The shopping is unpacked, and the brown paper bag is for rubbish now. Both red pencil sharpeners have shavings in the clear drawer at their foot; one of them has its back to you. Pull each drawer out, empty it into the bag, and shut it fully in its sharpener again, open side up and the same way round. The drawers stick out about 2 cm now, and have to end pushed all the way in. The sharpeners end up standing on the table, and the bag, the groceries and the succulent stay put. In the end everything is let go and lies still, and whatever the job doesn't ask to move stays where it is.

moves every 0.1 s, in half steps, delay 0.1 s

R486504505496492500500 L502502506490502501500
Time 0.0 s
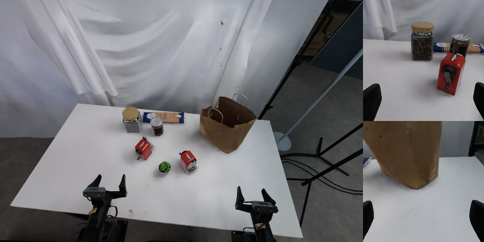C551 R580691308508522597600504491100 L428687320503520598600496497100

R475508512492484501500 L505504512480504504500
R458514521486476501500 L510504523466506507500
R450512528482470499500 L515502533459508509500
R442512533480468498500 L519504543455512510500
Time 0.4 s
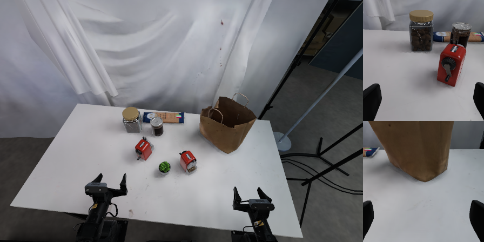C551 R575695309499531595600504500100 L428689322504533594600498496100

R439510539480468496500 L522508546455514512500
R435512545480470496493 L524512552455516514500
R432514550479472494493 L527514556457518513500
R451504538488482495500 L523508542471514508500
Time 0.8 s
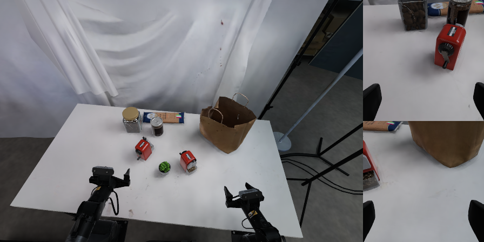C551 R565700314482546587598503519096 L431691329507557582599503489100

R451508538490484495500 L523508542472514506500
R445518540490482495500 L526512548470514506500
R443518543490482495500 L526512548472516506500
R439520545492482495494 L528514554472518506495
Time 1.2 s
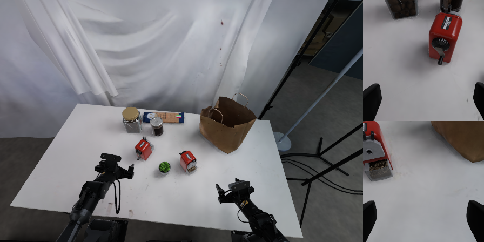C551 R556705319474556579596503529094 L435693337510571570598505481100

R435524545492482495494 L531516560472520506495
R433526543494482494500 L531516562472520506500
R431528542496482494495 L533520568474522504500
R429530540498482496500 L538520571476524504500
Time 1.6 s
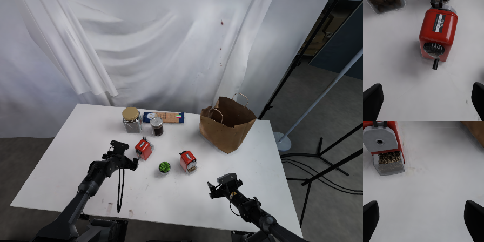C551 R546712324470564570592502538087 L439696346513582556595505471096

R431528540498482496500 L538522571476524504500
R450516530502488498500 L528516548484518501500
R456510524502490500500 L525514540488516499500
R461510519504490500500 L525514534490514499500
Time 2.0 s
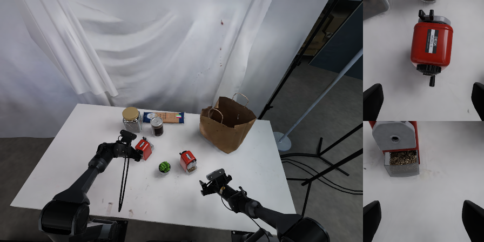C551 R537718328466568565589501546084 L443700356517588545591503460096

R461510519502492500500 L523512536490514499500
R465506519504492502500 L519510533492512499500
R469504516504494502500 L518508527494512498500
R475502516504496502500 L516508521494508498500
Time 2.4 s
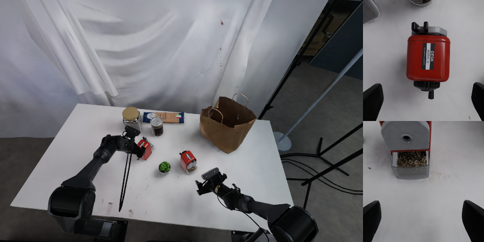C551 R533721330464569563587500550084 L446702362520590539588501453096

R477500514504496502500 L513506517494506498500
R479498514504496502500 L511504517496506498500
R479498514 L511504515496506498500
R481498514502496502500 L511504515496508498500
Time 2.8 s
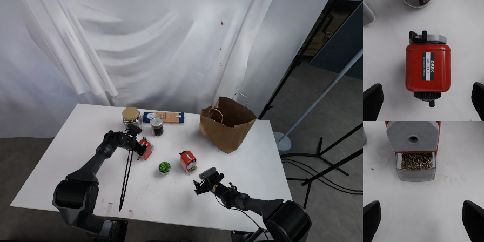C551 R530722331463569562586500551084 L447703365521591536587500450095

R483496513 L509504511496506498500
R487494511 L509502507
R491496507 L506500504
R494496504 L504500502
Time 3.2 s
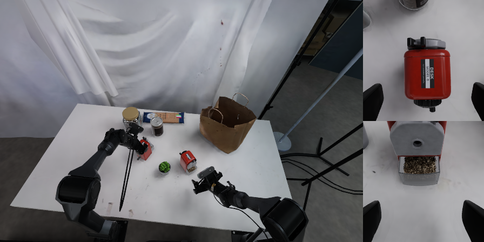C551 R528723332462569561585500552084 L448704367522591534585499448095

R494496504 L504498502
R494494504 L504498500
R494494506
R494494506
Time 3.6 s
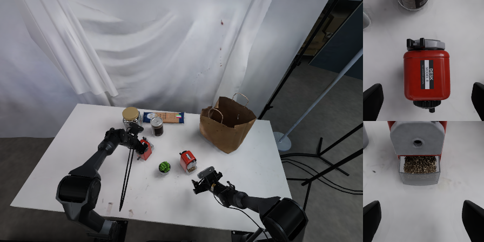C551 R528723332462569561585500552084 L449704367523591534585498448095

R494496504
R496496502
R498498502
hold
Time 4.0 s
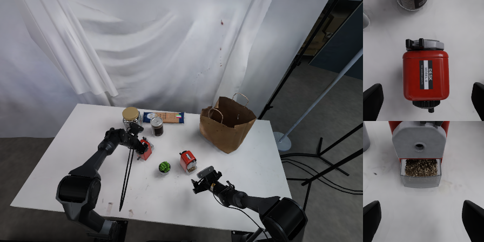C551 R528722332462569562585500553084 L449704367523591534585498448095

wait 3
R486514521 L503526508487498507500
R469526543 L505550514475498514500
R469524541 L505548512475498514500
R469532543 L503556508471498518500
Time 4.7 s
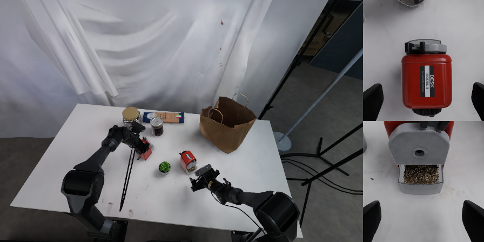C551 R525725336462569562585500553084 L449708369520594527585497448095

R470542547 L505560508470498520500
R477536536 L504548506475498518500
R482526528 L502540504485498511500
R486522521 L500534504494498506500
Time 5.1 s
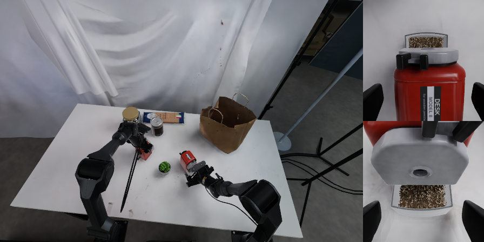C551 R520731343462569562585500553084 L450717370511599512586497449095

R491516513502500500493 L500522504498498504487
R494508506502500500493 L500512504500500502487
R498500502500500500491 L500504506502500502488
R500498502500502500494 L500500506504500502494
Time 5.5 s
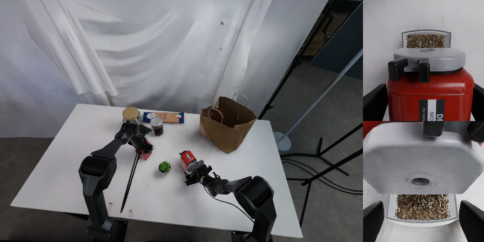C551 R519734345462568562585500553076 L450721369510599509586496450082

R500500500500502500492 L500500506504500502492
R502502498500502500494 L500500506504500502494
R502502498500500500460 L500500504504500502460
R502502498500500500460 L500500502502500502460
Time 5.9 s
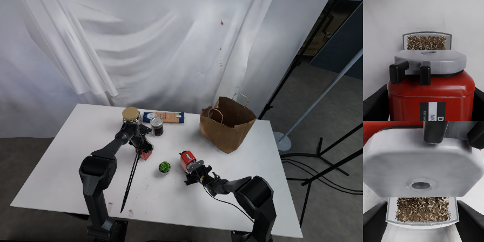C551 R518733345462568562585500552062 L450721370510599510586497450069

R502502498500500500460 L500500500500500500460
R502502500498500500460 L500500500500500500460
R513502481498500500460 L500492500500500500460
R521502466 L500484500
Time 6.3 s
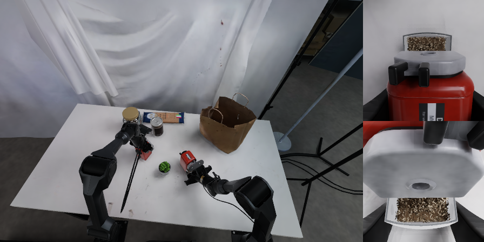C551 R519733345462568563585500552057 L450721370509599510586497450064

R523502460 L500480500
R523502462 L500476500
R520502468 L500474500
R516502471 L500470502
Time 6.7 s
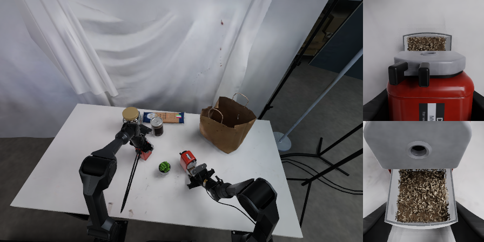C551 R522733341462568563585500552057 L450721370509599510587497450064

R512502475 L500470504
R512502477 L502468506
R510502477 L503466508
R510502477 L503464510506500498490
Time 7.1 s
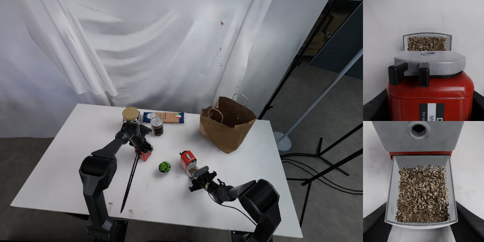C551 R524734337462568563585500552057 L450720369508599508586496450064

R508498479 L503464508506500498490
R505496488 L503466508506500498490
R501496492 L503466508506500500490
R500496496 L503466510506500500490
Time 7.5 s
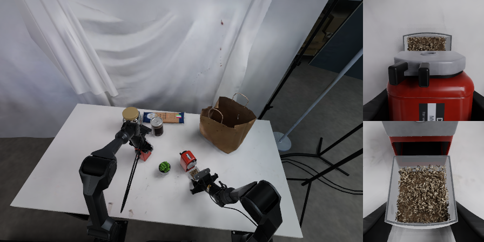C551 R526734335462569562585500552057 L450720369508599507586496450064

R500496496 L503466510506500498490
R500496496 L503472508506500498490
R500496498 L500482504
R500496498 L500492502
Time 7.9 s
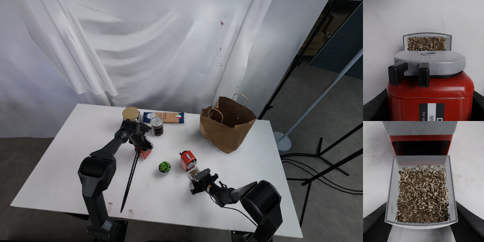C551 R526734334462569562585500552057 L450716370508599510586498450064

hold
hold
hold
hold
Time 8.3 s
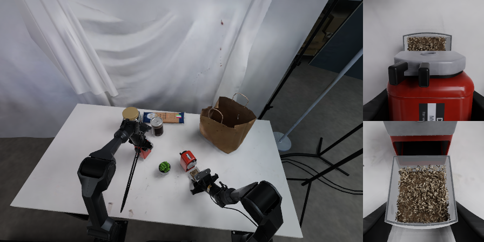C551 R526734334462569562585500552057 L450716370509599510586498450064

hold
R508474493504500504490 L501500488500510500490
R515450485507500508490 L500500478500518500490
R525430484509504511490 L499500468500526500490
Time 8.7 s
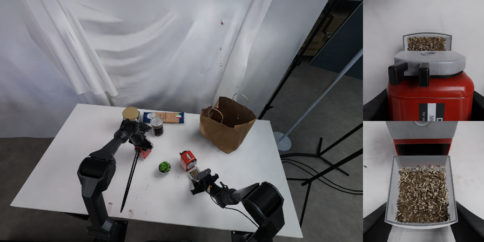C551 R526731333460567563585500553057 L450715369509599510585498448064

R533426489509508513490 L499502462500530500490
R542426493509510513490 L499502462500532500490
R530452496507508508490 L500502476502522500490
R532454503507510508490 L500502478502520498490
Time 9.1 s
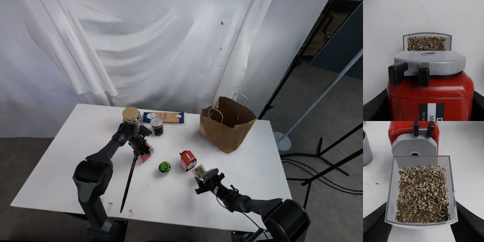C551 R529719332457559568586504551057 L450715364510599507577497436064

R539448511511512507490 L500502474502522498490
R549436516513516509490 L499502468502528500490
R537456511509512507490 L498504476502522500490
R537458515508512505490 L498504476502522500490
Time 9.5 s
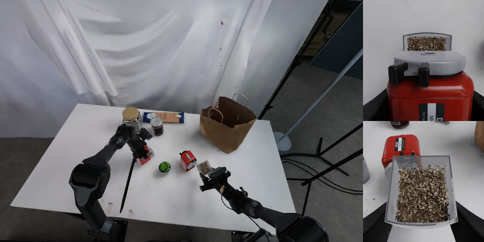C551 R535708334459551576589505545057 L451714359512599506566496425064

R542452521510514505490 L500504474502524500490
R550440528513518507490 L501504466500528500490
R536456521508514505490 L500506476500520498490
R534452529510514503490 L502506474500522498490
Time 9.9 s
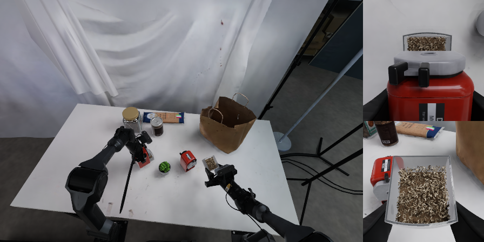C551 R541700337463544582592506539057 L451713354513599505556497417064

R539444535512514503490 L503506468500524498490
R550432544514518503490 L503504462500528500490
R537450533510512503490 L502506472500520500490
R535450535510512501490 L502506474498522500490
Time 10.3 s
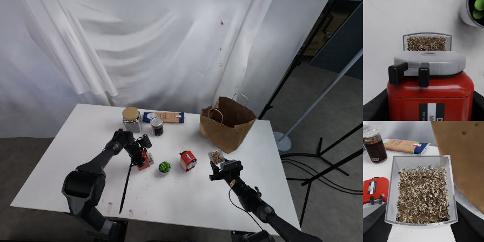C551 R547691342468538587595506532057 L451713350515599503544497410064

R539446541510514501490 L504508470498524500490
R546434549512516501490 L505508461498530500490
R535450537510512501490 L505508465498522500490
R535452537508512499490 L507508463496522500490
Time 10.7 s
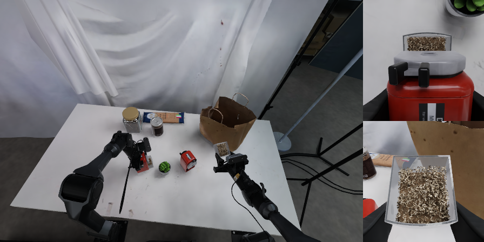C551 R553683348474532591596505526057 L451712346515599503532498405064

R540448543510512499490 L509508461496526500490
R546436553512514497490 L510508455496530500490
R533456541508512499490 L509508465496524498490
R532460544506510498490 L509510463496524498490
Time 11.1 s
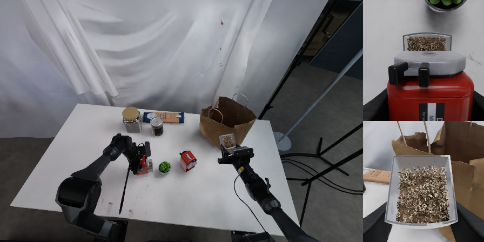C551 R559674354479526594598504521057 L452712342515599501519498402064

R536458549506510496490 L509510461496526500490
R545446559508512495490 L510510453494530500490
R534460543506510498490 L507510463494522500490
R532460544506508496490 L507510461494522500490
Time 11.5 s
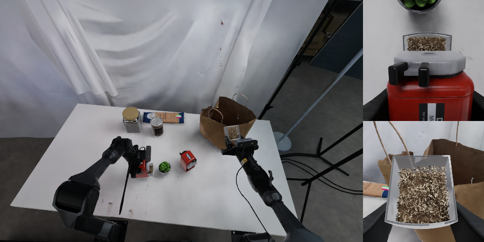C551 R564666361484521596599501516057 L453712338516599500506499400064

R534456551506508494490 L509510457494526500490
R539446561509510493490 L510512451494532500490
R530460546506508496490 L509512459494524500490
R528460546508508495490 L509512459492524501490
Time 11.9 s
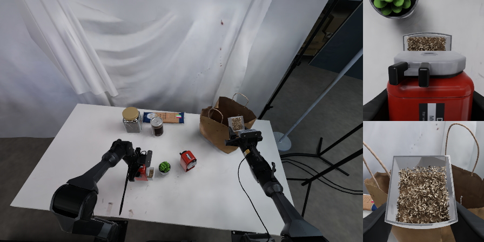C551 R568659369488517598599498513057 L454712333516599498492499400064

R530456554508508493490 L511512457492526501490
R535444563509508491490 L512512451492530501490
R530460546508506493490 L509512457492522501490
R526460546507504491490 L509514457492522501490
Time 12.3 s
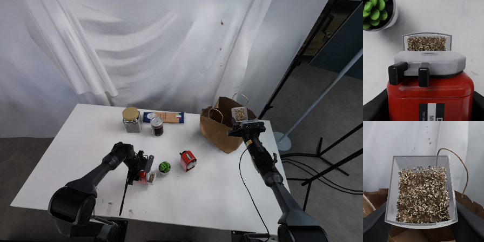C551 R571651377491512599599494510057 L455712329515599496479499402064

R524456554509504491490 L511516457494526500490
R525442566511506489490 L512516453494532500490
R522458548508504493490 L509514461494522500490
R520458547509504491490 L511516463494522502490
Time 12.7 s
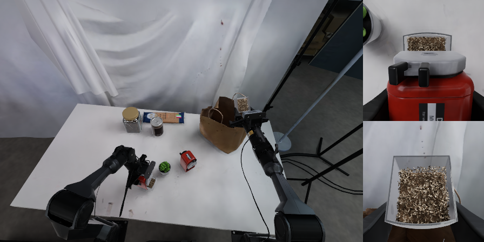C551 R574643385492506599599489509057 L457713324515599494466499406064

R516454553511504489490 L513518463494524502490
R517442565513504487490 L515522459494530502490
R516458549509504491490 L509520467494522502490
R512456547511502491490 L510522471494522502490
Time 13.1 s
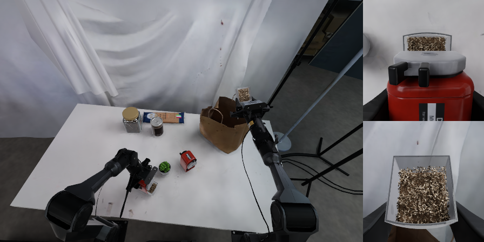C551 R575635393492500600598483508057 L459714320513599491454498411064

R508454554513502489490 L512524475496522500490
R507444562517502485490 L514528475496524500490
R508458546513502489490 L508526477494518502490
R503464538511502489490 L505526482494510502490
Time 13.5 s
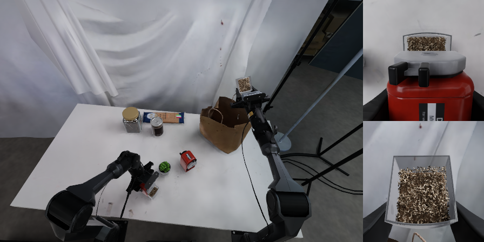C551 R575627402491492599597477507057 L461715317513599490444499417064

R499468534511502489490 L501524484494504502490
R497466534511502489490 L499526486494504502490
R496470530509500489490 L499524486492502503490
R496476526508500493490 L499522486492502503490
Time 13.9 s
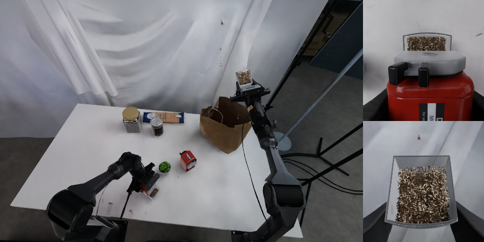C551 R575622407491486599596471505057 L462717317513599491442500419064

R496482520506500496490 L499522486492502503490
R497486518506502496490 L499522486492502503490
R497486516 L499522486492502503490
R497484516504500496490 L499520486492502503490
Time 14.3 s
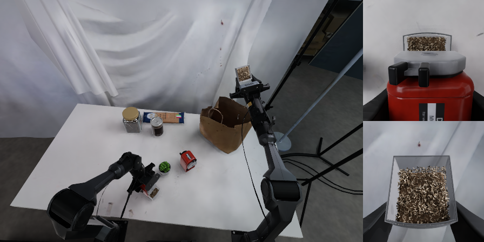C551 R574619410490483598594467504057 L462717317513599490441500419064

R499488512 L499518484492502503490
R501494510506510453490 L497522484492500503490
R503498508511522407490 L497524484492500503490
R504500506516530370490 L497520488
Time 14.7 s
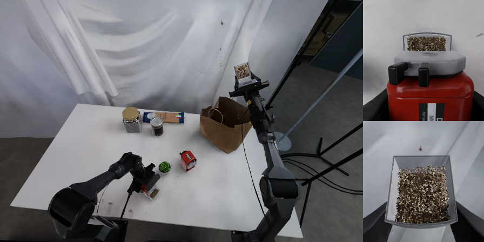C551 R573617411489481598589455502057 L462719316512599489441499419064

R504500506517534358490 L499514490
R506500504517534356490 L499510492
R506498504517534358490 L499510492
R506500504517532360490 L499510490
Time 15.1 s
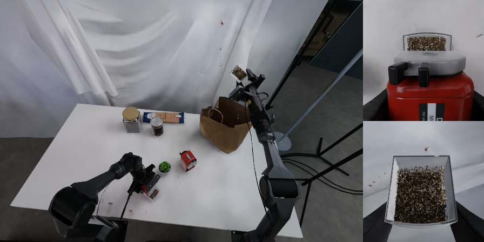C551 R573617412488482598529405486057 L462719316512599489441498419064

R504498504517532358490 L499508492
R504498504517534358490 L500506494498500500525
R504498504517534356490 L500504498500500500525
R504496504512524403490 L500502500500500500521
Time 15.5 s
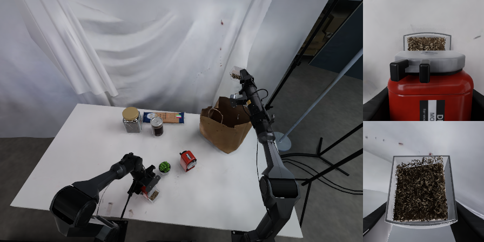C551 R573617412488483598450416479057 L462720315512598487441497419075

R506496504506514451490
R506496504501506488490
R504496504
R504498504
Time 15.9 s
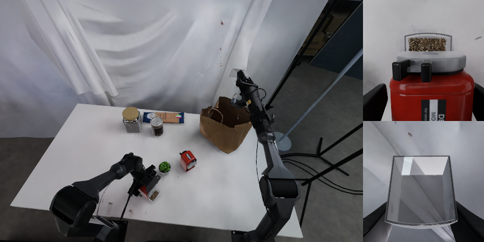C551 R573617412488483598424438480057 L462720315512598487442497419086

R504498504
R504498504
hold
hold
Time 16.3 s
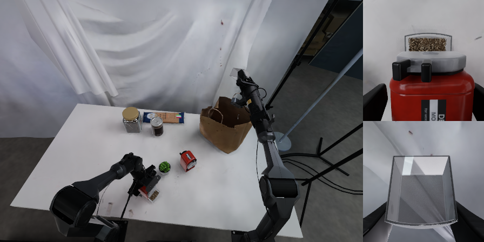C551 R574617412489483598424438481057 L462720315512598488441497419086

hold
hold
hold
hold
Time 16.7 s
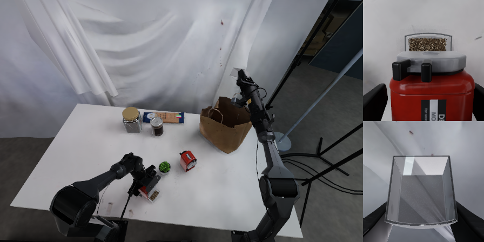C551 R574617412489483598425437481057 L462720315512598488441497419086

hold
R498500500496490546490 L494486502
R500500500489480593490 L490470505
R498500500486472629490 L487446511508498497500
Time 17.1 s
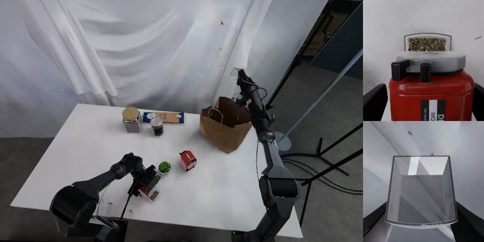C551 R574617412489483598433428480057 L462720315512598487441497419086

R500500500485468642490 L483426519514496495500
R500500500485468644490 L471422518521488492500
R500500500483468646490 L459426515523482490500
R496512474482478604490 L444438506523474492500
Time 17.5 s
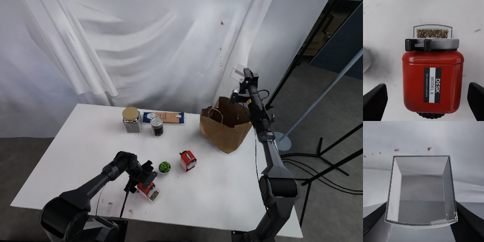C551 R574617412489482598506402483057 L459710318516599497444506417086

R492524448481488562490 L435448495519470492500
R490538429480496528490 L439464489516470495500
R490544423481498518490 L445476486512474497500
R492548422481498520490 L451482486510476497500
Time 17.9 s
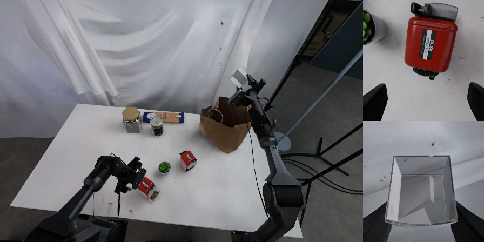C551 R573622405489489599543410494057 L450702319519597512458519411086

R496536446487498513490 L465488489506482500500
R496540448487498515490 L467490487504482500500
R495548442485498515490 L465490487506480500500
R493558432481498518490 L457490483506476498500
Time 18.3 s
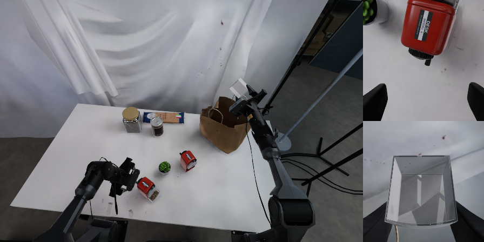C551 R572629395490497599551414502057 L444700318518596519467524409086

R492540450487500513490 L469492486504480498500
R492542450489500513490 L469494486504482500500
R494550446487500513490 L469494486504480500500
R493564438483498515490 L463492485506476500500
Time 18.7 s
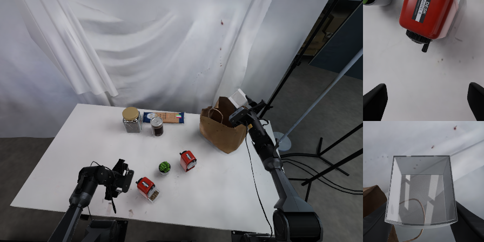C551 R571637386490504599558419509057 L438699317516596525478528407086

R492546454489498513490 L473494486504480500500
R490546455489498513490 L473496486504480500500
R488552449489498513490 L469496486504478500500
R487562441487498517490 L463496485504474500500
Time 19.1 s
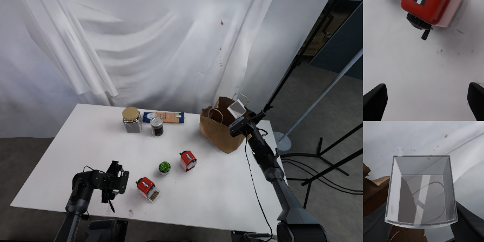C551 R570646378489511599564424516057 L433698315513595530487532406086

R490546455491498513490 L473496486502480498500
R487544457491498515490 L475496486502480500500
R484548453491496517490 L473496486502478500500
R482560445489496519490 L469496484504474500500
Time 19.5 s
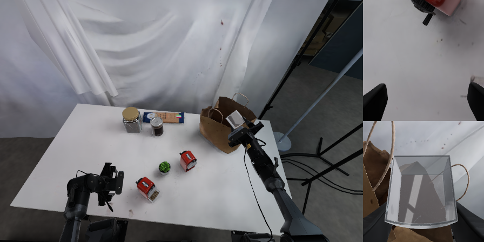C551 R568655370488518598569431521057 L428698314509594534498534406086

R485544459493496515490 L475498486502480498500
R483544459493496513490 L487498489500488498500
R481550457491496515490 L496498494
R478562450487496517490 L502498496
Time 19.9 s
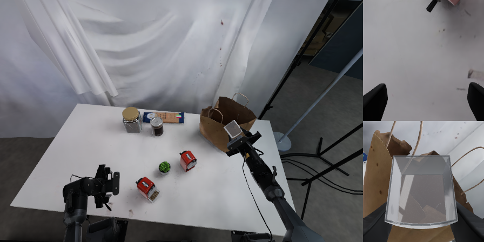C551 R566664363485524596574438527057 L424698313505593536507536407086

R483546461491496515490 L502498496
R481546461491496515490 L504498496
R477550460491496515490 L504498498
R472564452489494517490
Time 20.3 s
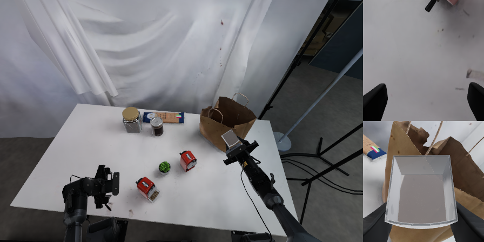C551 R564674356482530594578447532057 L424698312505593536507535407086

R479548464491496513490
R477546466491496513490
R473550464489494513490
R468564456485494517490
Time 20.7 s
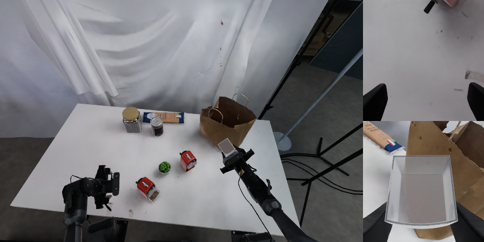C551 R560683350478536591581455537057 L424698312506593535507535407086

R477548466489496513490
R473550468489494513490
R467556468485494513490
R461570463481492516490
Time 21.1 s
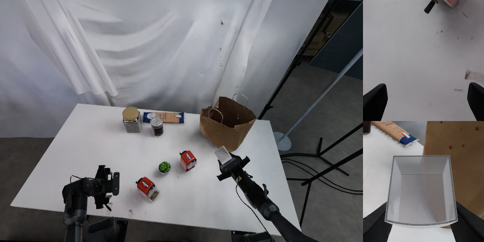C551 R555692344473541587583463543057 L424698312506593535508535407086

R472556472485494511490
R470556474485494511490
R462560473483492511490
R453570470479492512490
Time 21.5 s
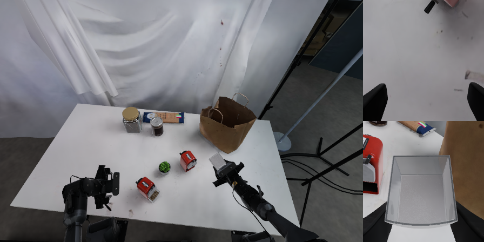C551 R550701339468548581583473549057 L424698312506593535508535407086

R466554475483494509490
R464552479483494509490
R456556479483492509490
R446568476479490510490
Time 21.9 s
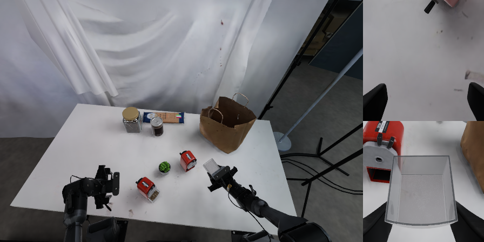C551 R543711335462555574582483554057 L424698312506593535508535407086

R460550481485492507490
R459546485487494507490
R453544490489492507490
R449544492489492507490
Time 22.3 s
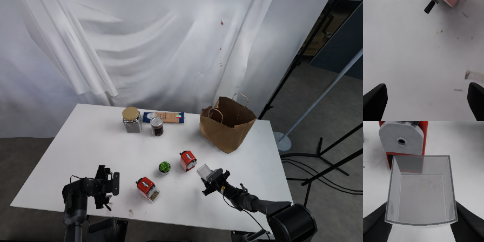C551 R536721332457562566580492560057 L424698312506593535508535407086

R454536496491494507490
R470522498494496506490
R476518504498498506490
R479516508
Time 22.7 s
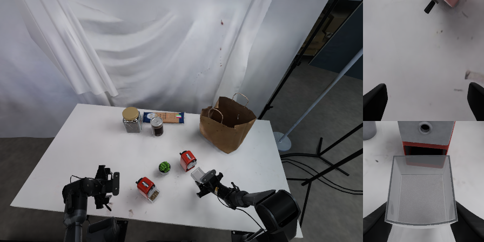C551 R529727331453565560578498562057 L424698312506593535508535407086

R479514510500496504490
R483512509
R487508507
R491508507
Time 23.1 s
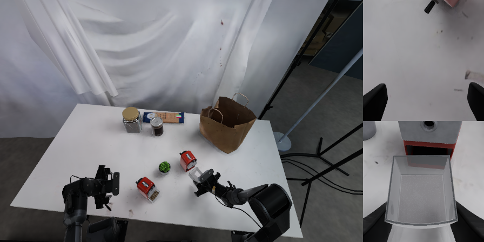C551 R527730332452565559578500562057 L424698312506593536508535407087

R493506511
R495506512
R495506512
R497502508
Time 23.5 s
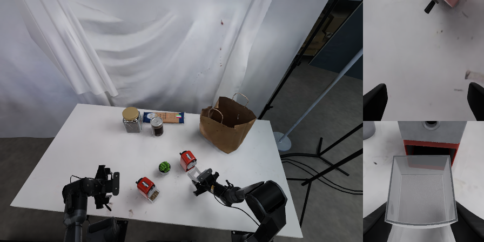C551 R526732333452565559578501563057 L424697312506593536508535407087

R498500506
R500498504
hold
hold
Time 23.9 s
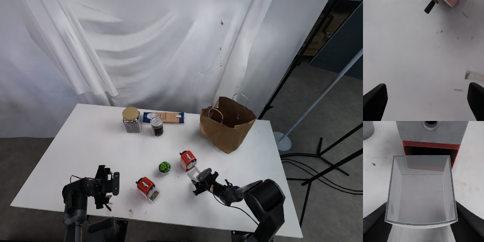C551 R525732334452565559578501563057 L424697312506593536508535407087

hold
hold
hold
hold
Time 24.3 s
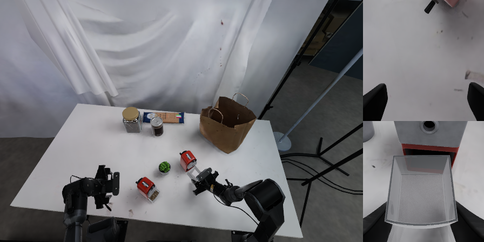C551 R525732335451564559578501563057 L424697312506593536508535407087

hold
hold
R502506506
R503512514
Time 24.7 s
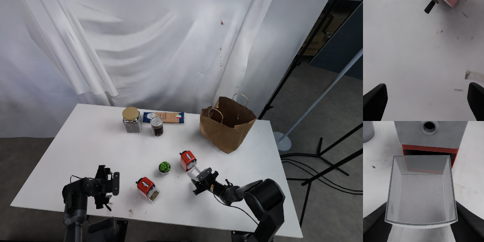C551 R525732335451564559577501563057 L424697312506593536508535407087

R501512516
R495506518
R493500515
R495500512
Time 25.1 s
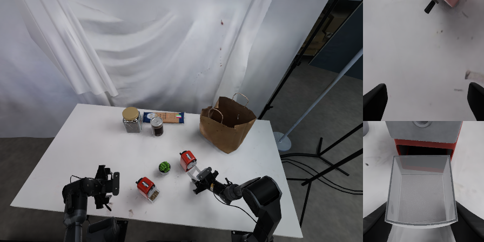C551 R525734336451564559577501563057 L424697312506593536508535407087

R501500510
R505502510
R505502510
R503502508
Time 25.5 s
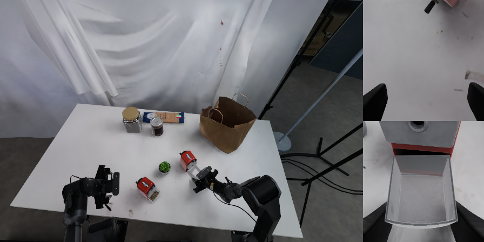C551 R526734338451564559577500564057 L424697312506593536508535407087

R497500510
R493500515
R485498519498508498490
R482498522498510496490
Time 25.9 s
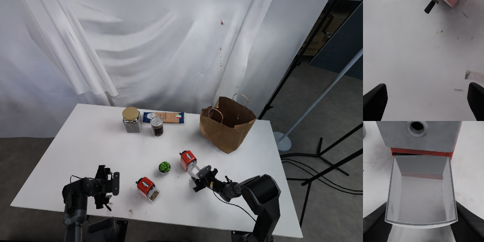C551 R525734339451563560577500564057 L424697312506593536508535407087

R481498518496512496490
R485498517496510498490
R487498515496508498490
R487498515498506498490
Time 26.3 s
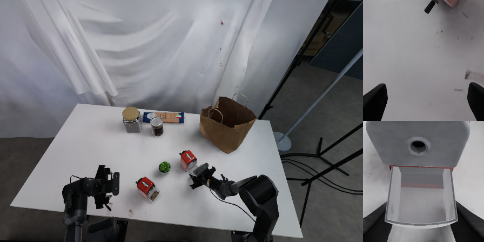C551 R523733342454565561580499561057 L424697312506593536508535407087

R487498515
R487498515498506500490
R489498513
R491498509
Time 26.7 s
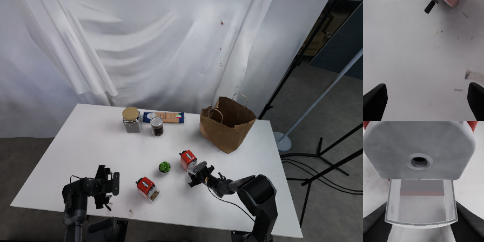C551 R521733344456565562581499559057 L424697312506593536508535407087

R494500504
R496500502
R496500500
R496498500
R496498500
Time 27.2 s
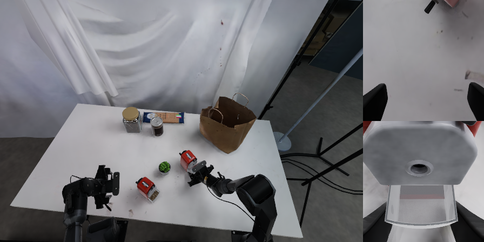C551 R521733345456565562581499558057 L424697312506593536508535407087

hold
hold
hold
hold
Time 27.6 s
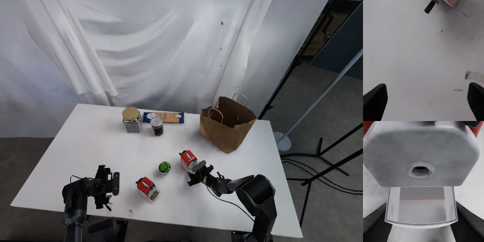C551 R520733345457566562582499558057 L424697312506593536508535407087

hold
R500500500500500500514
R500500500500500500513
R516502477500500500511
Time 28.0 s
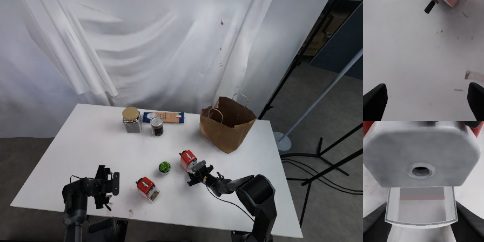C551 R520733345457566562582500558063 L424697312506593536508535407087

R529504460
R529504460
R520502474498500498500
R511498489494500498500
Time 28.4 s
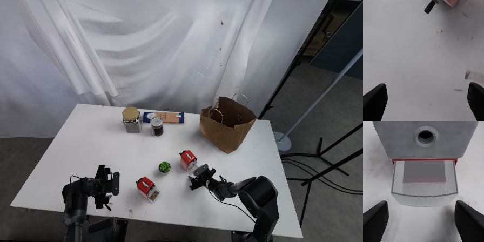C551 R523734340457567561581500558068 L424697312506593536508535407087

R508498493
R508502495
R506502498498502500466
R504500500500500500466
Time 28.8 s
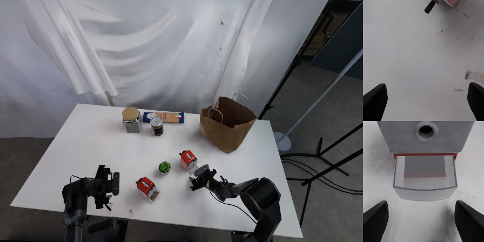C551 R524734339458568559581500558062 L424697312506593536508535407087

R499500508500500500479
R493500517
R486500525
R484504525
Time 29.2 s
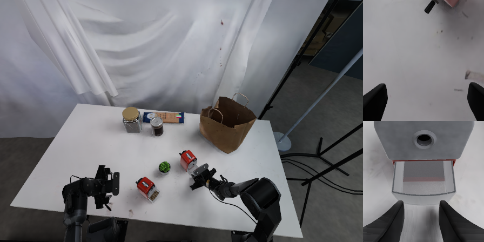C551 R523733340457568560582500558035 L424697312506593536508535407087

R486508521
R491510511
R493510509
R491510509
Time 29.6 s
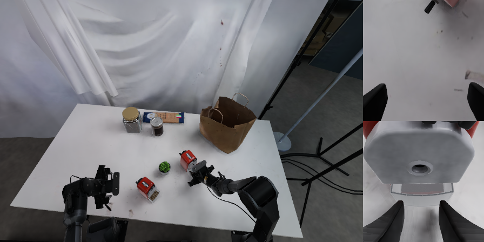C551 R521733344458567560582500557035 L424697312506593536508535407087

R489510511
R489508511
R487508511
R490508505
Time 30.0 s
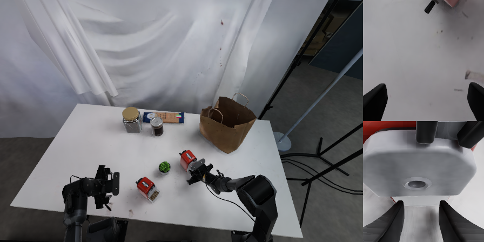C551 R520733346458568560582500557035 L424697312506593536508535407087

R492506503
R494506500
R494506500
R494506500
R494506500
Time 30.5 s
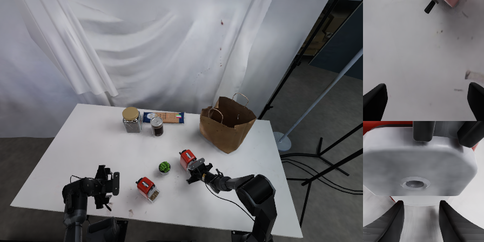C551 R520734347458568560582500557035 L424697312506593536508535407087

R496504500
hold
hold
hold
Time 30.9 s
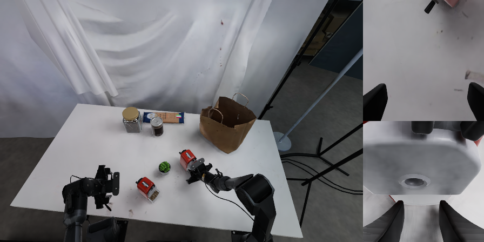C551 R519734347458569559582500557035 L424697312506593536508535407087

hold
R507490481
R515484463
R496478444502492498509
R473478436502486498509
R455478435502484496505
R451480434500484496510
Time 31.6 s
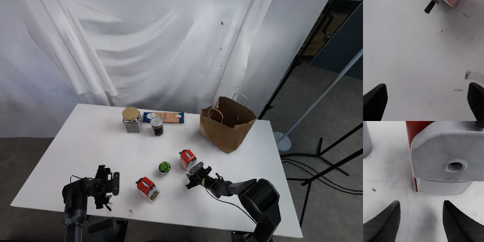C551 R516730339454568558578499563043 L424697312506593536508535407087

R450484432498484494509
R452488432498482494505
R470494450498488496500
R470492452498488496510
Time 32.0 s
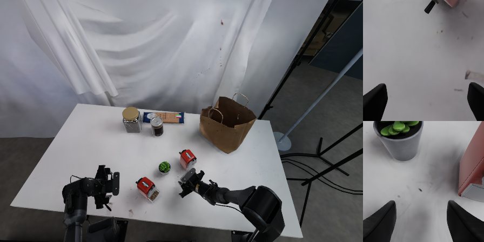C551 R505727329449568553570497571052 L424697312506593536508535407087

R462490447498486498510
R451486440498484498505
R464488457498488498500
R462484457498490500510
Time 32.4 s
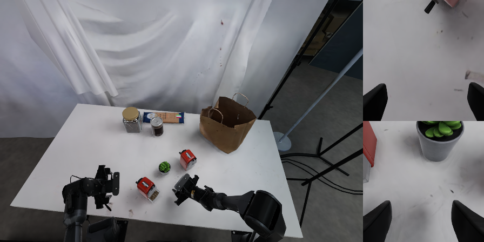C551 R498726321445568548563497578061 L424697312506593536508535407087

R456482451498488500510
R450482446498486500505
R460484457498490500500
R469488464498492500510
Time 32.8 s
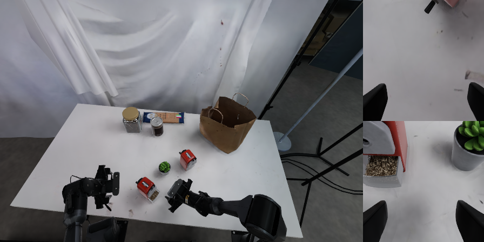C551 R490723313441568543557497582071 L424697312506593536508535407087

R473488468496492500510
R476488470496492500505
R480490474496494500500
R484492477
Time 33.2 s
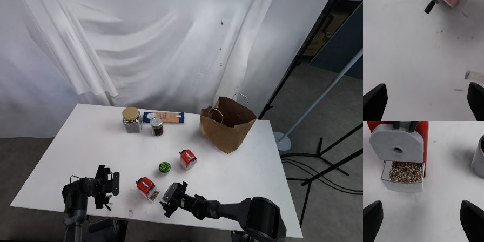C551 R484722308438568539552498585080 L424697312506593536508535407087

R489494483498498500500
R491494485
R493496487498498500500
R493496487
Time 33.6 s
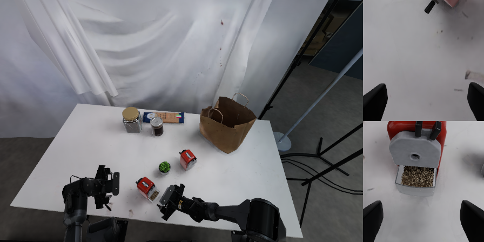C551 R481720305437568538550499586080 L424697312506593536508535407087

R493496487496498500500
R495498488
R500500494
R504502496
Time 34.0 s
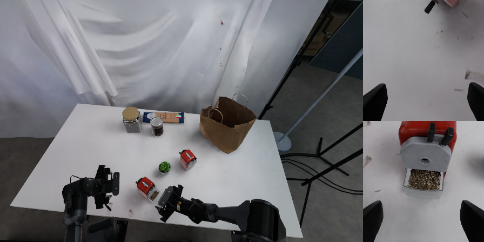C551 R480720303436567537549499587080 L424697312506593536508535407087

R504502498
R504502498
R504502498
R504502498
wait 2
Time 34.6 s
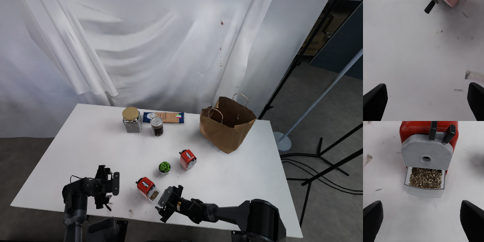C551 R480720303436568536549500587080 L424697312506593536508535407087

hold
R483520511500508500500
R466542521500514500500
R466540521502512500500
R462544527504516500500
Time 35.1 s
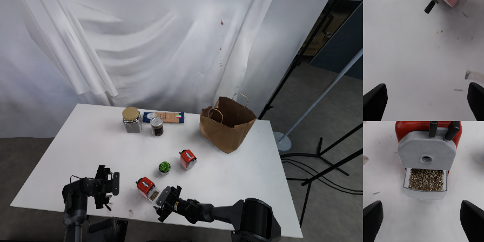C551 R477724304438569537553501585080 L424697312506593536508535407087

R457550534504518500500
R466540529504514502500
R476532526504508502500
R480524522
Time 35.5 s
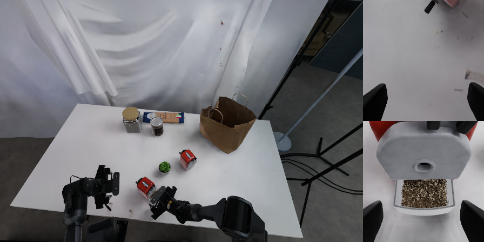C551 R472731308442569542560501580080 L424697312506593536508535407087

R483514515
R491508509
R497502508
R497500508
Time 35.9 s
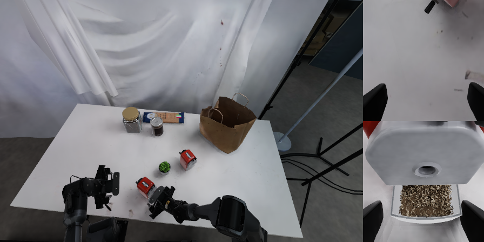C551 R470734309442569543560501580080 L424697312506593536508535407087

R497500508
R497502508504500500492
R498502506504500500492
R500500504502500500490
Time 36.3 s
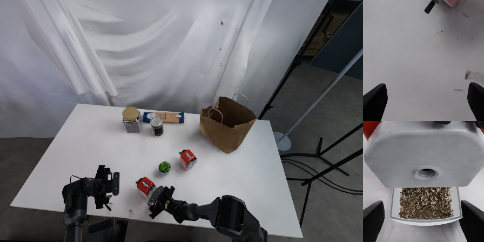C551 R469734309442569543560501580075 L424697312506593536508535407087

R500500504502500500494
R500500502500500500460
R500500502500500500460
R500502500500500498460
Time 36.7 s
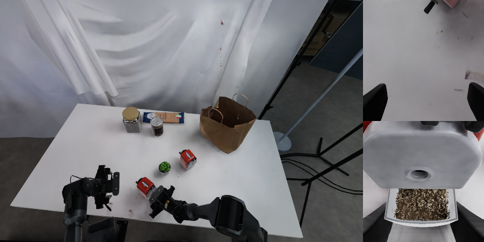C551 R469734310441568544560500580057 L424697312506593536508535407087

R500500500500500498460
R515502489500500500460
R528502478
R534502473
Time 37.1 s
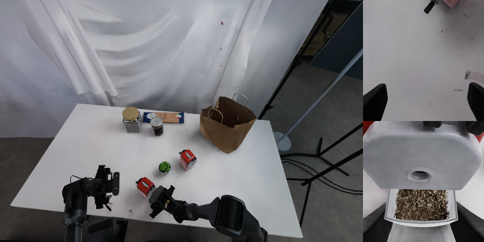C551 R470734310442568544560499580057 L424697312506593536508535407087

R534502473
R530502476
R526500478
R523500480
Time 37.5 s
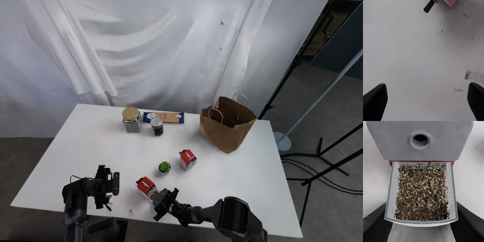C551 R474734307442568545560499580057 L424697312506593536508535407087

R521500482
R519500482
R519500482
R517500485
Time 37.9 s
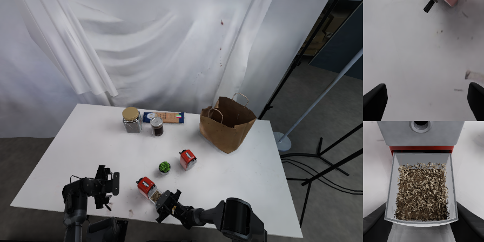C551 R477734305442568545560499580057 L424697312506593536508535407087

R511496487
R505496490
R503496492
R503496492
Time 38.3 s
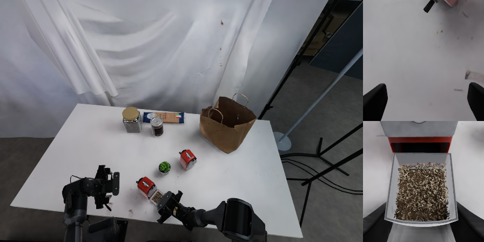C551 R479734304442568545561499580057 L424697312506593536508535407087

R503496492
R502496494
R500498496
R498498500
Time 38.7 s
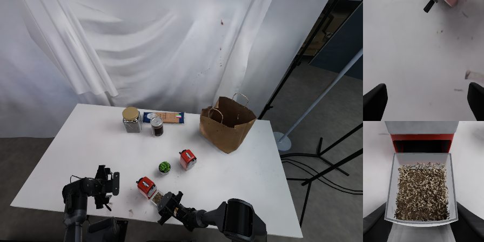C551 R479734303442568544560499580057 L424697312506593536508535407087

hold
hold
R516476503500500504490
R533452505503502510490
R560424517503506516490
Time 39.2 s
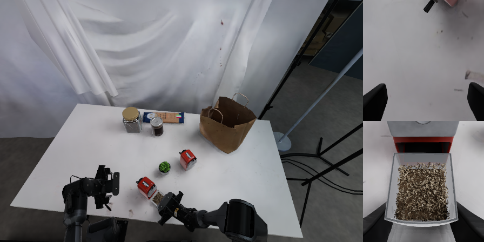C551 R480732303441567544560500580057 L424697312506593536508535407087

R581410534506512522490
R594404549508518525490
R597404555508522527490
R597406561510526527490
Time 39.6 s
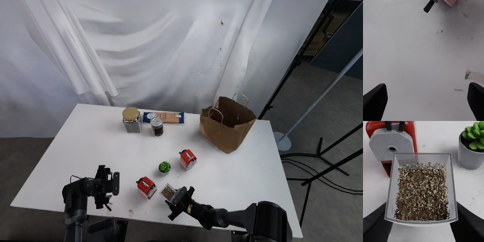C551 R492717307436558550564505576057 L424697312506593536508535407087

R597410564512528527490
R596412569516530525490
R598414570516530525490
R596414575518532523490
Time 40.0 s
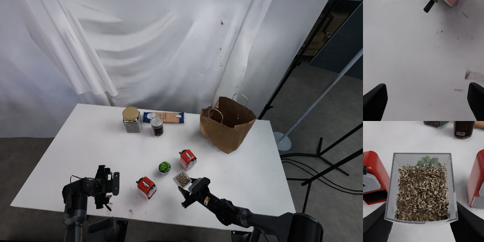C551 R508701318437544564574511566057 L424697312506593536508535407087

R596416575520532521490
R596416577519534517490
R597418579521534512490
R595416581521534508490
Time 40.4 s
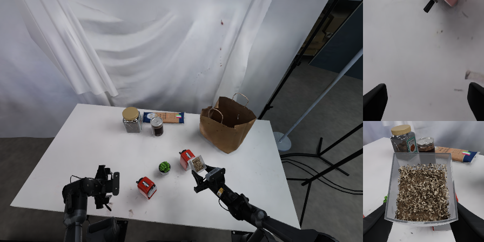C551 R524686331446529579584513552057 L424697312506593536508535407087

R593414583521532506490
R591412587520530502490
R589414587518530501490
R587414589516528497490
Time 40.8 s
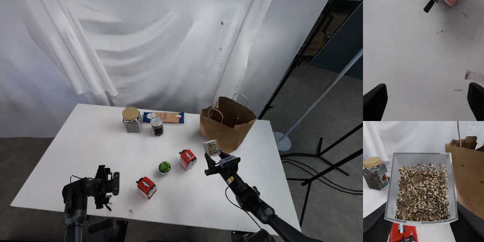C551 R539672345460516591592511538057 L424697312506593536508535407087

R588420591516528495490
R586426596513524491490
R584426598511522489490
R582424600511520487490
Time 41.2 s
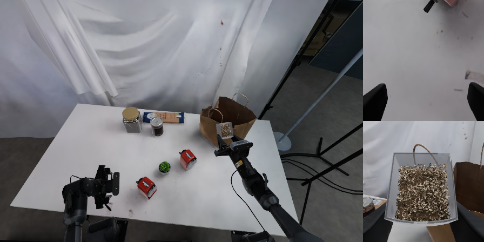C551 R553657359474506596597505526057 L424697312506593536508535407087

R580424602511520485490
R574424604513518481490
R571424607512518479490
R565422609512516479490
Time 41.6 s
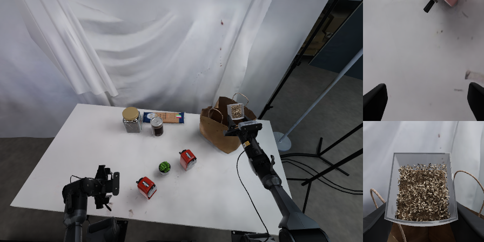C551 R564643376483499599598495517057 L424697312506593536508535407087

R561422612512514477490
R549420614514512475490
R537422615516512473490
R519422617520510472490
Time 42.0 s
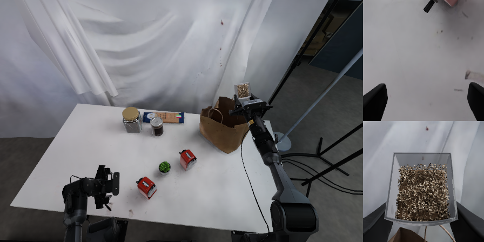C551 R572628394488490599598481510057 L424697312506593536508535407087

R505424618522508472490
R502452580519516432490
R503482542516524394490
R505502516513532367490
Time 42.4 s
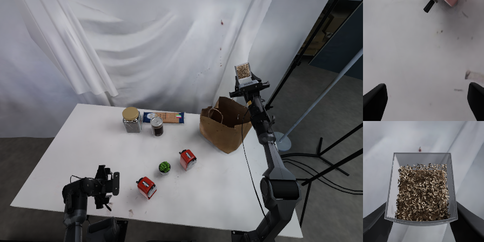C551 R573617411489481597590457502057 L424697312506593536508535407087

R505504508515534358490
R507504508515536354490
R509504507515536354490
R509504507515534356490
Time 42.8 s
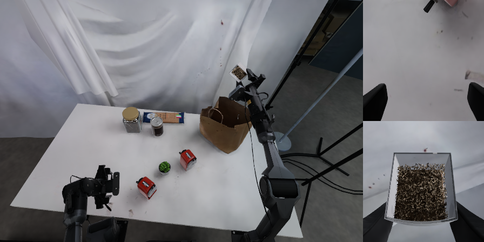C551 R573617411488481597531406486057 L424697312506593536508535407087

R506504506515534358490
R506504506515534356490
R508504505517536356490
R509502507511524405490
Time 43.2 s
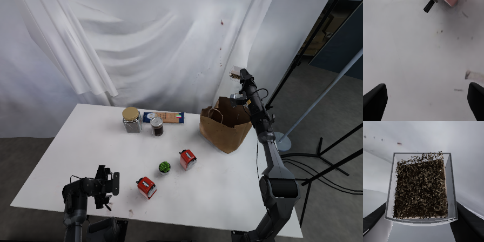C551 R573617411487482598450416478057 L424697312506593536508535407087

R508502505504514452490
R508504505499506490490
R508502505
R508504505
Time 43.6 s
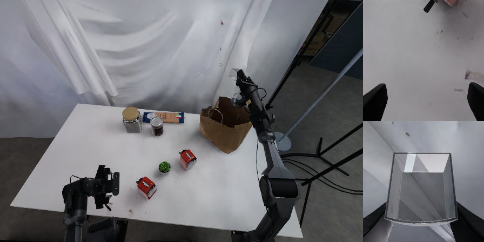C551 R573616412487483598425437479057 L424697312506593536508535407087

R508504505
R506502506
R504502504
hold
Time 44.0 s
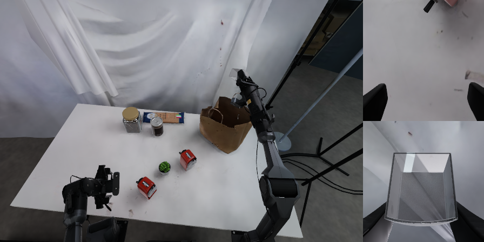C551 R574617412489483598425437480057 L424697312506593536508535407087

hold
hold
hold
R500500500496490546490
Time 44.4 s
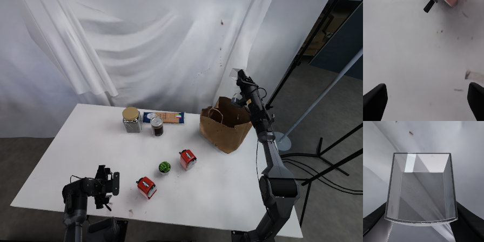C551 R574617412489483598425437481057 L424697312506593536508535407087

R500500500489480593490
R500500500486472629490
R500500500485468644490
R500500500485468644490
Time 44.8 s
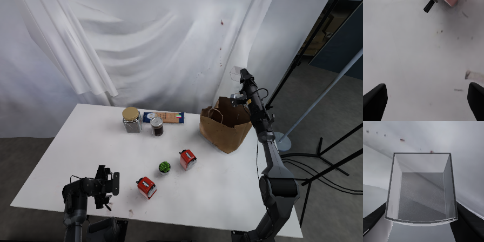C551 R574617412489483598465408480057 L424697312506593536508535407087

R500500500483468646490
R496506472484478606490
R492512446483488566490
R484522425482494531490
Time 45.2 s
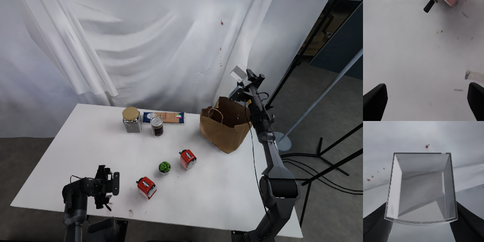C551 R574618411490484598536407488057 L424697312506593536508535407087

R477524416484496523490
R473528414484494523490
R481520439489496515490
R477526444487496515490
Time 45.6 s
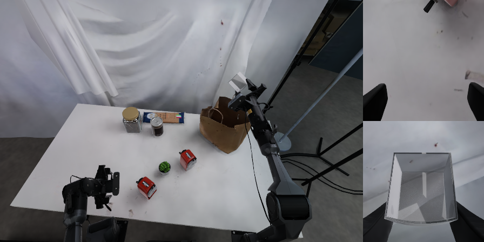C551 R570622398489491599548412497057 L424697312506593536508535407087

R473532440487494515490
R466540428483492519490
R476528446489494515490
R474530446489494515490
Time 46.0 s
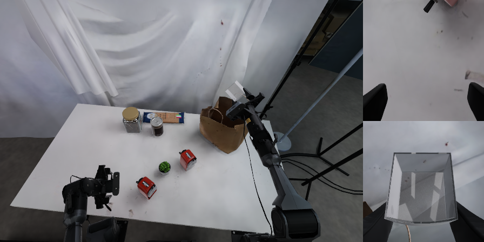C551 R566627388487497599555417505057 L424697312506593536508535407087

R469536442489492513490
R463546433485492517490
R472534450489494513490
R470534450489492513490
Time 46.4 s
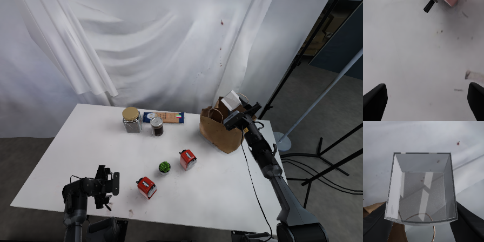C551 R560633379483503598561421513057 L424697312506593536508535407087

R468538446489490513490
R459548437485488517490
R470536452489492511490
R468536452489492511490
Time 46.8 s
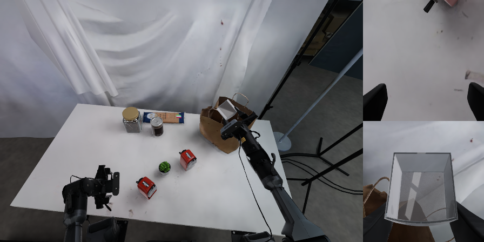C551 R554638371478508597566428521057 L424697312506593536508535407087

R464542447489490511490
R457550437487488513490
R468538454491490511490
R468538454491490511490
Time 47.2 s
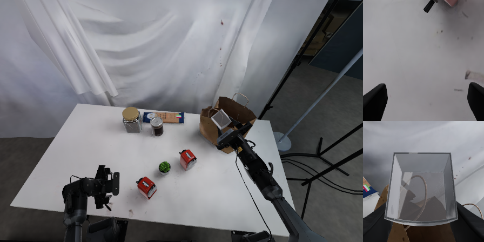C551 R548645362472512595569434529057 L424697312506593536508535407087

R464542451489488511490
R455548441487486515490
R468536456489490513490
R468536456489490513490
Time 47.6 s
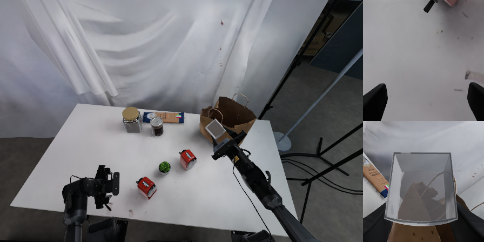C551 R542652354465517592570440538057 L424697312506593536508535407087

R462540451489488513490
R453550444485484513490
R467536459491488509490
R467534459491488509490
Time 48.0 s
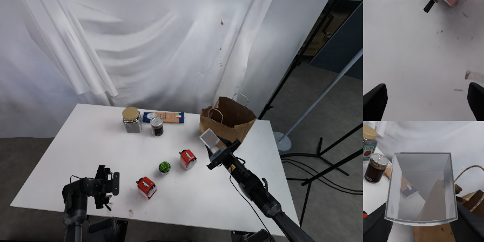C551 R536658348459521589571447546057 L424697312506593536508535407087

R462538453489486511490
R454548446485484513490
R467536459489488511490
R465534461489488511490
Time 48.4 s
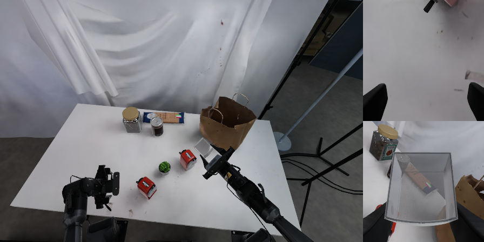C551 R529667339451527583569455556057 L424697312506593536508535407087

R460538455489486511490
R452546448485484511490
R467534461489488509490
R467536462489488507490
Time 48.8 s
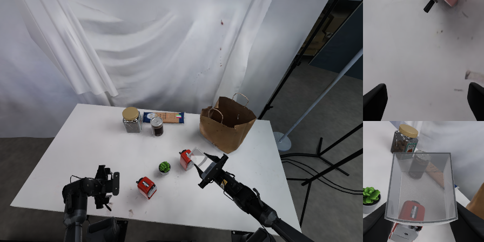C551 R522673332443532576567463565057 L424697312506593536508535407087

R461544459487488507490
R450556452482484505490
R465544465486490503490
R465544467486490501490
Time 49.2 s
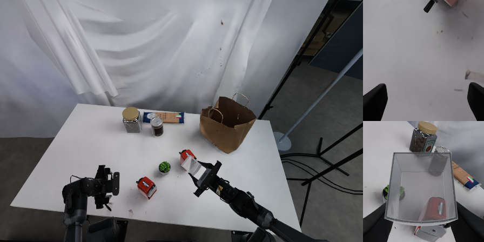C551 R516680325437536569563471572057 L424697312506593536508535407087

R461550463484488501490
R454560457482486501490
R467546468486490501490
R465546467488490499490
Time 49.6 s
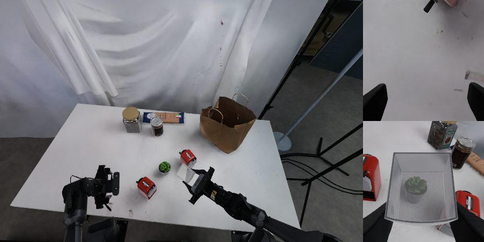C551 R509688319433543561558479579057 L424697312506593536508535407087

R461550463486490499490
R452560458482490497490
R468546470488492499490
R468548472488494497490
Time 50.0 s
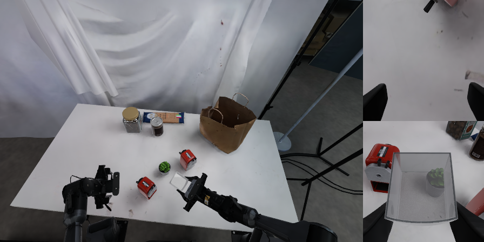C551 R502696312431549553553486583057 L424697312506593536508535407087

R461550469488492497490
R453562462486492495490
R466542477490496499490
R462540481492498501490
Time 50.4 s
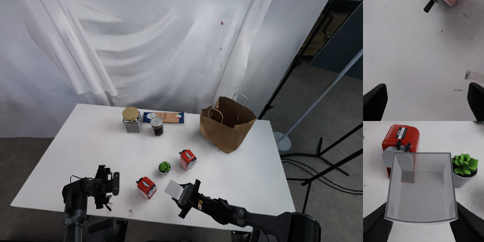C551 R497706306431556545549491587057 L424697312506593536508535407087

R456544479492496499490
R450556474490496497490
R462540481492498499490
R465544487492502499490
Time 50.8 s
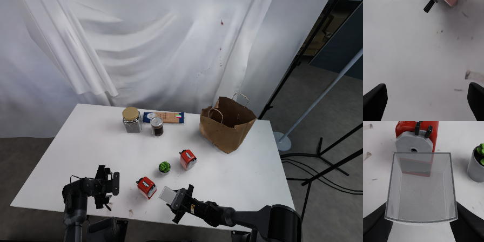C551 R490715302432561540547495588057 L424697312506593536508535407087

R461546493494504500490
R461550493494504500490
R465544495496502500490
R478526498
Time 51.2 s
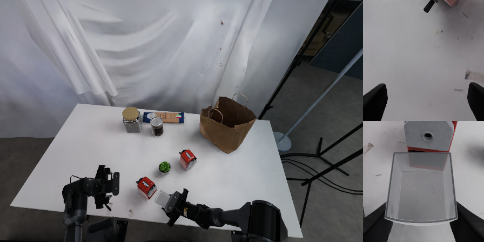C551 R485724300434565537547498588057 L424697312506593536508535407087

R480520504498502502490
R483518507
R483518509
R485516509500502502490
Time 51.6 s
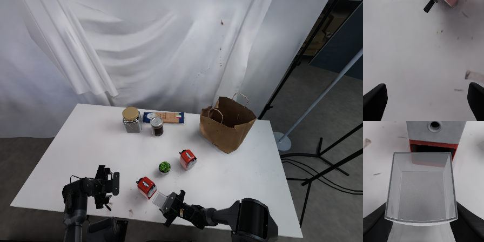C551 R482728300435566537549499587057 L424697312506593536508535407087

R489512507
R489508509
R491506513
R491506515
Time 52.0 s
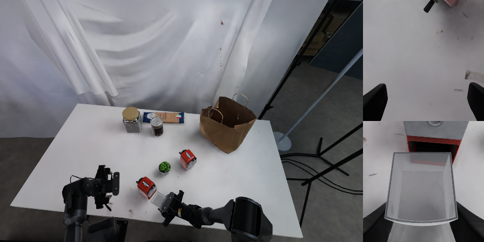C551 R480731301436567537550500587057 L424697312506593536508535407087

R491504515
R495500512
R497498510
R499496508
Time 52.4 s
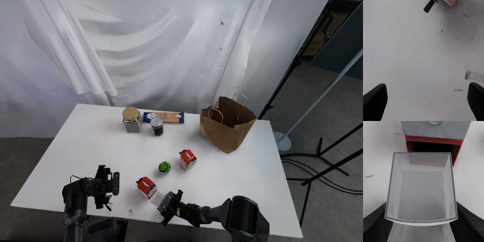C551 R479732302435567537549500587057 L424697312506593536508535407087

R498496506
R498496506
R498496506
R498496506
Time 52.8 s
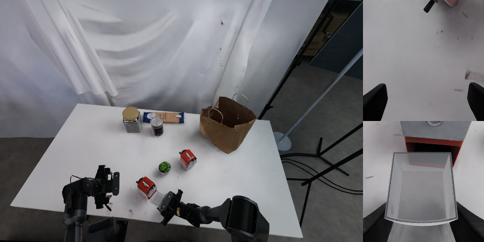C551 R479732302435566537549500587057 L424697312506593536508535407087

hold
hold
hold
hold
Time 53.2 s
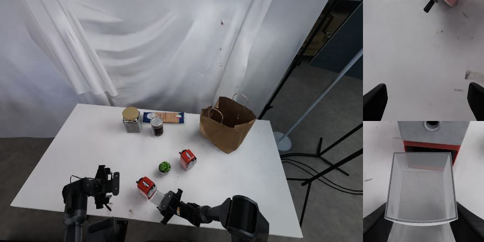C551 R479732303434566537549500587057 L424697312506593536508535407087

R501508508
R499514516500498498490
R495514516
R491508513
R491502509
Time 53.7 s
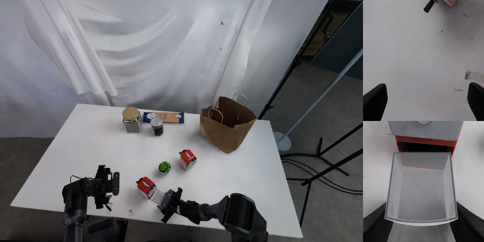C551 R479734305435566537548499587057 L424697312506593536508535407087

R492502507
R497502508
R501502508
R503502508
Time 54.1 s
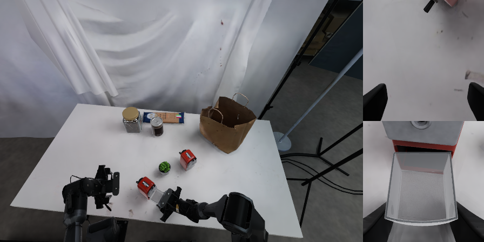C551 R478734306434566537548499588057 L424697312506593536508535407087

R502502506
R496502506
R491500509
R481498512498506498490
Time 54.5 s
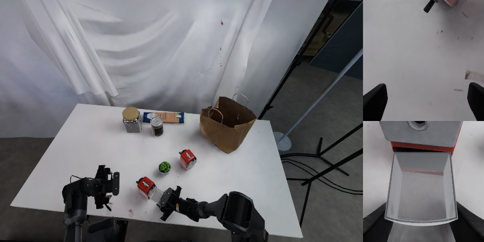C551 R478734307434566536548499588057 L424697312506593536508535407087

R475498512498510496490
R479500510498510494490
R483500507498508496490
R484500503498506496490
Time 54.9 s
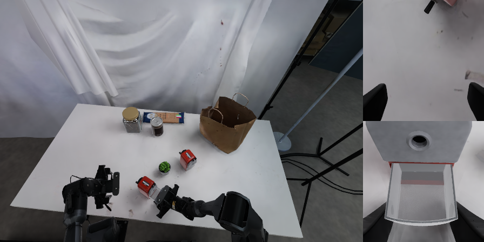C551 R474734310436566539552499586057 L424697312506593536508535407087

R484500503
R484500503
R484500503498502496490
R482500503
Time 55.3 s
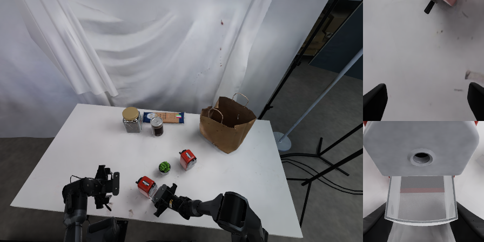C551 R472734311438567541554499584057 L424697312506593536508535407087

R488500499
R494500496
R497500492
R497500492
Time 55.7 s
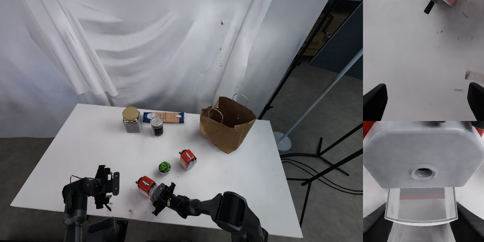C551 R470734312438567541554498584057 L424697312506593536508535407087

R497500492
R498500494
R500500494
R500500494
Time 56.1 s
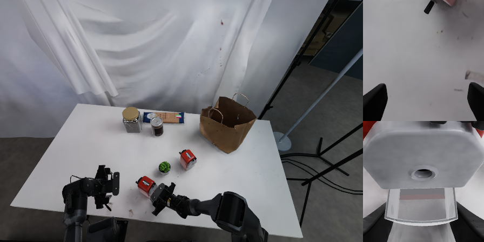C551 R470734312439568541554499584057 L424697312506593536508535407087

R500500494
R500500496
R500500496
hold
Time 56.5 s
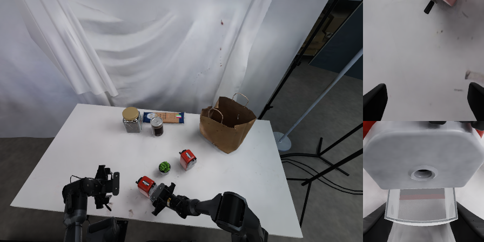C551 R470734312439568541555499584057 L424697312506593536508535407087

hold
R500500498500500500514
R500500498500500500513
R523500488500500500511
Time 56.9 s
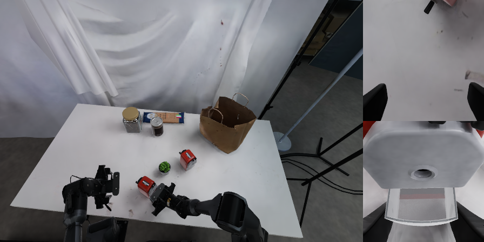C551 R470734312439568540554499584062 L424697312506593536508535407087

R543500483
R543500487
R526498494500500502500
R510494499500496504500
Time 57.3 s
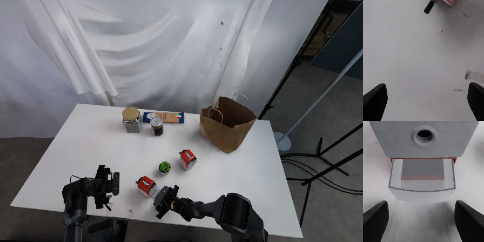C551 R475734308440570539554499584068 L424697312506593536508535407087

R504494504500496504500
R504496506
R505498510500502504466
R507498511500504502466
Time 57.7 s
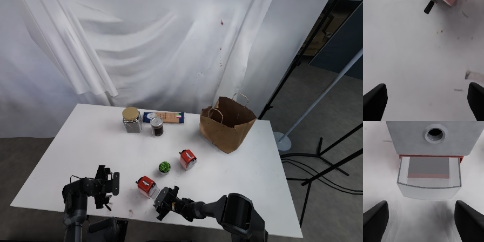C551 R475734307438569537551499586062 L424697312506593536508535407087

R499498516500504502479
R489498519
R479498520
R474500520
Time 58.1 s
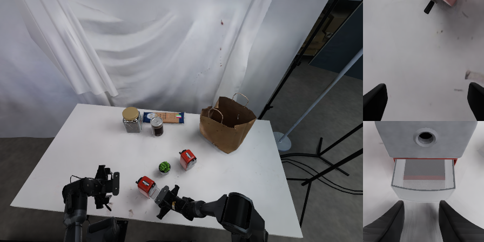C551 R475733308438569538552500586035 L424697312506593536508535407087

R477506518
R487508511
R489508511
R489508511
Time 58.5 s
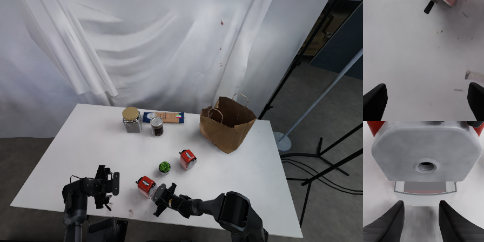C551 R471733310437568538552500586035 L424697312506593536508535407087

R485508513
R485506513
R487506513
R493508511
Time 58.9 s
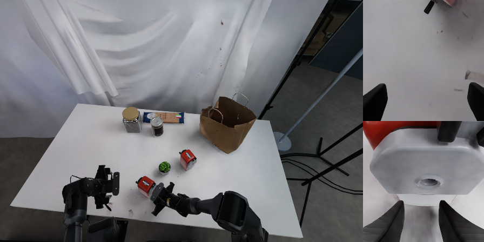C551 R469733312437568538551500586035 L424697312506593536508535407087

R497506508
R498504506
R498504506
R498504506
R498504506
R498504506
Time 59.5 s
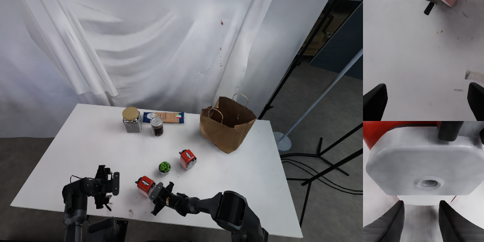C551 R469733312438569537551500586035 L424697312506593536508535407087

R498502504
hold
hold
hold
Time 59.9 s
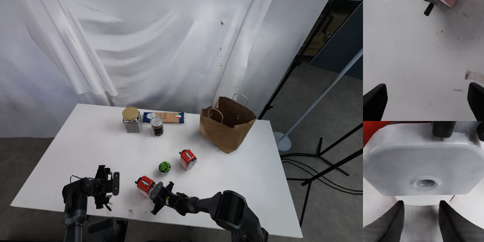C551 R468734313438569538552500585035 L424697312506593536508535407087

R515494491500500500510
R531488482500500500510
R550470470500500500524
R561452461502500502519
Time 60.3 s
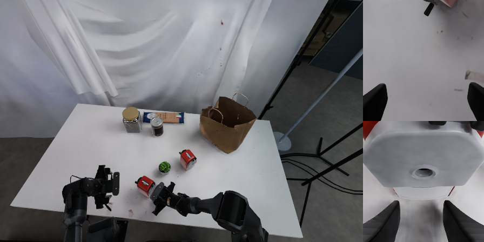C551 R471733311439570537552500585048 L424697312506593536508535407087

R559432461502498502527
R553424462502498502519
R536448471500498500510
R520480478
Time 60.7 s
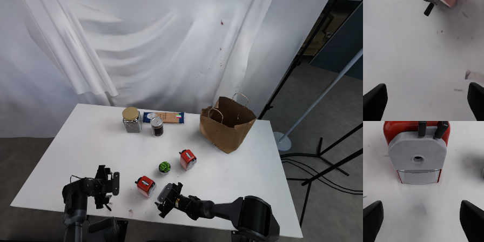C551 R479722308437567539553500585079 L424697312506593536508535407087

R511500483
R509506485
R507506485
R507504487
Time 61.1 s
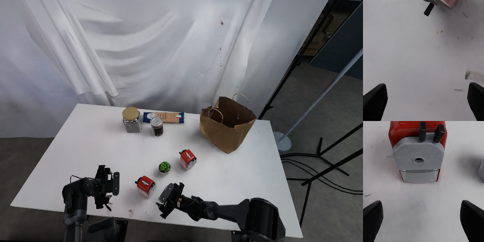C551 R481720307438568539553500585080 L424697312506593536508535407087

R505504490
R504502494
hold
hold
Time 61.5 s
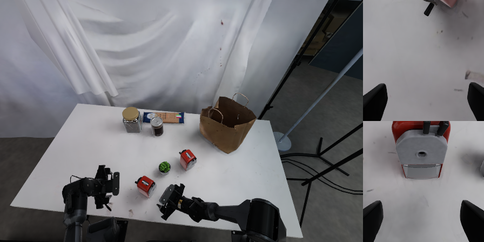C551 R482720306438568538552500585080 L424697312506593536508535407087

hold
hold
hold
hold
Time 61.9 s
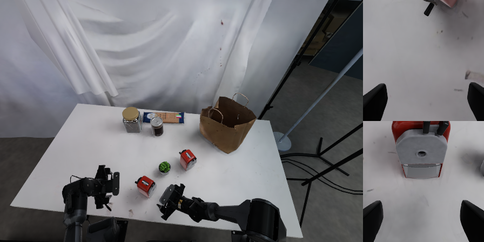C551 R482720305438568538552500585080 L424697312506593536508535407087

hold
hold
hold
hold
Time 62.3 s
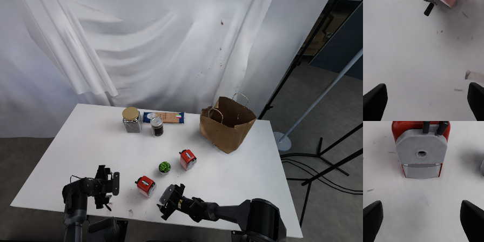C551 R482720305438569538552500585080 L424697312506593536508535407087

hold
hold
hold
hold
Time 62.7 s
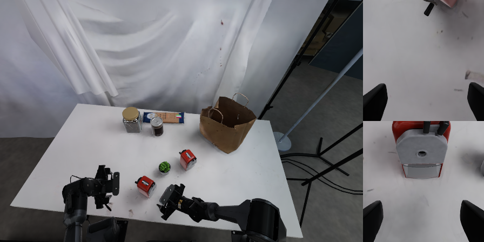C551 R482720305438568538552500585080 L424697312506593536508535407087

done
